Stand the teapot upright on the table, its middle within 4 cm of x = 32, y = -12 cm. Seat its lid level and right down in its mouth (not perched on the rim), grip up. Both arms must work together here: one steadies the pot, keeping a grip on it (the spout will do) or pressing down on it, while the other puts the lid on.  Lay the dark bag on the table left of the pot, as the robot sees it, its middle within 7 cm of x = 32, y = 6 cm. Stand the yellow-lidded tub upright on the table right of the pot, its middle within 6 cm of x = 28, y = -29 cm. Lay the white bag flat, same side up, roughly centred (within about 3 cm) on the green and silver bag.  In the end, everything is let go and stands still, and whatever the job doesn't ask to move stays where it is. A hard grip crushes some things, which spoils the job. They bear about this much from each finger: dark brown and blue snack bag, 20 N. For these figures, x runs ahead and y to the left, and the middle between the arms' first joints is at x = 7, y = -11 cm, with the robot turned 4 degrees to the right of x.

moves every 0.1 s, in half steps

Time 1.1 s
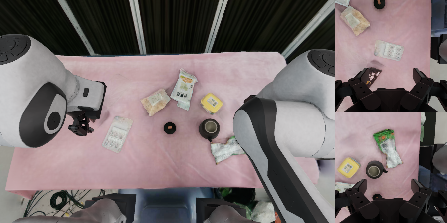C568 R563643293498600497495497400085e559554177 L441638300500600503492503400085e433555179

R498508500500510500500 L514514503496508496477
R494518501500520500500 L529526505493516493477
R490530503500534498500 L549546511489528487480
R486544501498542498500 L568564515482536482489
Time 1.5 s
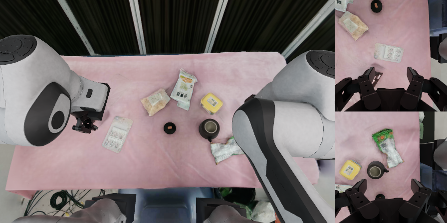C568 R562643293498600498488497401085e559554177 L443639300502600502487502401063e433555180

R488544499498536498500 L560562514484532484500
R488548499498540498500 L562566518482534484500
R488550501498544498500 L565568522480536482500
R490542501498538498500 L556554520482532484500
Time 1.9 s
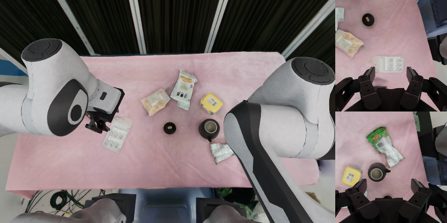C568 R560649294498600497467497406085e557553180 L453649301509599493468496405062e431551192

R490546501498540498500 L561558522482534484500
R490548501498546498500 L565562525482536482500
R492542501500540498500 L557554522484530484500
R490546499498542498500 L561560524482532484500
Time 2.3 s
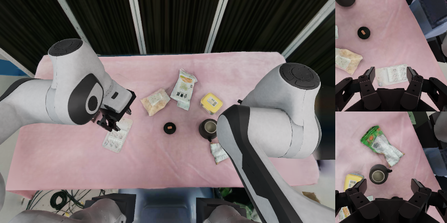C568 R558654294498600497449497414085e555552182 L461656302514598484452492413062e431548204

R490548499498544498500 L565564525480536482500
R492542499498538498500 L557554522482532484500
R492546499498540498500 L561560526482534484500
R490548499500544498500 L567566525480536482500
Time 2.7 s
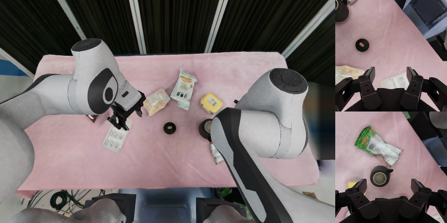C568 R557658294499600497436497423085e553551185 L468662304516596476439490421062e434547215

R492544499500538498500 L557556522482530484500
R490546499498542498500 L561562524480534484500
R490548499498546498500 L565566523480536484500
R492542501498540498500 L556556518482532486500
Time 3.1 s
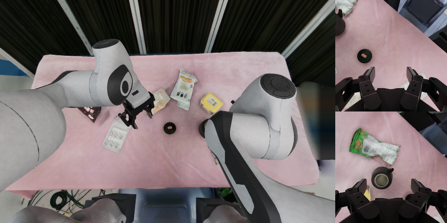C568 R555664295499600498420498440085e552550188 L477671306518592466425491435062e439548230

R492546499498540498500 L562560518478534484500
R490550499498544498500 L568564517476538482500
R492544499498538498500 L560554516478532484500
R492546499498542498500 L566560517478534484500
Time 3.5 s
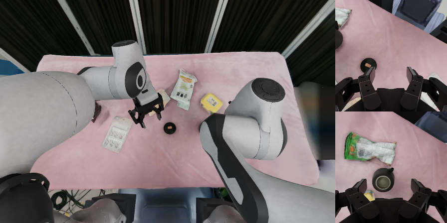C568 R553669295499600497410498456085e550549192 L484679308517588456414492449062e445552243

R490548499498546498500 L570566517478536482500
R492542499498538498500 L562556514480532484500
R492544499498538498500 L562558516480532486500
R492542499498538498500 L560554514480530486500
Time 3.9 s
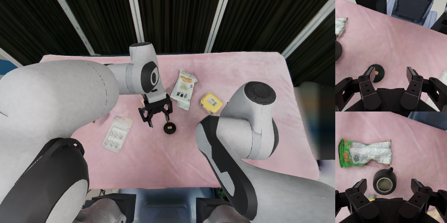C568 R551674296500600497403499474085e550549197 L492686310515584448407494464062e450558254

R492540499498536498500 L558550514480528486500
R494534499498528500500 L547540511483522488500
R494534499500528500500 L539536510485520489500
R496534498500530500500 L533532509485518491500
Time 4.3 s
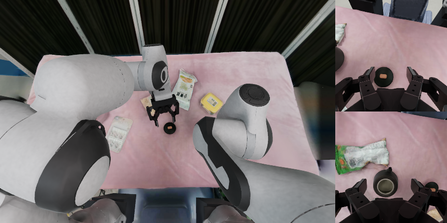C568 R550678296499600497401499488085e549548201 L498692311513581442403497475062e454564262

R496534496498530498500 L529526507487516491500
R495532494498526498500 L527524507489514493500
R496528496498522498500 L523522506489512495500
R496528496498522500500 L516516502492508497500
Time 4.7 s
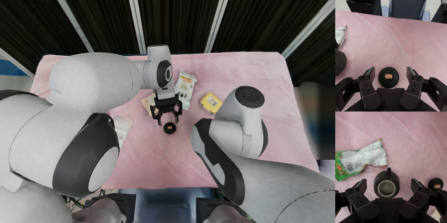C568 R549681296500600497400500499085e549548204 L501694312512579439402500480062e456567266

R496528496500524500500 L510512501492506497500
R496530496500524500500 L506510499492506499500
R498526496498518498500 L504506498494504499500
R499520494498512498500 L504506498494504499500
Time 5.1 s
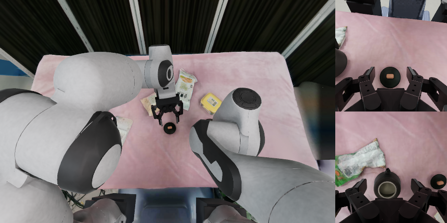C568 R548683296500600497400500508085e549548206 L502695312512578439402500481062e457568267

R502514496498508500500 L504506498494504499500
R502510498 L502508498494504499500
R504510498 L502508500
R502508498 L502506500
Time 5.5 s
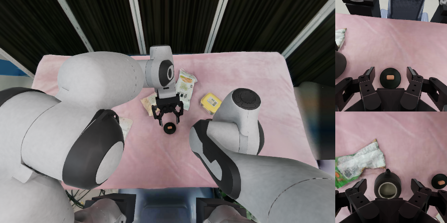C568 R548684296500600496400500510085e549548207 L502696312511576436401500483062e457570268

R502508498
R500506498
R500504498 L500496500
L498496500
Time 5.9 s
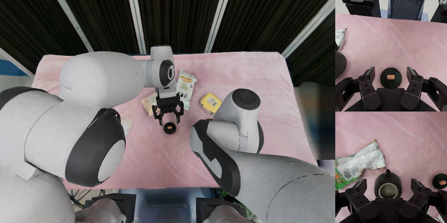C568 R548685296499600496401500511085e549547208 L502696312511576436401500483062e457570269

L498496498
L498496498
L498496498
L498496498
L498496498
L498496498
L498496498
L498496498
L498496498
L498498498
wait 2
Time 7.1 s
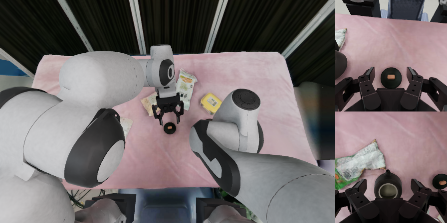C568 R548685296499600496401500511085e549547208 L502695312511576436401500483062e457570269

L498500496
L498502496
L498502496
hold
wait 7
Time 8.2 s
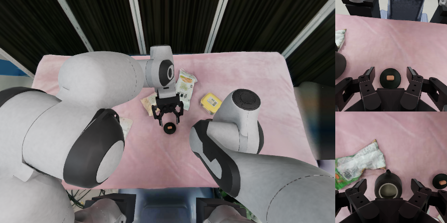C568 R548685296499600496401500511085e549547208 L502695312511576436401500483062e457570269

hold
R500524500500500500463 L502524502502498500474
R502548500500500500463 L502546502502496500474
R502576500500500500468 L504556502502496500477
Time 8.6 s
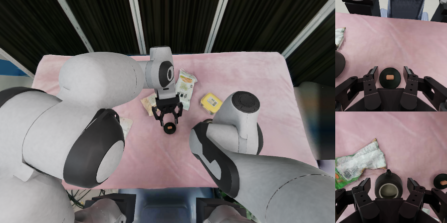C568 R549687296500600498401500511066e549547210 L502697312511577437401500483045e457570269

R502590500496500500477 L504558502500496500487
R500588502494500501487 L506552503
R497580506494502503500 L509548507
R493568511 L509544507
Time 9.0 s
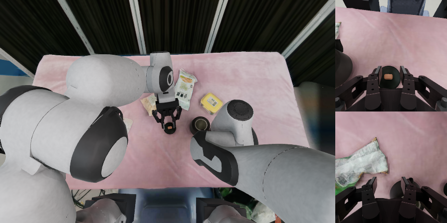C568 R550696295501600498401502511048e552547220 L501703311511577437402499482036e458572271

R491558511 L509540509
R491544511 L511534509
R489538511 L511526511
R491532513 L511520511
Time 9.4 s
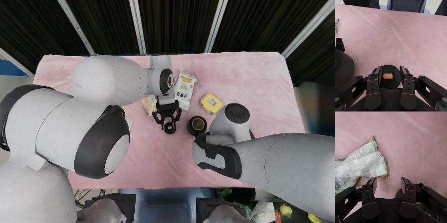C568 R550703294501600497401501511048e556549229 L501706311511577437402499482036e458573272

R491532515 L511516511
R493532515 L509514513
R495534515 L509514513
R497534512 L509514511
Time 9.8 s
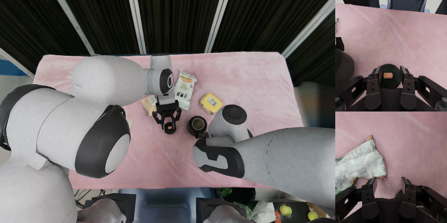C568 R549705295501600498401502511048e558550233 L501707311511577437402499482036e458574272

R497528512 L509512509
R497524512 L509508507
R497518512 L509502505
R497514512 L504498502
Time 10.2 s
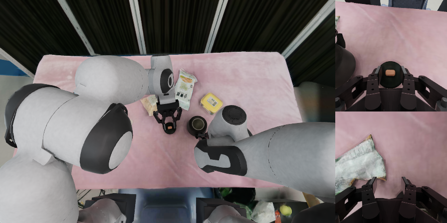C568 R549707295501600497401501511048e559550235 L502708312512577437402500481036e459576274

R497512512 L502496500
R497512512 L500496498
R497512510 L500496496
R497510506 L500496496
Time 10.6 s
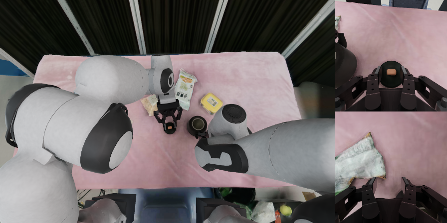C568 R549708296500600497401501511048e560551237 L503708313512577437402500481036e459576274

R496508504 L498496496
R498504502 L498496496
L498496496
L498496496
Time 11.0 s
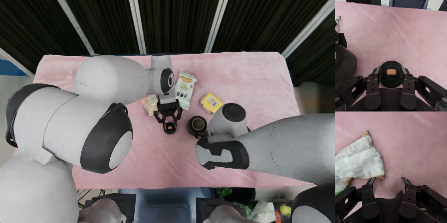C568 R549709296499600496401500512048e562552239 L503708313512577437402500481036e459576274

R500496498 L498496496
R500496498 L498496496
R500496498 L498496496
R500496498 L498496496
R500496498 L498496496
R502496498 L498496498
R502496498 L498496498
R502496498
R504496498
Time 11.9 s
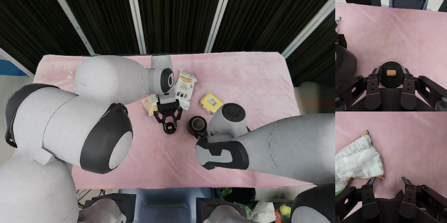C568 R549709297499600496401500512048e561552239 L503708312512576437402500481036e459576274

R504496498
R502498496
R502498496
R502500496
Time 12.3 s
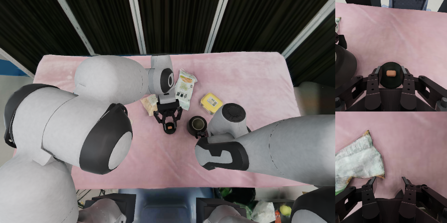C568 R549708296500600497401500512048e561551239 L503708312512576437402500481036e459575274

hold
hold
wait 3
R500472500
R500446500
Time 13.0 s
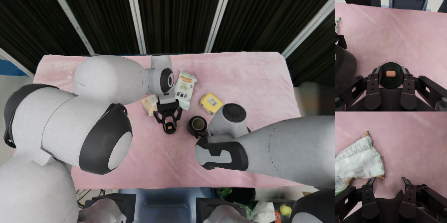C568 R549708296499600496401500513048e561551238 L502708312512576437402500481036e459575274

R488420501
R482404504502494498500
R461422508502492496500
R437448513502492498500
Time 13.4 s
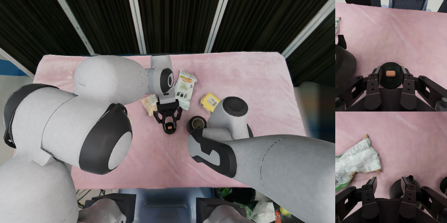C568 R546698297499600497401500514048e554548225 L502708312512576437402500481036e459575274

R427480514500494500500
R423504514
R445528510494500503500
R465546510494500503500
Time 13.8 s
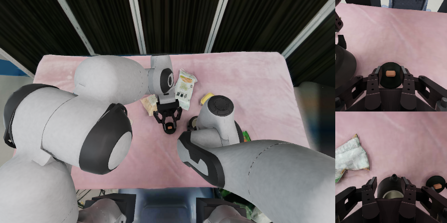C568 R537695298502600499401502511048e551548223 L502708312512576437402500481036e459575274

R479558510494500505500
R483560512495500507500
R487556513495500509500
R489542515497502508500
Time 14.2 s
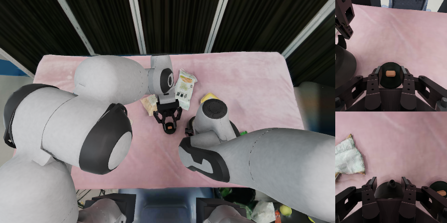C568 R536701297502600497401503510048e554549231 L502708312512576437402500481036e459575274

R490534517497502506500
R492530517
R492530517
R491532515
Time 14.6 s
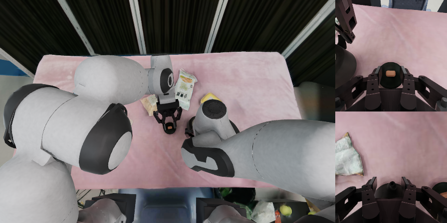C568 R536704298502600497401502511048e556550236 L502708312512576437402500481036e459575274

R489532513
R487530513
R485524512
R487518513
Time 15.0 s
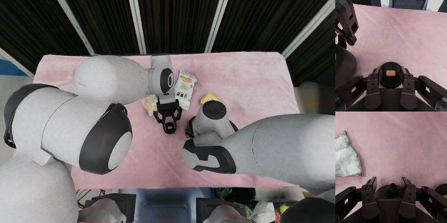C568 R536707298501600497401502510048e557551239 L502708312512576437402500481036e459575274

R489514513
R491512513
R491512513
R491512511
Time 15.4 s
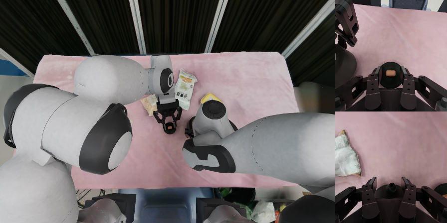C568 R535707298501600497401501510048e557552240 L502708312512576437402500481036e459575274

R491512509
R493510507
R496508504
R498504502
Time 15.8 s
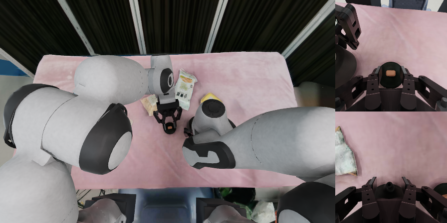C568 R534709299500600496400500510048e558553242 L502708312512576437402500481036e459575274

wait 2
R502496498
R502496500
R502496500
R502496500
R502496500
R504496500
R504496500
R502496500
R502496498
R502496498
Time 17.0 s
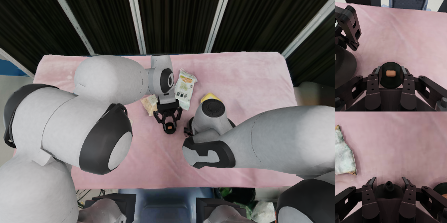C568 R534709300500600496400500510048e558553243 L502708312512576437402500481036e459575274

R502498498
R502498496
R501500494
R501500494
R501500494
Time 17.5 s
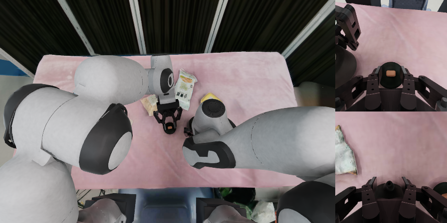C568 R534709300500600496400500510048e558553242 L502708312512576437402500481036e459575274

hold
hold
hold
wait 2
R498500500500502500460 L500500500500500500464
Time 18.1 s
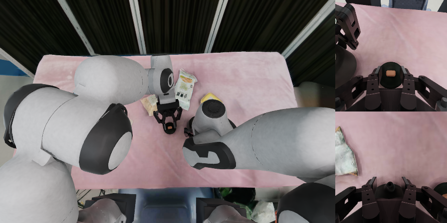C568 R535708299500600496401500510045e558553242 L502708312512576437402500481035e459575274

R498500500500500500460 L500500500500500500464
R498500500500500500460 L500500500500500500467
R500500500500502500466 L500500500500500500476
R500500502500502500476 L500502500500500500482
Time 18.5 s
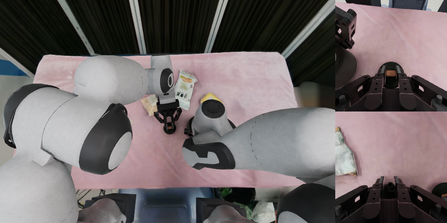C568 R534708299500600496401500511019e558553242 L502708312512576437402500481018e459575274

R502502502500500500481 L500502500500500500482
R502500502500500500481 L500502500500500500482
R502500502500500500481
hold
hold
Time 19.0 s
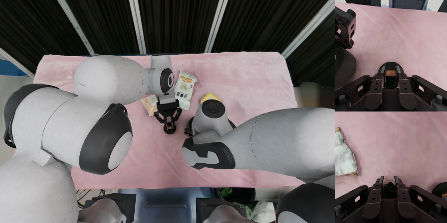C568 R534708299500600496401500511019e558553242 L502708312512576437402500481018e459575274

hold
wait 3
R500488500500490500490 L500476500500494500490
R500476500500482500490 L502450500500488500490
R498462498500470500490 L498420498500480500490
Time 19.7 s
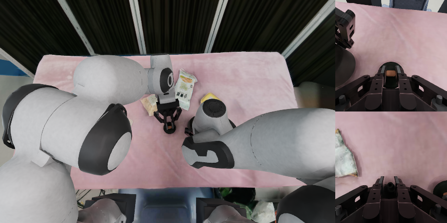C568 R534708299499600496401500515019e557552241 L502706313513577437402500479018e458574272

R498452498500454500490 L496394496500474500490
R500446498502440500490 L493378491498472498490
R501452492502432500490 L472382479496470496490
R498460484502428498490 L453392469496468496490
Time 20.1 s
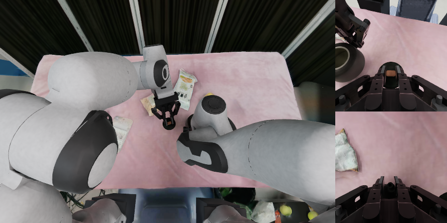C568 R532701300499600496400499506019e555550233 L501693314520578441405499468018e454566266

R496468478502428498490 L438404462494466497490
R489478471500428498490 L425420453494466497490
R481486468500426500490 L418432450494468497490
R476490464500426500490 L416440448496470496490
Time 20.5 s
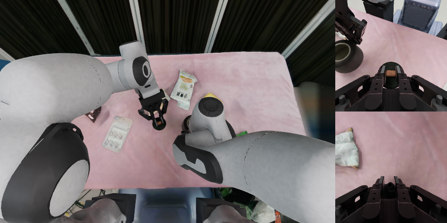C568 R531699297500600496400500490019e552549228 L491685311527578444410499456018e448559257

R481494472500436500490 L443452458496478496490
R479496468500434500490 L445454457497478494490
R474498466500430500490 L443456458497476494490
R474498466500430500490 L448460461497476494490
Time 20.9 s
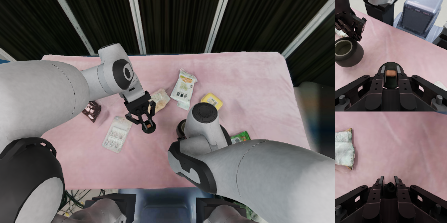C568 R526699292501600496404500473019e551548225 L479680305533578446416498446018e442554249

R466500461502424500490 L458470462497476494490
R459500456502418500490 L474480462500476496490
R455500452502414502490 L495494466500480496490
R451502451502410502490 L507502471500482496490
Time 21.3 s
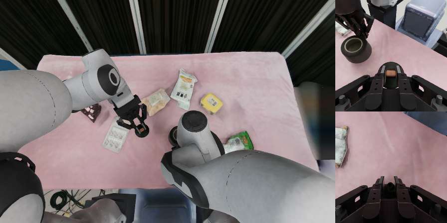C568 R520700286502600495411500455019e549548222 L473679301538577449421499439018e439551243

R451502451504410502490 L516508476500484496490
R451502453504410502490 L520510480500486498490
R453504455504412502490 L522512484500486498490
R457506458504414502490 L525510485502488498490
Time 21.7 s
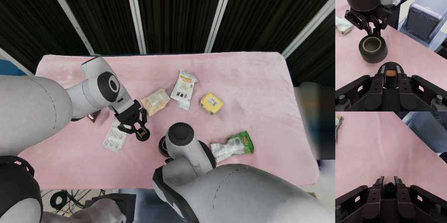C568 R511701276504600496428500431019e547548219 L474683298542577451425499434018e439551242

R471504473502428502490 L523504490502490498490
R482516484502438502490 L525504489500490498490
R489524495502446504490 L525504489500490498490
R494526499502452504490 L523500492500492498490
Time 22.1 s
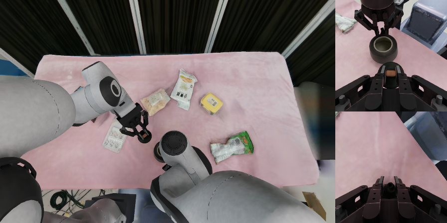C568 R509701273504600498437501422019e546548218 L476685296543577453427499432018e440551242

R494530501500458504490 L523504490500492498490
R494532501498462504490 L523506492500492498490
R492528501498464504490 L523504492500492498490
R490526501496466504490 L523504492500492498490
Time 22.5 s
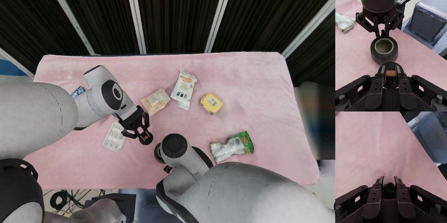C568 R509705273505600499441502420019e547549224 L477687295544577454429499430018e440551242

R488522501496466504490 L523506494500492498490
R486520503498466504490 L523506494500490498490
R487516507498468504490 L521504494500492498490
R487516507499468506490 L518500496500494498490
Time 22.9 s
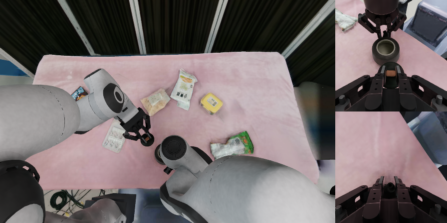C568 R510707272506600499441502420019e547549228 L478689294545577455430499428018e440551242

R487516509497468506490 L516496500
R487514509497466506490 L516494502
R485512510497466506490 L516494502
R485508508497466506490 L512494503
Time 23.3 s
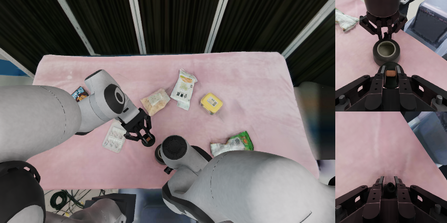C568 R510708272505600498441502420019e547550230 L479689293546577456431500428018e440551242

R485506508499466506490 L508494501
R485506508499466506490 L502496502
R485506508498466504490 L500496502
R489506507498468504490 L498496502
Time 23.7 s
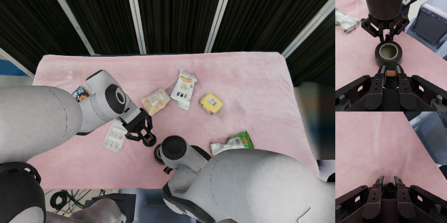C568 R509708272505600499442502418019e547550231 L481689293547577456431500427018e441551242

R492506505496472504490 L498496502
R496504504498476502490 L498498502
R498502500498478500490
R500502498498482500490
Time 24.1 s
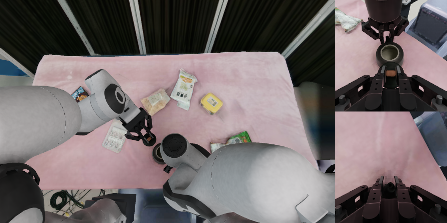C568 R508709274503600499448500415019e548551233 L480688294547577456432500427018e440551242

R500500496498486500490
R502500496498490500490
R501500494500494500490
R501500494
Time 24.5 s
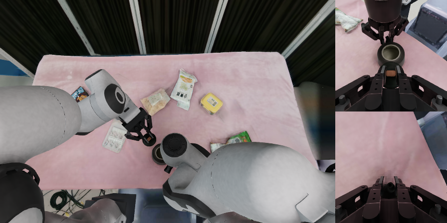C568 R508709274503600499453500412019e548551233 L480688294547577456432500427018e440551242

R501500494
R501500494
R501500494 L516504484
R502500496 L533508468
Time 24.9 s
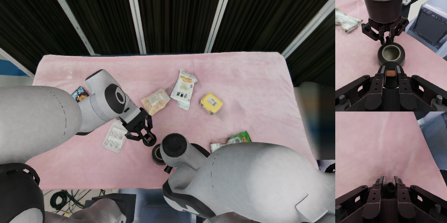C568 R508709274503600499453500412019e548551233 L481688294547577456432500427018e441551242

R502500496 L546510455
R502500496 L547512451
R502500496 L543512453
R502500496 L534508462
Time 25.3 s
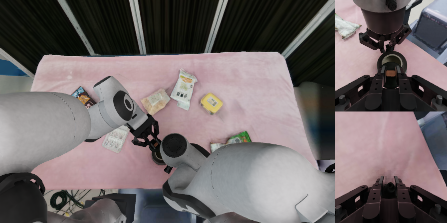C568 R508709274503600499453500412019e548551233 L488690287547576455431500427018e442551241

R504500496 L527506469
R504500496 L519504474
R504500496 L516504478
R504500496 L514504480
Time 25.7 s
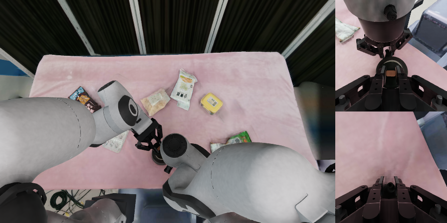C568 R508709274503600499453500412019e548551233 L491691284547576455431500427018e443550239

R504500496 L514504480
R504500496 L516504482
R504500496 L516504482
R504500496 L512502485
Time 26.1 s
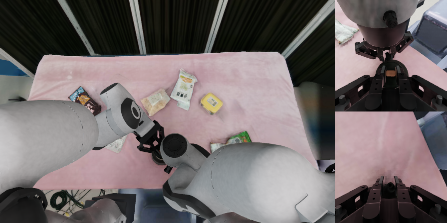C568 R508709274503600499453500412019e548551233 L493691282547576455431500427018e444550239

R504500496 L507502489
R504500496 L503500492
R504500496 L501500494
R504500496 L501500494
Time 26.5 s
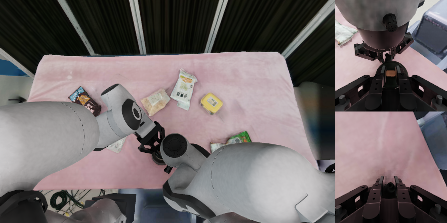C568 R508709274502600499453500412019e548551233 L494691281547576455431500427018e444550238

R504500496 L502502496
R504500496 L502502496
R504500496
R504500496
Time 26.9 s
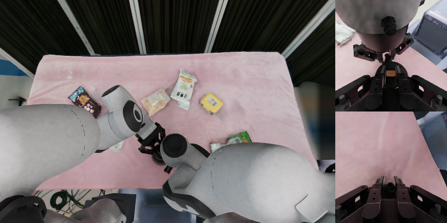C568 R508709274502600499453500412019e548551233 L494692281547577456431500427018e444550237

R504500496
R504500496
R504500496
R504500496
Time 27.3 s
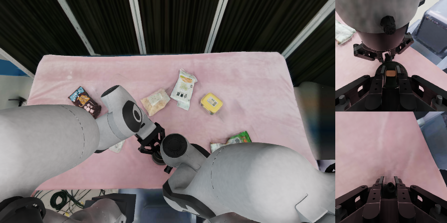C568 R508709274502600499453500412019e548551233 L494691281547577456432500427018e444550237

R504500496
R504500496 L502506500
R504500496 L502514500
R504500496 L500520500
R504500496 L500526500
R504500496 L500526500
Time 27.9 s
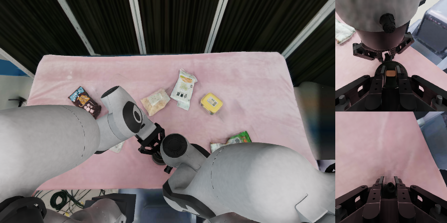C568 R508709274502600499453500412019e548551233 L494692281547577457432500426018e444550238

R504500496 L500530500
R504500496 L502532502
R504500496 L502530502
R504500496 L502524502
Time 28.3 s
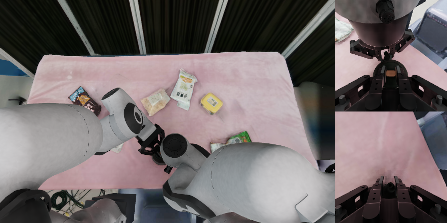C568 R508709274502600499453500412019e548551233 L494695280547577457433499426018e445551239

R504500496 L502520504
R504500496 L503516506
R504500496 L505514506
R504500496 L505512506
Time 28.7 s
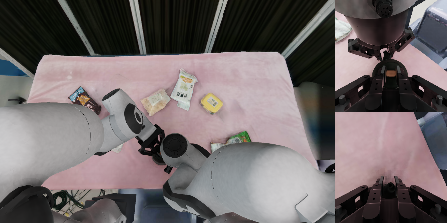C568 R508709274502600499453500412019e548551233 L494696280547577457432499426018e445551240

R504500496 L505512506
R504500496 L505508506
R504500496 L505506508
R504500496 L503504506
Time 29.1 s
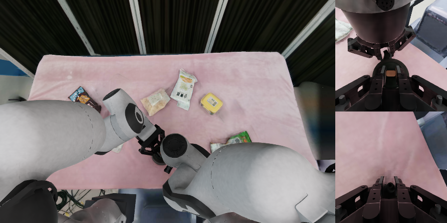C568 R508709274502600499453500412019e548551233 L494696281547577456432500427018e445551241

R504500496 L502504502
R504500496
R504500496
R504500496
R504500496 L500500500
R504500496 L500496500
R504500496 L500494500498500500524
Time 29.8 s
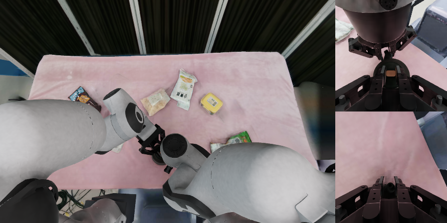C568 R508709274502600499453500412019e548551233 L494696281547577456432500427018e445551242

R504500496 L500492500498500500524
R504500496 L500492500498500500524
R504500496 L500492498498500500516
R504500496500500498529 L492466505498500500507
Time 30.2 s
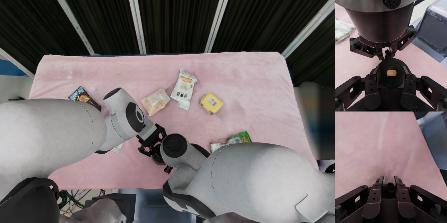C568 R508709274502600499453500412019e548551233 L494696281547577456432500427042e445551242

R504500496500500498529 L485440510
R504500496500500498529 L484432538500496502518
R502500500500500498520 L482430562501492506518
R499498506500502500510 L482436576501490508515
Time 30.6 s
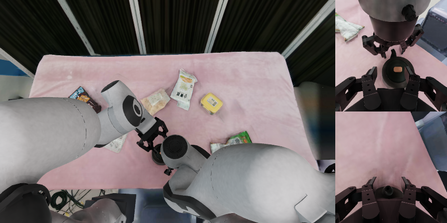C568 R508709272503600498453500412048e548550233 L494690288548578459433502426057e444551240

R499480506 L488456582501490510506
R499462506 L493474585501488512500
R501446508 L497490587499488514500
R509446511506496495500 L495500567497490512500
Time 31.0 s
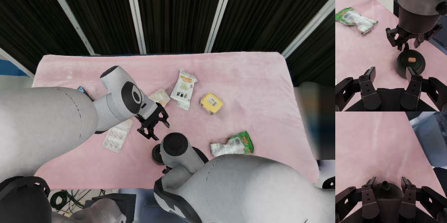C568 R506706272500600496451496413048e547549227 L495686301547580464438502422060e444551242

R514428515507494493500 L495508573499490512500
R515414512505494493500 L494512583499490514500
R515398512504496496500 L494510595501488514500
R512408515506496497500 L494506581501490512500
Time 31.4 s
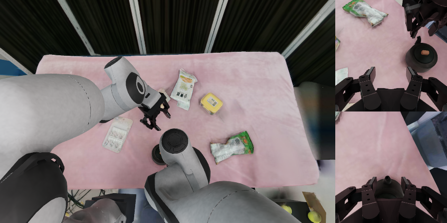C568 R507698272502600496451498413048e546548213 L496687310546582466441500419060e445554248

R518428540506494499512 L494506583501488514500
R528452561504494500512 L495508587501488514500
R536470579500494500509 L496506597504486516500
R533482571498494500500 L496504581501490514500
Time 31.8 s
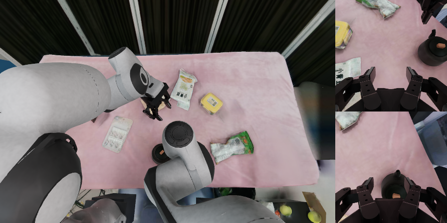C568 R510689280502600501453502412060e548548203 L497689324544585471446500416060e447557255

R532492579496494500500 L497506585501490514500
R531502583494492501500 L497506589503488514500
R532508593494492501500 L498506599503486514500
R526510580494492503500 L496504583503488514500
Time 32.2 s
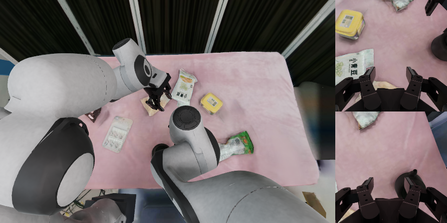C568 R514688289503600501455502411060e548548209 L498690334543587475450499413060e449561260

R525512586494492503500 L497504585503488514500
R528514592496492502500 L499504591503488514500
R529514602498492504500 L500502600504488516500
R525514588498494504500 L501500586503490514500
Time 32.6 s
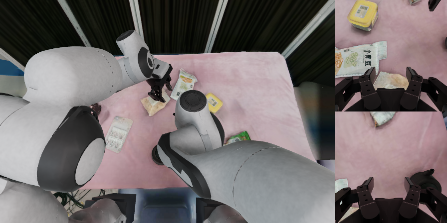C568 R519689302502600500457501409060e550548221 L499691348540589479456499410060e451566266

R527516590498494504500 L501502588503488514500
R528516594498492504500 L501502592504488516500
R531514603498490504500 L502502600504486516500
R527514590498492502500 L501500586503488514500
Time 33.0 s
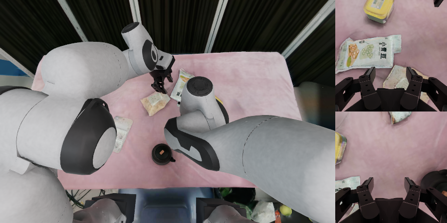C568 R522689313500600501460501408060e553549231 L501693360538591483461500408060e453572272

R532516591498492502500 L501508586503488514500
R534516593498492502500 L499516587504488516500
R537516601498492502500 L499522593504486518500
R535514587498492500500 L500518578504488516500
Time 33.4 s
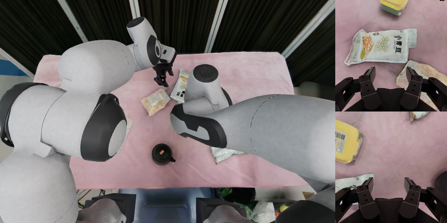C568 R525690323499600502462501408060e556552239 L501696369535593487465500406060e455577277

R537516589496492500500 L498524561503488514500
R537516591496492500500 L497530545503488514500
R542516600496492500500 L492536537505488514500
R537516587496492500500 L491526531505490514500
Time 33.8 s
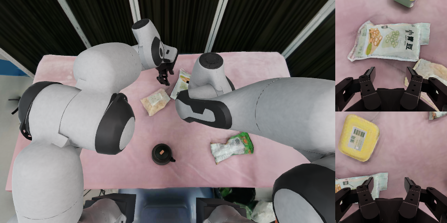C568 R530691336497600502464501407060e559555248 L502703375532594489470499405060e458584281

R539516588496492500500 L491510525505492512500
R542518592498492500500 L490494521503494510500
R544518600498492498500 L490482521503496508500
R541516586498492498500 L490478519503496508500
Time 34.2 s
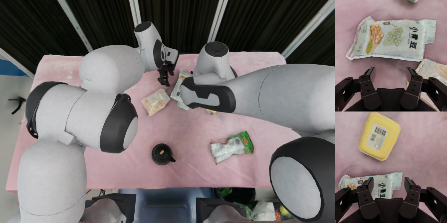C568 R534692347496600502466501406060e562560255 L503706376531595490472500404060e459586282

R541524588496492498500 L490480517503496508500
R541530584496492498500 L489482515503498508500
R541532582498492498500 L491484511
R538532577498492498500 L494488505
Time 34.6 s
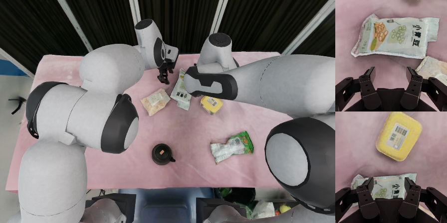C568 R537694358495600502468501405060e564565262 L502704378528596492473501404060e459586282

R534528561498492498500 L496492498
R529532547498494498500 L497496494
R526532536498494498500 L499496494
R523532528498494498500 L499496494
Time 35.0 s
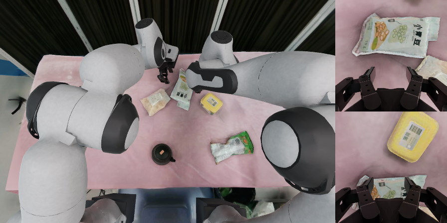C568 R539698363494600502470500405060e565569267 L501704379528596493473500404060e459586282

R523530524498494498500 L499496494
R523528524498494496500 L499496494
R525528524500494496500 L500496496
R525528524500496496500 L500496496
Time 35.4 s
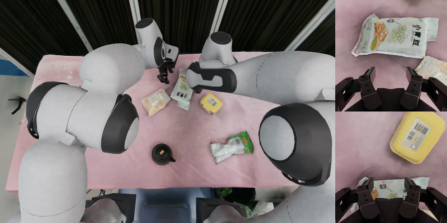C568 R539701364494600501471499404060e566571269 L501704378528596492473500404060e459586282

R522526522 L498498496
R522520520 L498498496
R520514518
R520510518
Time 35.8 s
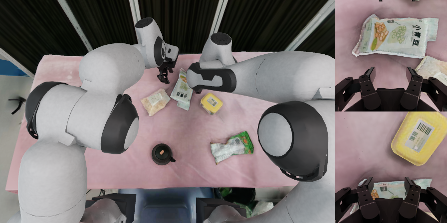C568 R539703364494600501471499404060e566572270 L501703378528596492473500404060e459586282

R520508518502496496500
R520508516502496496500
R516508514
R509508509
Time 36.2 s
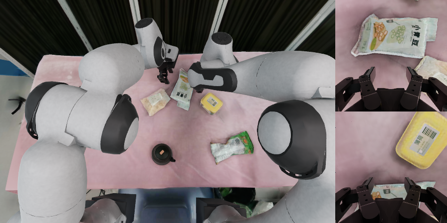C568 R542703366495600501472500404060e567573271 L501703378528596492473500404060e459586282

R503506506
hold
hold
R500496498
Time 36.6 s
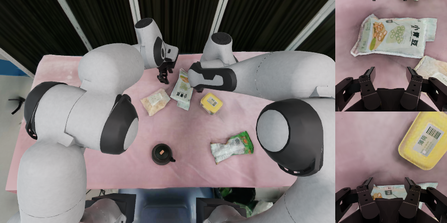C568 R542704367495600501473500404060e567574272 L501703378528596492473500404060e459585281

R500496496
R502496496
R502496496
R502496496
R502496496
R502496496
R502496496
R502496496
R502496498
R502496498
R500496498
R500498498
hold
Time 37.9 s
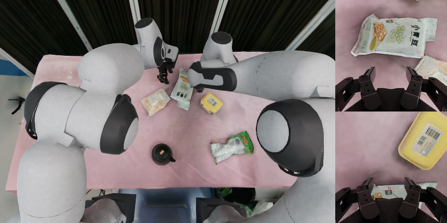C568 R542704367496600501473500404060e567574272 L501703378528596492473500404060e459586281

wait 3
R498520498 L504520502
R496534500 L506536503
R496536502 L508538503
R493544507 L511544505
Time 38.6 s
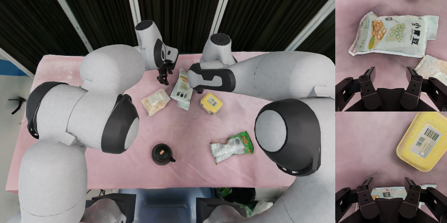C568 R542706365496600500473499404060e566575272 L501706377527596492473500404060e459586282

R491546513 L513542507
R492548517 L513540509
R492542519 L513532511
R492538523 L513528513
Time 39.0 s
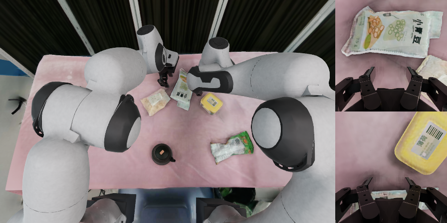C568 R541710364496600499473498404060e566576274 L501710376527596492472499404060e460589283

R493536525 L513526513
R494530525 L514522515
R494532525 L514522515
R494532525 L514524515
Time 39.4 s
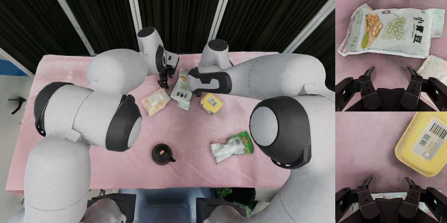C568 R541712364496600499474498404060e566578275 L501713376526596492472499404060e460590284

R493530525 L514522517
R493526525 L514518517
R493522525506502501500 L514514517
R494520525506502501500 L514510519
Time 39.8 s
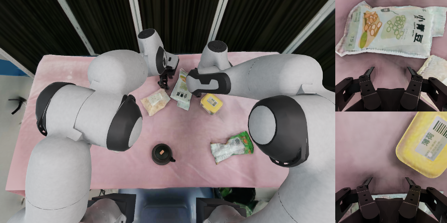C568 R541714365496600499474498403060e566579276 L501714376526596492472499404060e460590284

R494518523 L514508519
R496516519 L514508519
R495514513 L514508515
R497508508 L509508511
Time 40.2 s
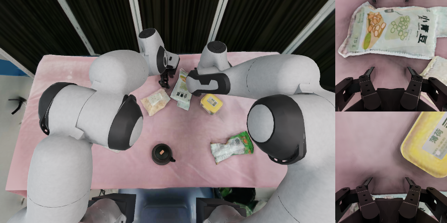C568 R541715367496600501473500404060e566580277 L502715378527596492472500404060e460592285

R497508506 L507504505
R497508506 L504502502
R496508504 L504502500
R496508504 L504502498
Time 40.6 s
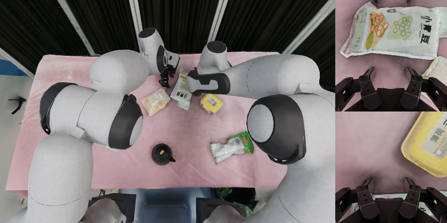C568 R541715367496600501473500404060e566580277 L503715379527596493472500404060e460593285

R496508504 L504502498
R496508504 L504502496
R496502504 L504498496
R494496505 L506494495
R490496505 L510494495
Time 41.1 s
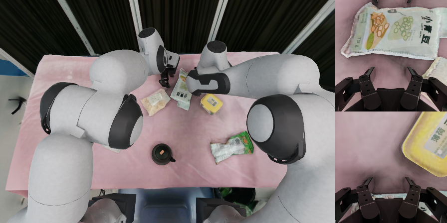C568 R541715367496600502473500404060e566580277 L503715379528596493473500404060e460593285

R488498505 L511494493
R484498504 L513494491
R482498502 L513494491
R478498502 L515494490
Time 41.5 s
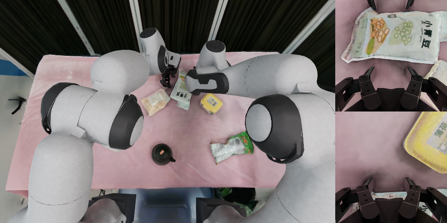C568 R539715369496600502473501404060e565581277 L505715378529595492472501404060e461593285

R476498502 L517496490
R474498503 L521496490
R472498501 L525494487
R472498501 L527494487
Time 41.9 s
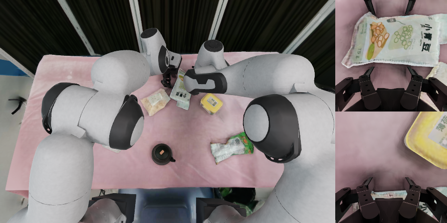C568 R538715369496600502473501404060e564581278 L506715378529595492472501404060e461593285

R470498501 L529492487
R470474501 L527470487
R470450501 L527446487
R470422501 L527418485
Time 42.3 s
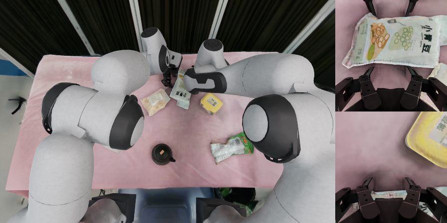C568 R538714370497600503473502404060e564581277 L506713379529595493473501404060e461592285

R470398497 L524396481
R467384491 L522382476
R464382486497500506500 L519380470496500504500
R464410482497500506500 L519408466494500505500
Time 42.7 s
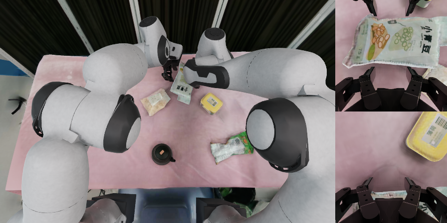C568 R539702372499600503472503404060e563576274 L507701381530595494473503404060e460588283

R464440478497498508500 L518440462494500505500
R463466476495498509500 L518466460494500505500
R463482476495498509500 L518480458494500505500
R463484476495498509500 L518484458494500505500
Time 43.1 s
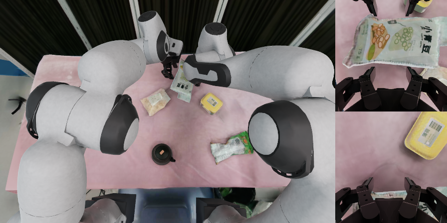C568 R539698372499600503472503404060e563574272 L507697381530595494473503404060e459586281

R464482478497498510500 L518482460494500505500
R464482478497498510500 L518482462494500505500
R464482478497498510500 L518482462494498505500
R477482456497500510500 L532484442494502505500
R493482432497504512500 L548486423494506505500
R507482411499508514500 L562486403494510505500
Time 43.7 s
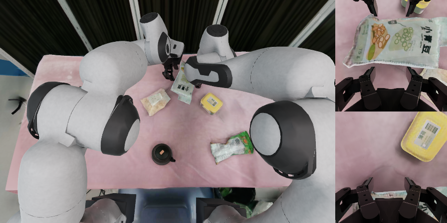C568 R541699369498600501470501405060e564573271 L509698379530595492471501404060e460585281

R515478396502510516500 L573482390496512502500
R514472398504508516500 L569478390498512502500
R513468396505508514500 L569476388500514502500
R509466394507508513500 L565476387500514502500
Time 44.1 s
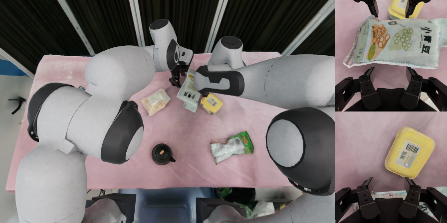C568 R548701359495600501464499407060e567568266 L517699370529595490466500406060e463583278

R506466401507508513500 L559478391500514502500
R506468399507508511500 L561480389500514502500
R509470396507510511500 L563480387500514500500
R506470403507508509500 L561482391500514502500
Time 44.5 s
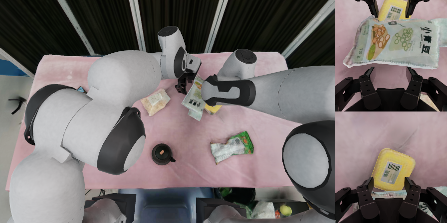C568 R554700347491600503458499409060e569562258 L524698360529595487460500408060e464579274

R510472400507508509500 L563482389500514502500
R512472400507508509500 L565482387500514502500
R508472407507508509500 L561482391502512500500
R512474404507508507500 L563484389502514500500
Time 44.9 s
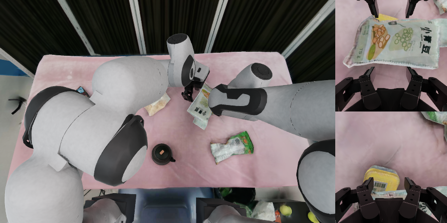C568 R562700334486599505452498412060e570557249 L533698349529595484454499411060e466576271

R512474402509508505500 L565484387502514500500
R511474408509508505500 L561484391502514502500
R512476406508508503500 L563484387500514502500
R514476404506508503500 L565486385500514502500
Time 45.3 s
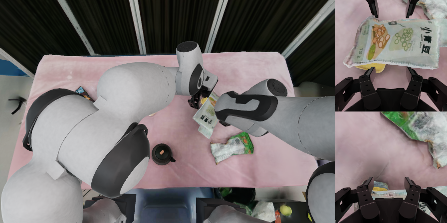C568 R568700322483598509446498416060e568553242 L540698339528594482448499415060e468574268

R513478410506508503500 L561486389500512500500
R515478410506508503500 L563486387502512500500
R517478408506508503500 L563486385502512502500
R513480414506506503500 L559486389502512502500
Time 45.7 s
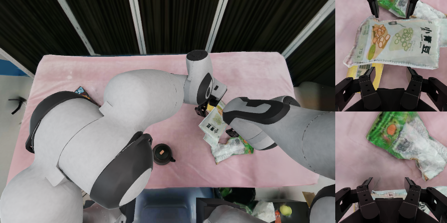C568 R574700310481598512440499420060e566551235 L548699329528594480442500418060e470573265

R515480412506506503500 L561486387502512502500
R517480410506506503500 L563486385502512502500
R513480416506506503500 L559486389500510502500
R515480414507506505500 L561486387500512502500
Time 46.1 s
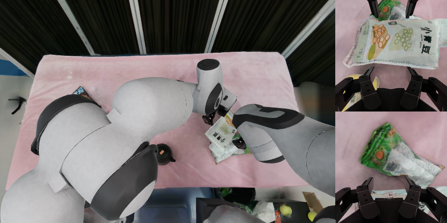C568 R580700300482597515436500423060e563549230 L555699321527594478438500422060e473573263

R517482414507506507500 L561486385500512502500
R512482422507506507500 L553486392502510502500
R505490431507504509500 L546496401502508504500
R498498442507504509500 L537504410502508504500
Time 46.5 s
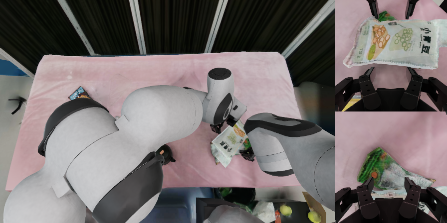C568 R587701287483597518431501427060e562548225 L564699310527593476433501426060e475573261

R486510461507500509500 L525516427500504504500
R479520476505498510500 L516528440
R477526490505496508500 L509534453
R476528498503496506500 L508536459
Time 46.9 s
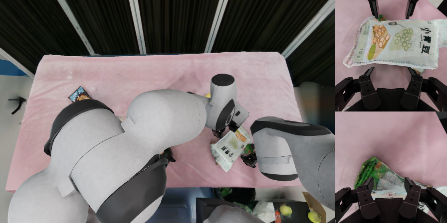C568 R589704283481596519430501429060e563548226 L566702306526593475431500427060e477574260

R474528503503494506500 L508534463
R475520507503494506500 L507522467
R475516509503496506500 L509516469
R477514508505496506500 L509514469
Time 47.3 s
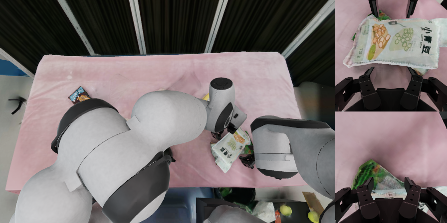C568 R588707282481596519430500428060e567549231 L565707305526593475432499427060e478576262

R477516508504496504500 L511514469
R477516506504496504500 L511516469
R477514506502496504500 L511514469
R477510506503496506500 L511508469
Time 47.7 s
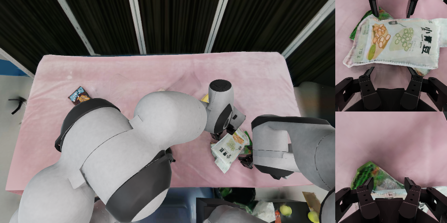C568 R588710282481596519430500428060e569550234 L565709305526593475432499426060e479577262

R479504508505496506500 L513502471
R479500508504496504500 L513498471
R479498508504498504500 L513496469
R479496506504498504500 L513496469
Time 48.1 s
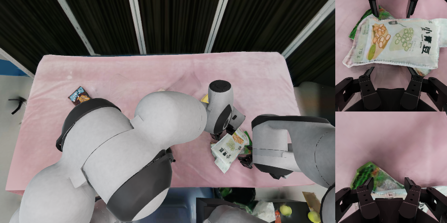C568 R588710282481596519431500428060e570551235 L565710305526594476432499426060e479577263

R479496506504498504500 L513496469
R479496506504498504500 L513496469
R479496506504498504500 L513496469
R486494499504498504500 L504492478
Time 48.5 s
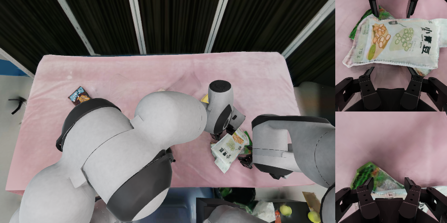C568 R588710282481596519431500428060e570551235 L565710305526594476432499426060e479577263

R495490490504496504500 L493490487
R504488481504496504500 L483486496
R511484475505496506500 L474482503
R513468472505498506500 L472458505
R513452471 L470436505
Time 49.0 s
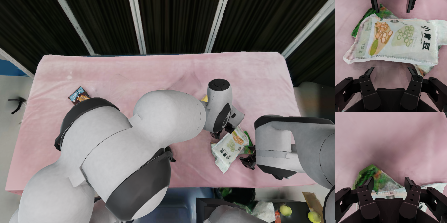C568 R591710282480596519432500427060e570550233 L564709307527593476433500426060e478577263

R505420471 L462396502502504502525
R497390468 L454366499502504504525
R491390467 L426382502501494506522
R490400463 L398414504501486510513
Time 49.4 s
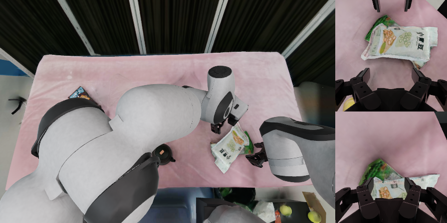C568 R593701283478596519433499426060e563548223 L564696310528593476433502426081e474571260

R488416457 L372450505499476514500
R487446455 L389478493499480514500
R488470457 L389490491499480514500
R488488461 L391492491499478512500
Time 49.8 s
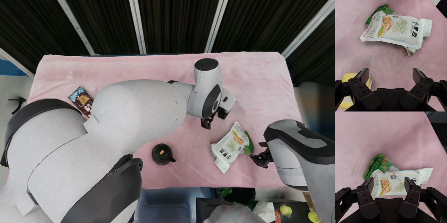C568 R593690282479595521432501427060e553547210 L551691315527594479441499419085e467565257

R488496463 L383490496499474512500
R489500467 L399488494501478510500
R489498469 L395486499503478510500
R491496473e462506484 L393486499503476510500
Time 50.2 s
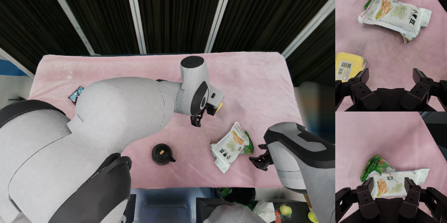C568 R592691279478595520431499427060e551547209 L539691319526595480449496414085e464563256

R494494483e465506488 L386486502503474510500
R497494492 L403488496503478508500
R489494515502500496525 L401488496503476508500
R481498534502500496525 L399488496503474510500
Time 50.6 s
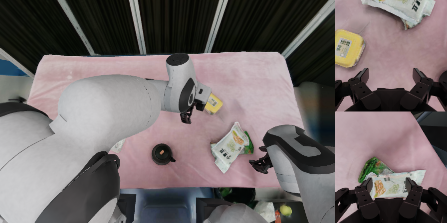C568 R591690277479596520431500427064e547548207 L529691322525595483457495410085e460561255

R475502547500500496521 L389488499503472510500
R478504544500502496512 L407488493503478508500
R472506563499502494500 L403488496501478508500
R464508578499504494500 L399488496501476510500
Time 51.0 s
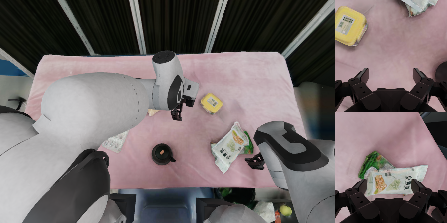C568 R588689282482597519432502427085e545548207 L516692327524596485469493405085e457559254

R453510593497504492500 L389488499501472510500
R460514583 L407488493503478510500
R457516587498502496500 L403488494503478510500
R457520589498502496500 L401488494503478510500
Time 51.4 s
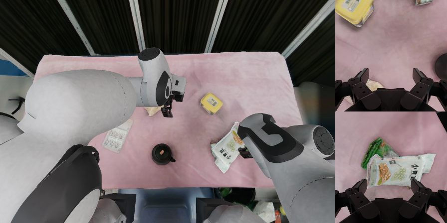C568 R582688291487598518431504428085e545548210 L505692331524596488480492402085e454558254

R452520597497502494500 L391490497503474512500
R458520585 L407490492503480510500
R453522589498502496500 L405490492501480512500
R451522593498502496500 L401490492501478512500
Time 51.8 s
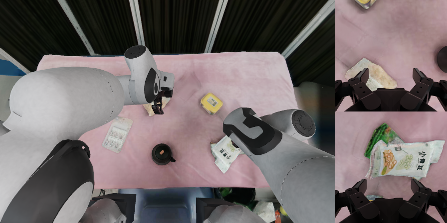C568 R576689301492598516431506428085e548548216 L493692335522597490490492401085e451557253

R446522602498502496500 L393490495501474512500
R455520587 L410488489501480510500
R453520591500502502500 L406488490501480510500
R452520597500504500500 L405490492501478512500
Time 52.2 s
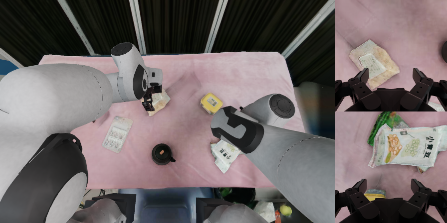C568 R571689310498599514431509428085e552548223 L482692338521597492501492400085e448557254

R445520606500504500500 L397490495501476512500
R447518594 L414490489501480510500
R442518598503504508500 L412490489501480510500
R440518603503504506500 L409490491501478510500
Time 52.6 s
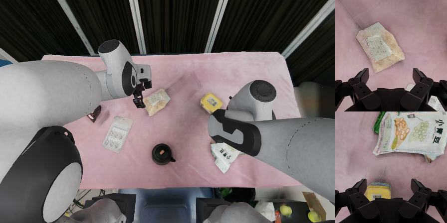C568 R566690320504599513431512429085e558549230 L470692342519598494511492401085e446557255

R435518609500504504500 L401492494501474512500
R441520591499502508500 L417492490501480510500
R443534586497502506500 L415492493499480510500
R444550584494502505500 L413492495499478510500
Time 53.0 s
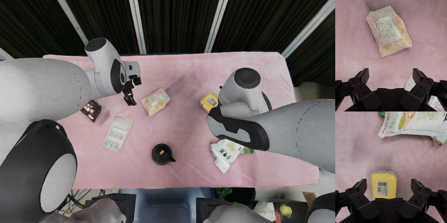C568 R560689330508599514430515430085e565551238 L458692345517599496522492403085e444557255

R443562588494504501500 L406494502499474510500
R447560574492504503500 L421494498499480510500
R458570559492502505500 L420496502499480510500
R470576543494502505500 L416498507499478510500
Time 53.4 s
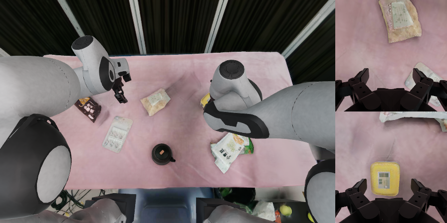C568 R555694338511599512430516431085e569555247 L447691348514599498532493406085e441557256

R477584534494502503500 L409500511497474510500
R481574528494500503500 L422502506497480510500
R478560524494500505500 L420504506497480510500
R480546522496500504500 L416504507495478511500
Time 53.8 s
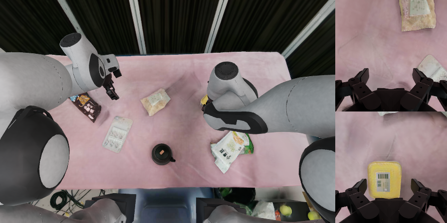C568 R555699340512599511429516431085e571559252 L436691351512599500542495409085e440558258

R482536520 L408502509495474511500
R484532518 L424502504495480509500
R482532516 L422504504495480509500
R483532512496498504500 L418506506493478509500
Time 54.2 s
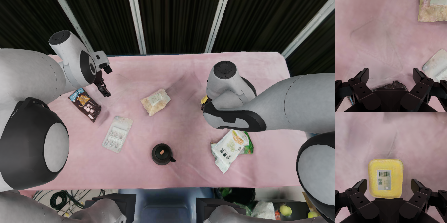C568 R554700341512599511429516431085e571560254 L425691355509600502550497414085e438560260

R486530505496500504500 L410508509493474511500
R492524501 L426506504493480509500
R498514500 L432522501493476509500
L439532498493474509500
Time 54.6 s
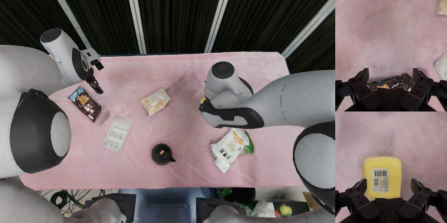C568 R553704342510599509429514431085e573562258 L414693358507600502559498420085e437562264

R500494500 L443538498495474509500
R500492498 L448538499495476509500
R500492498 L460528500497482508500
R500492496 L472524499499484506500
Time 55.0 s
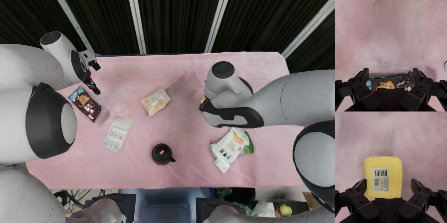C568 R553705342510599509429513431085e573563258 L407699359503600500568497427085e436567270

R500492496 L481522496501484506500
R500492496 L485520493501486506500
R500492496 L487520491500486504500
R499494494 L489518493500488504500
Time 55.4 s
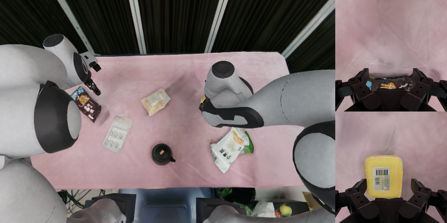C568 R553704343510599510429514431085e573563258 L406702360502600499571498429085e436569272

R499496494 L489516493500488504500
R499500492 L491516493500488504500
R499500494 L491512493500488504500
R500502496 L493506493502490502500
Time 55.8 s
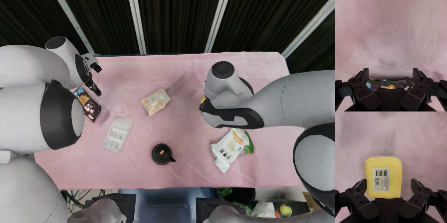C568 R553704342511599510429514431085e572562257 L405705360501600499573499432085e436570274

L493500493502492502500
L495496490502494502500
L495494490
L495494490
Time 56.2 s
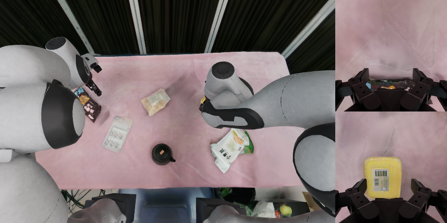C568 R553704342511599510429514431085e572562257 L405706360501600500574499433085e437571274

L497494488
L497496488
L499496488
L503496488
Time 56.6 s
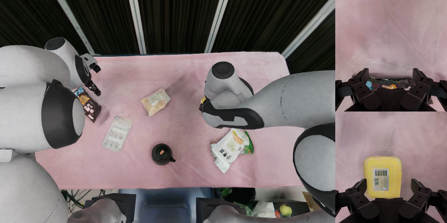C568 R553704342511599510429514431085e572562257 L404706360500600500575500434085e437571274

L505494489
L505492493
L506492495
L502494498
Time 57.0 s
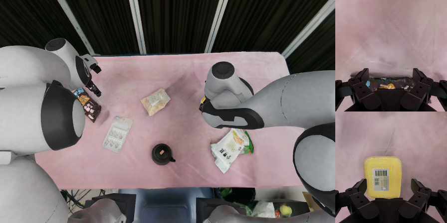C568 R553704342511599510429514431085e572562257 L405706359500600500575500434085e437570273

hold
hold
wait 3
R505510506 L498522500
R511520513 L498544498
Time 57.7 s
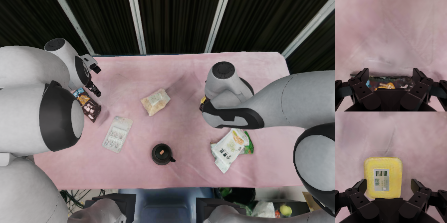C568 R553704342510599510429514431085e573562257 L405705358500600500576500435085e437570273

R518524520 L498556496
R525526528 L498564498
R526528534 L496560502
R524530536 L494552505
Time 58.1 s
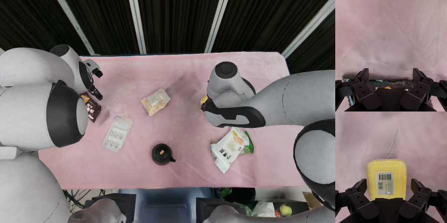C568 R556706343510599509427514433085e574563259 L404712357499600500576500435085e437572275

R517532532 L495538507
R513532529498494498500 L495524511
R508528523498494498500 L497516512
R506522521491494493500 L499512514
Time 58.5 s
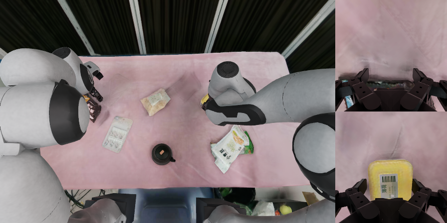C568 R557708345509599509427513433085e575565261 L404714356499600499576500435085e437573277

R508520517483494490500 L499512514
R508520515470494483500 L499512512
R505524514460496482500 L499512512
R503528514454496481500 L497510512
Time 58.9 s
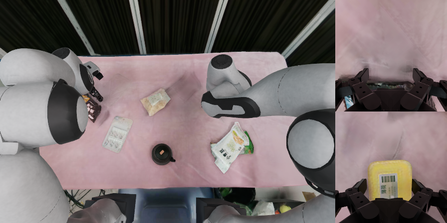C568 R558709345517599496427510432085e574568264 L404715357500600500576500435085e436574277

R501532512452496481500 L497508510
R501534512458498484500 L499506508
R501534512462498486500 L500502504
R503530514473498491500
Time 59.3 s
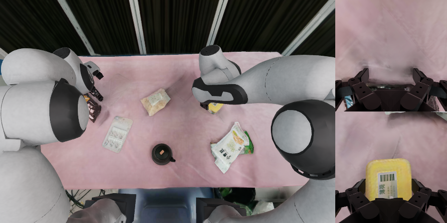C568 R558711344524595478427503431085e572574271 L404716358500600500575500434085e436575278

R506522516483496496500
R506514516490496497500 L502498498
R507508511492496497500 L502498496
R507504509494496497500 L502498496
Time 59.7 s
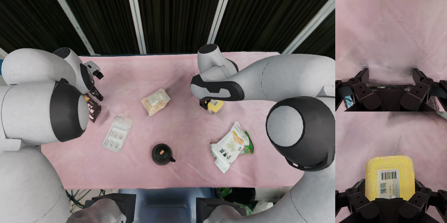C568 R558713345525594475427501432085e572577274 L404716358500600500575500434085e436575278

R505504508494496497500 L502498496
R503504508496496498500 L502498496
R501504506 L502498496
R500504504 L502498496
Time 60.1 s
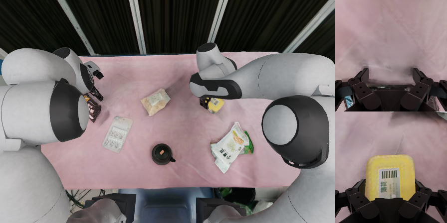C568 R558713346526593473428500430085e571578275 L404716358500600500575500434085e436575278

L502498496
L502498496
L502498496
L502498496
L502498496
L500498496
L502498496
L502498496
L500496498
L500496498
L500496500
L500496498
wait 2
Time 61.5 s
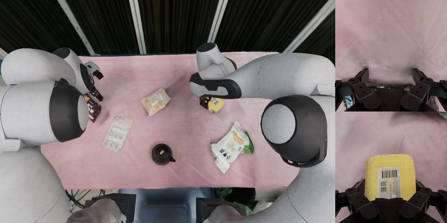C568 R558713346526593473428500430085e571579275 L404716358500600500575500434085e436575278

hold
hold
hold
hold
R500498498500500500460 L493500493
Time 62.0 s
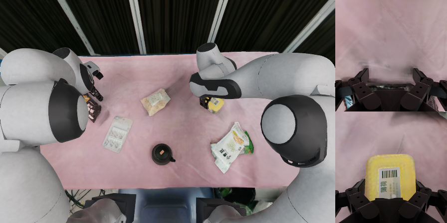C568 R558713346526593473428500430083e571579275 L404716357500600500575500434085e436575278

R500498498500500500460 L487498487
R500498498500500500460 L482498480
R502500496500500500460 L479496476
R502474496500500500460 L475496470
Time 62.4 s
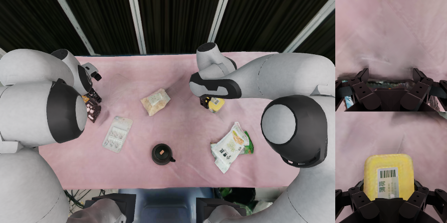C568 R558713347526593473428500430078e571578275 L402716355500600499576499435085e435574277

R502450496500500500460 L472496465502498500500
R496424482 L472498465502496500500
R495406468 L472498467502496500500
R492404457498496498490 L475498470504496502500
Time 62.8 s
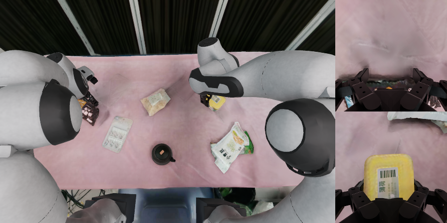C568 R558706346525593474428500431078e570575272 L399715350500600498578498437085e434572275

R489426433 L475500470504496502500
R485452413 L475500470504496502500
R481474397 L474500466504496500500
R488488419 L480500478
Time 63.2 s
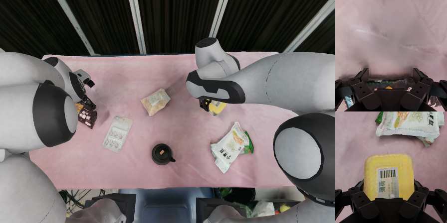C568 R554697335527592472429499429078e568565263 L396715344500600498580498440085e433570274

R486494421 L479500476504498502500
R484496421504498500490 L477500474504498502500
R479496414 L477500470504498502500
R485494431 L480500478
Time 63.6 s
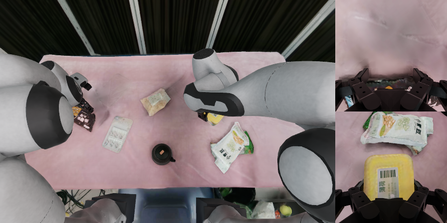C568 R551697323527592471431498428078e565560256 L393715340500600497582498442085e432569272

R483492429506502499490 L477500474506498501500
R482490425508502499490 L475500470506496501500
R477492416508502499490 L474500462504496502500
R485492433506502497490 L479500470
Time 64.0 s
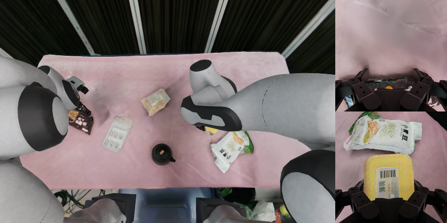C568 R548697312526592471431497427078e562556250 L391715335501600498583498445085e431568271

R485490431506502497490 L477498468504498502500
R483490429508502497490 L476500464504496502500
R478492420508502499490 L474500458504496502500
R484492437508502497490 L479500468
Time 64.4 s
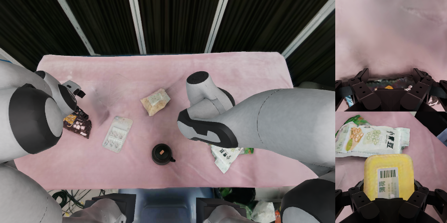C568 R545697302526592471431497428078e559553243 L389715330501600498585498447085e430566269

R483490433508502497490 L478500464504496502500
R481490430508502497490 L476500460504496502500
R474490420508500497490 L473500453504494502500
R480490440508498497490 L478500462
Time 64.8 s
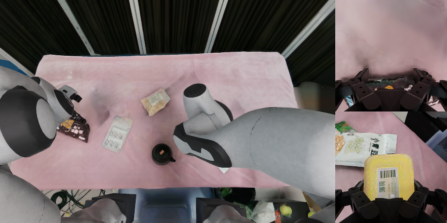C568 R542697289526592471430497428078e555550234 L386715323501600498587498451085e428564266

R480490438508498497490 L478498458504496502500
R479490434508498497490 L477498454504496502500
R476492424508496499490 L475500448504496504500
R478504426508494499490 L471500433502494504500
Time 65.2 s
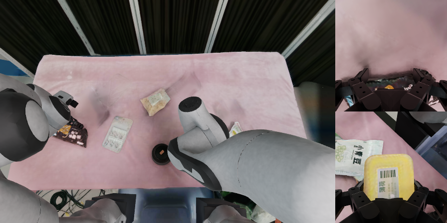C568 R538698277526592470430497429078e551549226 L384715316501600499589498454085e427563264

R481514430508494499490 L470500419502490504500
R489532455508494499490 L471500411502490502500
R491542475506496499490 L473500410502490502500
R493538493 L479498430502494502500
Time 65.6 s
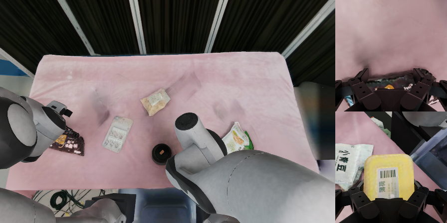C568 R537701269528592473432499427078e548548221 L381715306501600499592498460085e425560260

R490542503 L482498440502496504500
R487544509 L485500451502496504500
R485544510 L486500457
R483540510 L486500463504498504500
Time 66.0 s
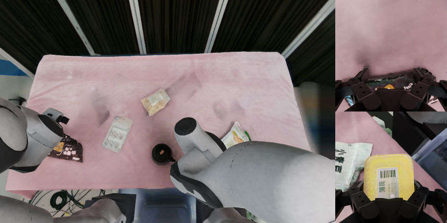C568 R538706268529592474433501426078e551549229 L379715296501600498593498464085e423558257

R483536512 L486500477
R483532514 L489500487
R484528516 L492500497
R484526518 L492500503
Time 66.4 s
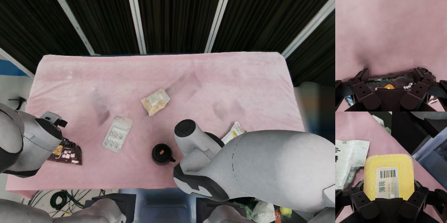C568 R538710268529592474433500426078e553551235 L378715293501600499594498465085e423558255

R484526518 L493500507
R486526518 L493500507
R486524516 L492500505
R484520516 L492500505
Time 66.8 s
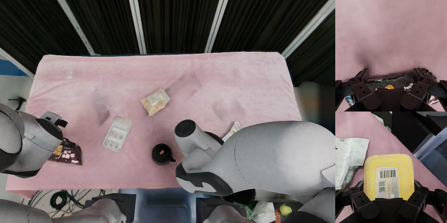C568 R538712268529592474432500426078e554552239 L378715294500600500593500464085e422558255

R484514516 L494500503
R484510516 L496500502
R486508516
R486508516
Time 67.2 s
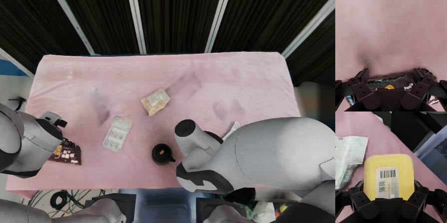C568 R538713268528592474432500427078e555552241 L378715294500600500593500464085e422558255

R487508513
R491506507
R492504503
hold
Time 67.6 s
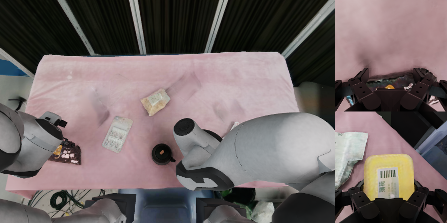C568 R536713270528593474431500427078e556553243 L378715294500600500593500464085e422558255

hold
hold
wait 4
R500502498500500500514 L505480514
R500502498500500500507 L509458527
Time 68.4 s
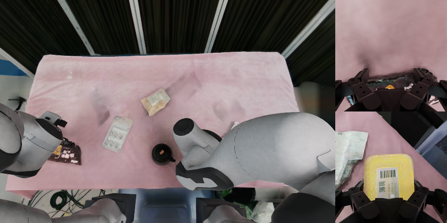C568 R536713270528593474432500427078e555553243 L377715294500600501593501464085e422558255

R500502498500500500507 L505430526498504498471
L502408520498506496471
R504498502 L501414508500506496474
R504476504 L493434493500518496483
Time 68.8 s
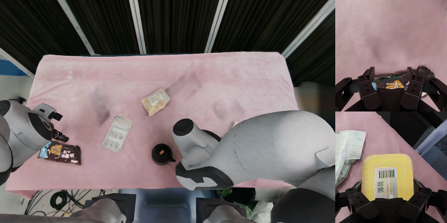C568 R536714269527593474432499427085e555553243 L375704299498600500591502459059e424553247

R504456504 L488458483499532494493
R504432504 L479480474498544496500
R513414505 L471494469496552496500
R523396508503494494500 L464498467496552496500
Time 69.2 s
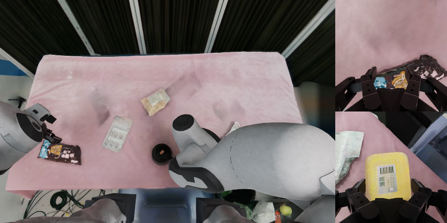C568 R533708270524593472430497429085e552551235 L371700297499600502581502441056e423552242

R529386509505494493500 L463498470496548496500
R529390505505494493500 L466498477496540496500
R524392504505492493500 L464500480496544498500
R520394502504494496500 L460502482496548498500
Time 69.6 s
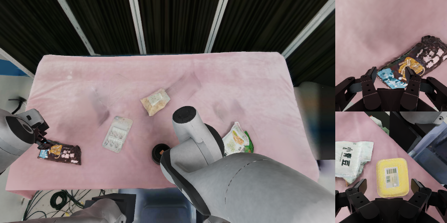C568 R534696273526593473430499429085e547548217 L365700294499600502567502426056e421552241

R518420496502494498500 L456504480496554496500
R514446495 L452506479494554497500
R511470491 L450508479494556497500
R509486485 L450510479494556497500
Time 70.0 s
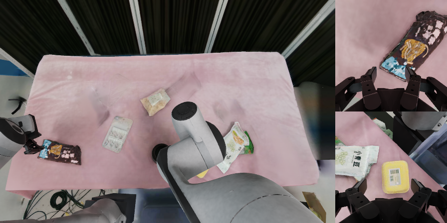C568 R535687274528593476431502428085e545548205 L357699291499600502541502409056e419552241

R508492483 L450510481496556496500
R508492483 L454512481496552496500
R509492487 L466512485496538496500
R509492493 L473510489496534496500
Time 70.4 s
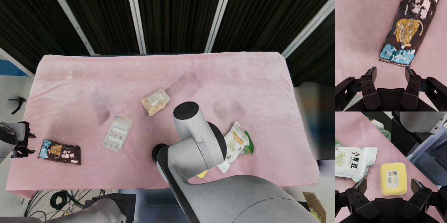C568 R535687273527593474431499427085e545548204 L350699288498600502518502402056e416553242

R508494495 L477510492496530496500
R504498498 L479510494496528496500
L479510492496524496500
L485510493496518496500
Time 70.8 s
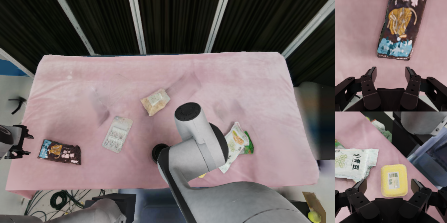C568 R537686272527593475432500427085e545549201 L347699287498600502504502400056e415554243

R496502500 L487508493496516496500
R496502500 L487508493496516496500
R496502500 L485508493495518494500
R496502500 L487508493495514494500
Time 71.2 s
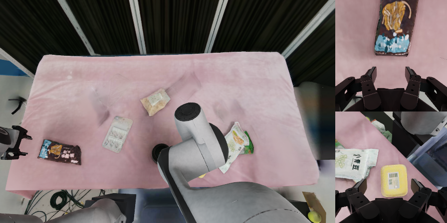C568 R537686272528593475432500427085e545549201 L345699286498600501496501400056e414554244

R496502500 L491508495496510496500
R496502500 L498508498496504496500
L502510500
L502508500
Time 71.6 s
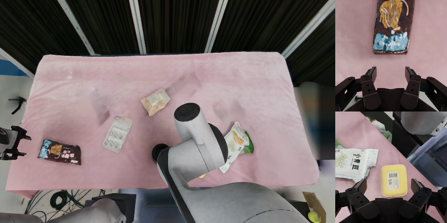C568 R536686272528593475432500427085e545549201 L344700286499600501493501400056e414555244

L502508498
L500506498
L498504498
hold
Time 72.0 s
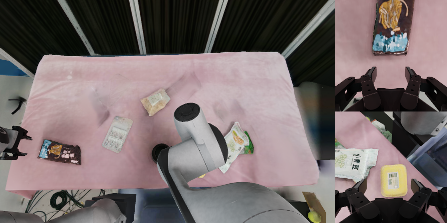C568 R536686272528593475432500427085e545549201 L344700286500600500493500400056e413555245

hold
hold
hold
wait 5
L502520500
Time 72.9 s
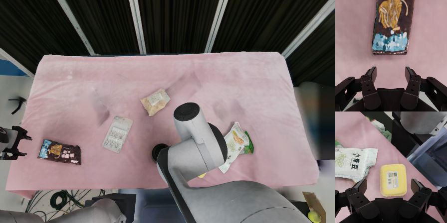C568 R536686272527593474432500427085e545549202 L343701286500600499493499400056e413556246

L500536502502502500500
L500544502
L494548503
L490546503
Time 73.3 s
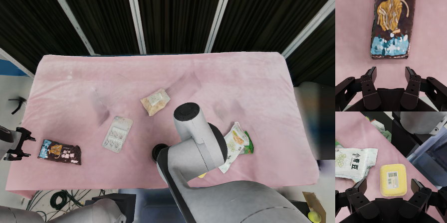C568 R536686272527593474432500427085e545549202 L345705286502600500492500400056e411557248

L488540505
L486534505
L486526505
L488524505
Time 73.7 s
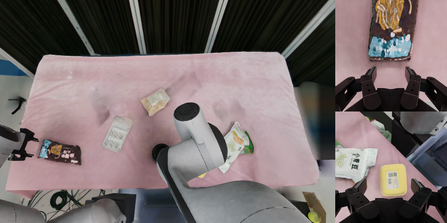C568 R536686272527593474432500427085e545549202 L345710286502600499492499400056e409560252

L490522505
L492524503
L492518503
L490514501
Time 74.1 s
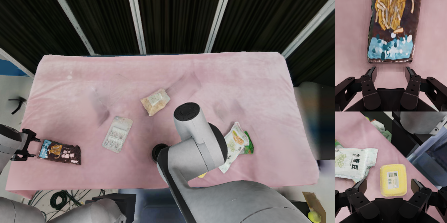C568 R536686272527593474432500427085e545549202 L346712286502600499492499400056e408561253

L488508503
L488504503
L488504503
L490504503
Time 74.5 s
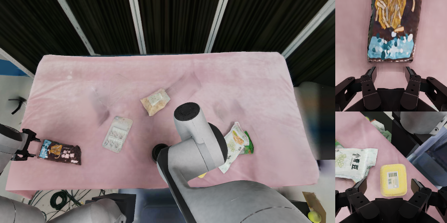C568 R536686272527593474432500427085e545549202 L345712286502600499492500400056e408561253

L492504501
L496504500
hold
hold
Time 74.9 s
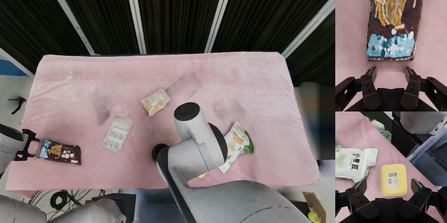C568 R536686272527593474432500427085e545549202 L344713286500600500492500400056e407562254

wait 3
L510498499
L520498498
L530498497
L538498496
L550496493500502500500
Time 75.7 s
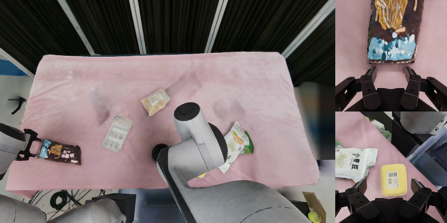C568 R536686272527593474432500427085e545549202 L346714287500600500491500400056e408562254

L560494494500504500500
L570490493
L578488492500504500500
L581486490500504500500
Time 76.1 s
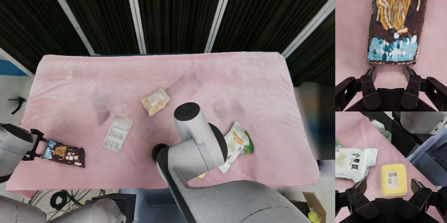C568 R536686272527593474432500427085e545549202 L352715287500600499487499401056e410561254

L585486487500504498500
L587486487502504498500
L589486485502504500500
L593484482502504496500
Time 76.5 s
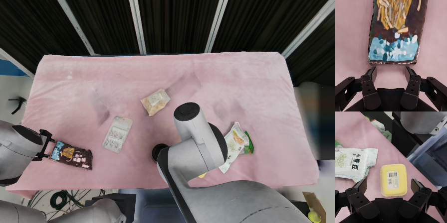C568 R536686272527593474432500427085e545549202 L362715286500600499484499401056e413559252

L597484482499504494500
L601484482499506488500
L603484481498506482500
L608484479496506476500
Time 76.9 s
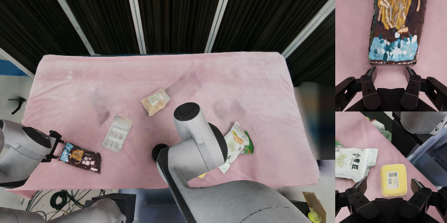C568 R536686272527593474432500427085e545549202 L374715285505600498480499402056e416556250

L612484474495506472500
L618484472495504470500
L621484467495502470500
L623484465495500468500
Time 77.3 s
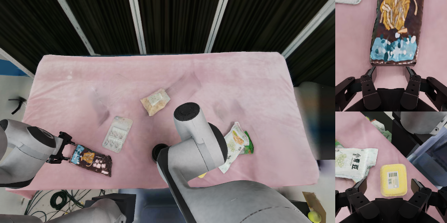C568 R536686272527593474432500427085e545549202 L387714283517598495478499402056e419554247

L623484463495500468500
L623484461495502468500
L619484462495502468500
L587484469496500478500
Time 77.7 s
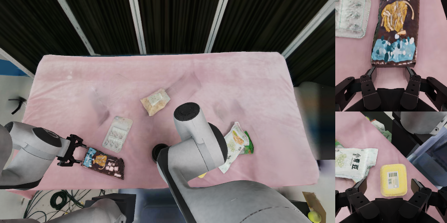C568 R536686272527593474432500427085e545549202 L402714280531595493478500402056e421553244

L582486472496500480500
L576486474496500482500
L576486474496502484500
L564486477497502486500
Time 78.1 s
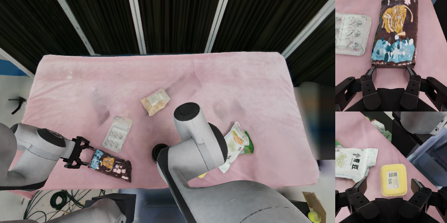C568 R536686272527593474432500427085e545549202 L410714278537593491478500402056e422553244

L558486478499502488500
L554486478499502490500
L550486479499502490500
L546486479499502492500
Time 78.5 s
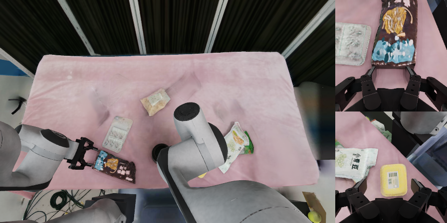C568 R536686272527593474432500427085e545549202 L415714277540591491478500402056e423552244

L542486482499500492500
L542486482499500492500
L542486482499500492500
L538486482499502492500
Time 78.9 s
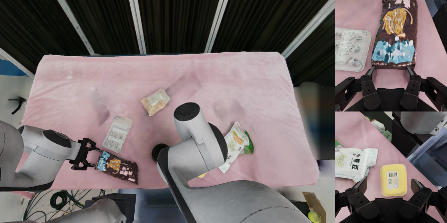C568 R536686272527593474432500427085e545549202 L418714276542590491478500402056e423552244

L532486483499502494500
L527486485
L523486486
L521486486
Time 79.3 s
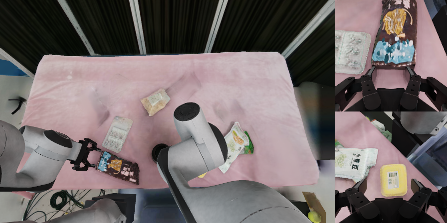C568 R536686272527593474432500427085e545549202 L419714275542590490478500402056e424552243

L521486486
L519488488
L511490493
L506494495
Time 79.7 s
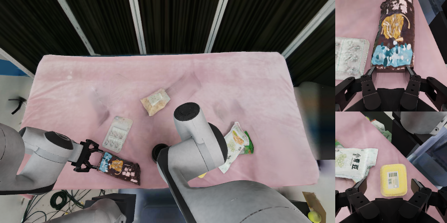C568 R536686272527593474432500427085e545549202 L422712274544589490477500403056e425551241

hold
hold
L496502502
L496502502
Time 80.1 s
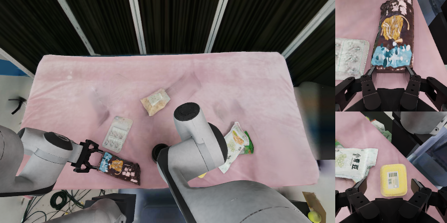C568 R536686272527593474432500427085e545549202 L422712274544589490477501403056e425551240

hold
hold
hold
hold
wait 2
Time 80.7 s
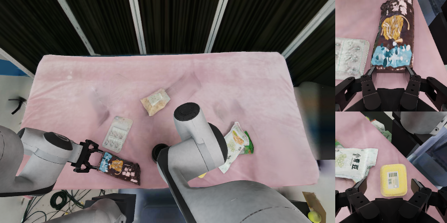C568 R536686272528593474432500427085e545549202 L422712274544589491478501403056e425551240

hold
hold
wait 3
L500504498
L500504498
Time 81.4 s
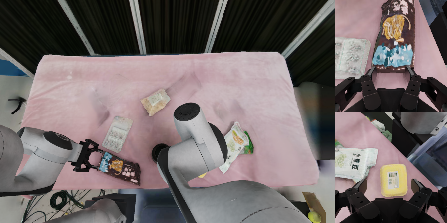C568 R536686272528593474432500427085e545549202 L422712274544589491478501402056e425551240

hold
hold
hold
hold
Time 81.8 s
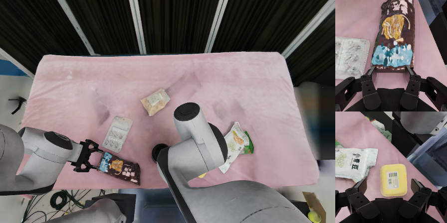C568 R536686272528593474432500427085e545549202 L422712274544589490478500402056e425551241

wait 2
L484488504
L467478507
L447450511
L433426515
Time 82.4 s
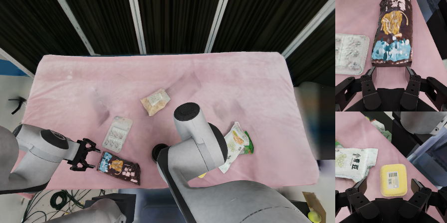C568 R536686272528593474432500427085e545549202 L419711274543589488476499403056e424551240

L425404518
L423392518504494500500
L435402515504494500500
L449414511
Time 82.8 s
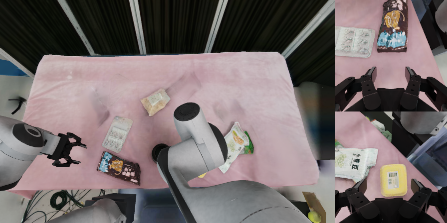C568 R536686272528593474432500427085e545549202 L406698278544589489477499403056e425548229

L470442503
L488466497
L497482494
L501490492
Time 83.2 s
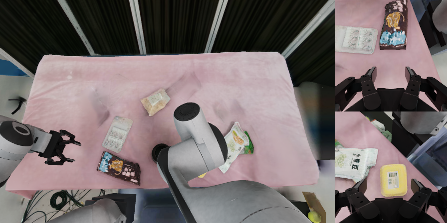C568 R536686272528593474432500427085e545549202 L404693279544589489478500403056e426548225

L501490492
L501490492
L501490494
L502492496
L502494496
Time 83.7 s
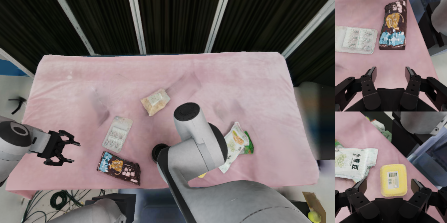C568 R536686272528593474432500427085e545549202 L403692278544589490478500402056e426547224

L504498496
L506500497
L504502498
hold
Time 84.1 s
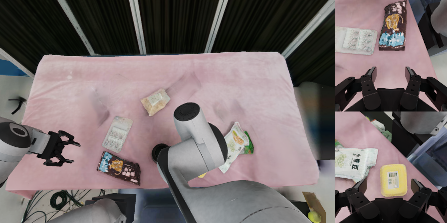C568 R536686272528593474432500427085e545549202 L404692278544589490478500402056e427547222

hold
hold
hold
hold
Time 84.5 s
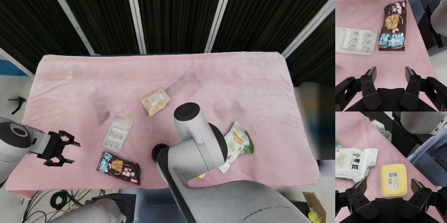C568 R536686272528593474432500427085e545549202 L404692278544589490478500402056e427547222

hold
hold
hold
hold
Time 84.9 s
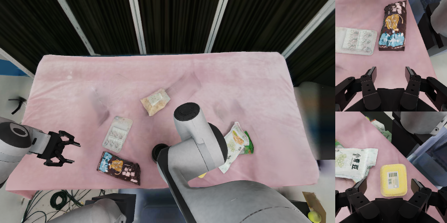C568 R536686272528593474432500427085e545549202 L404692278544589490478500402056e427547222

hold
hold
hold
hold
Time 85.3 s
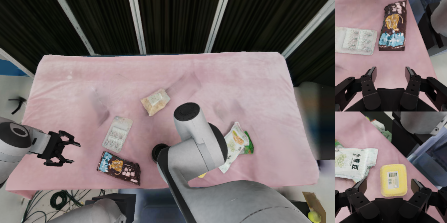C568 R536686272528593474432500427085e545549202 L404692278544589490478500402056e427547222

done
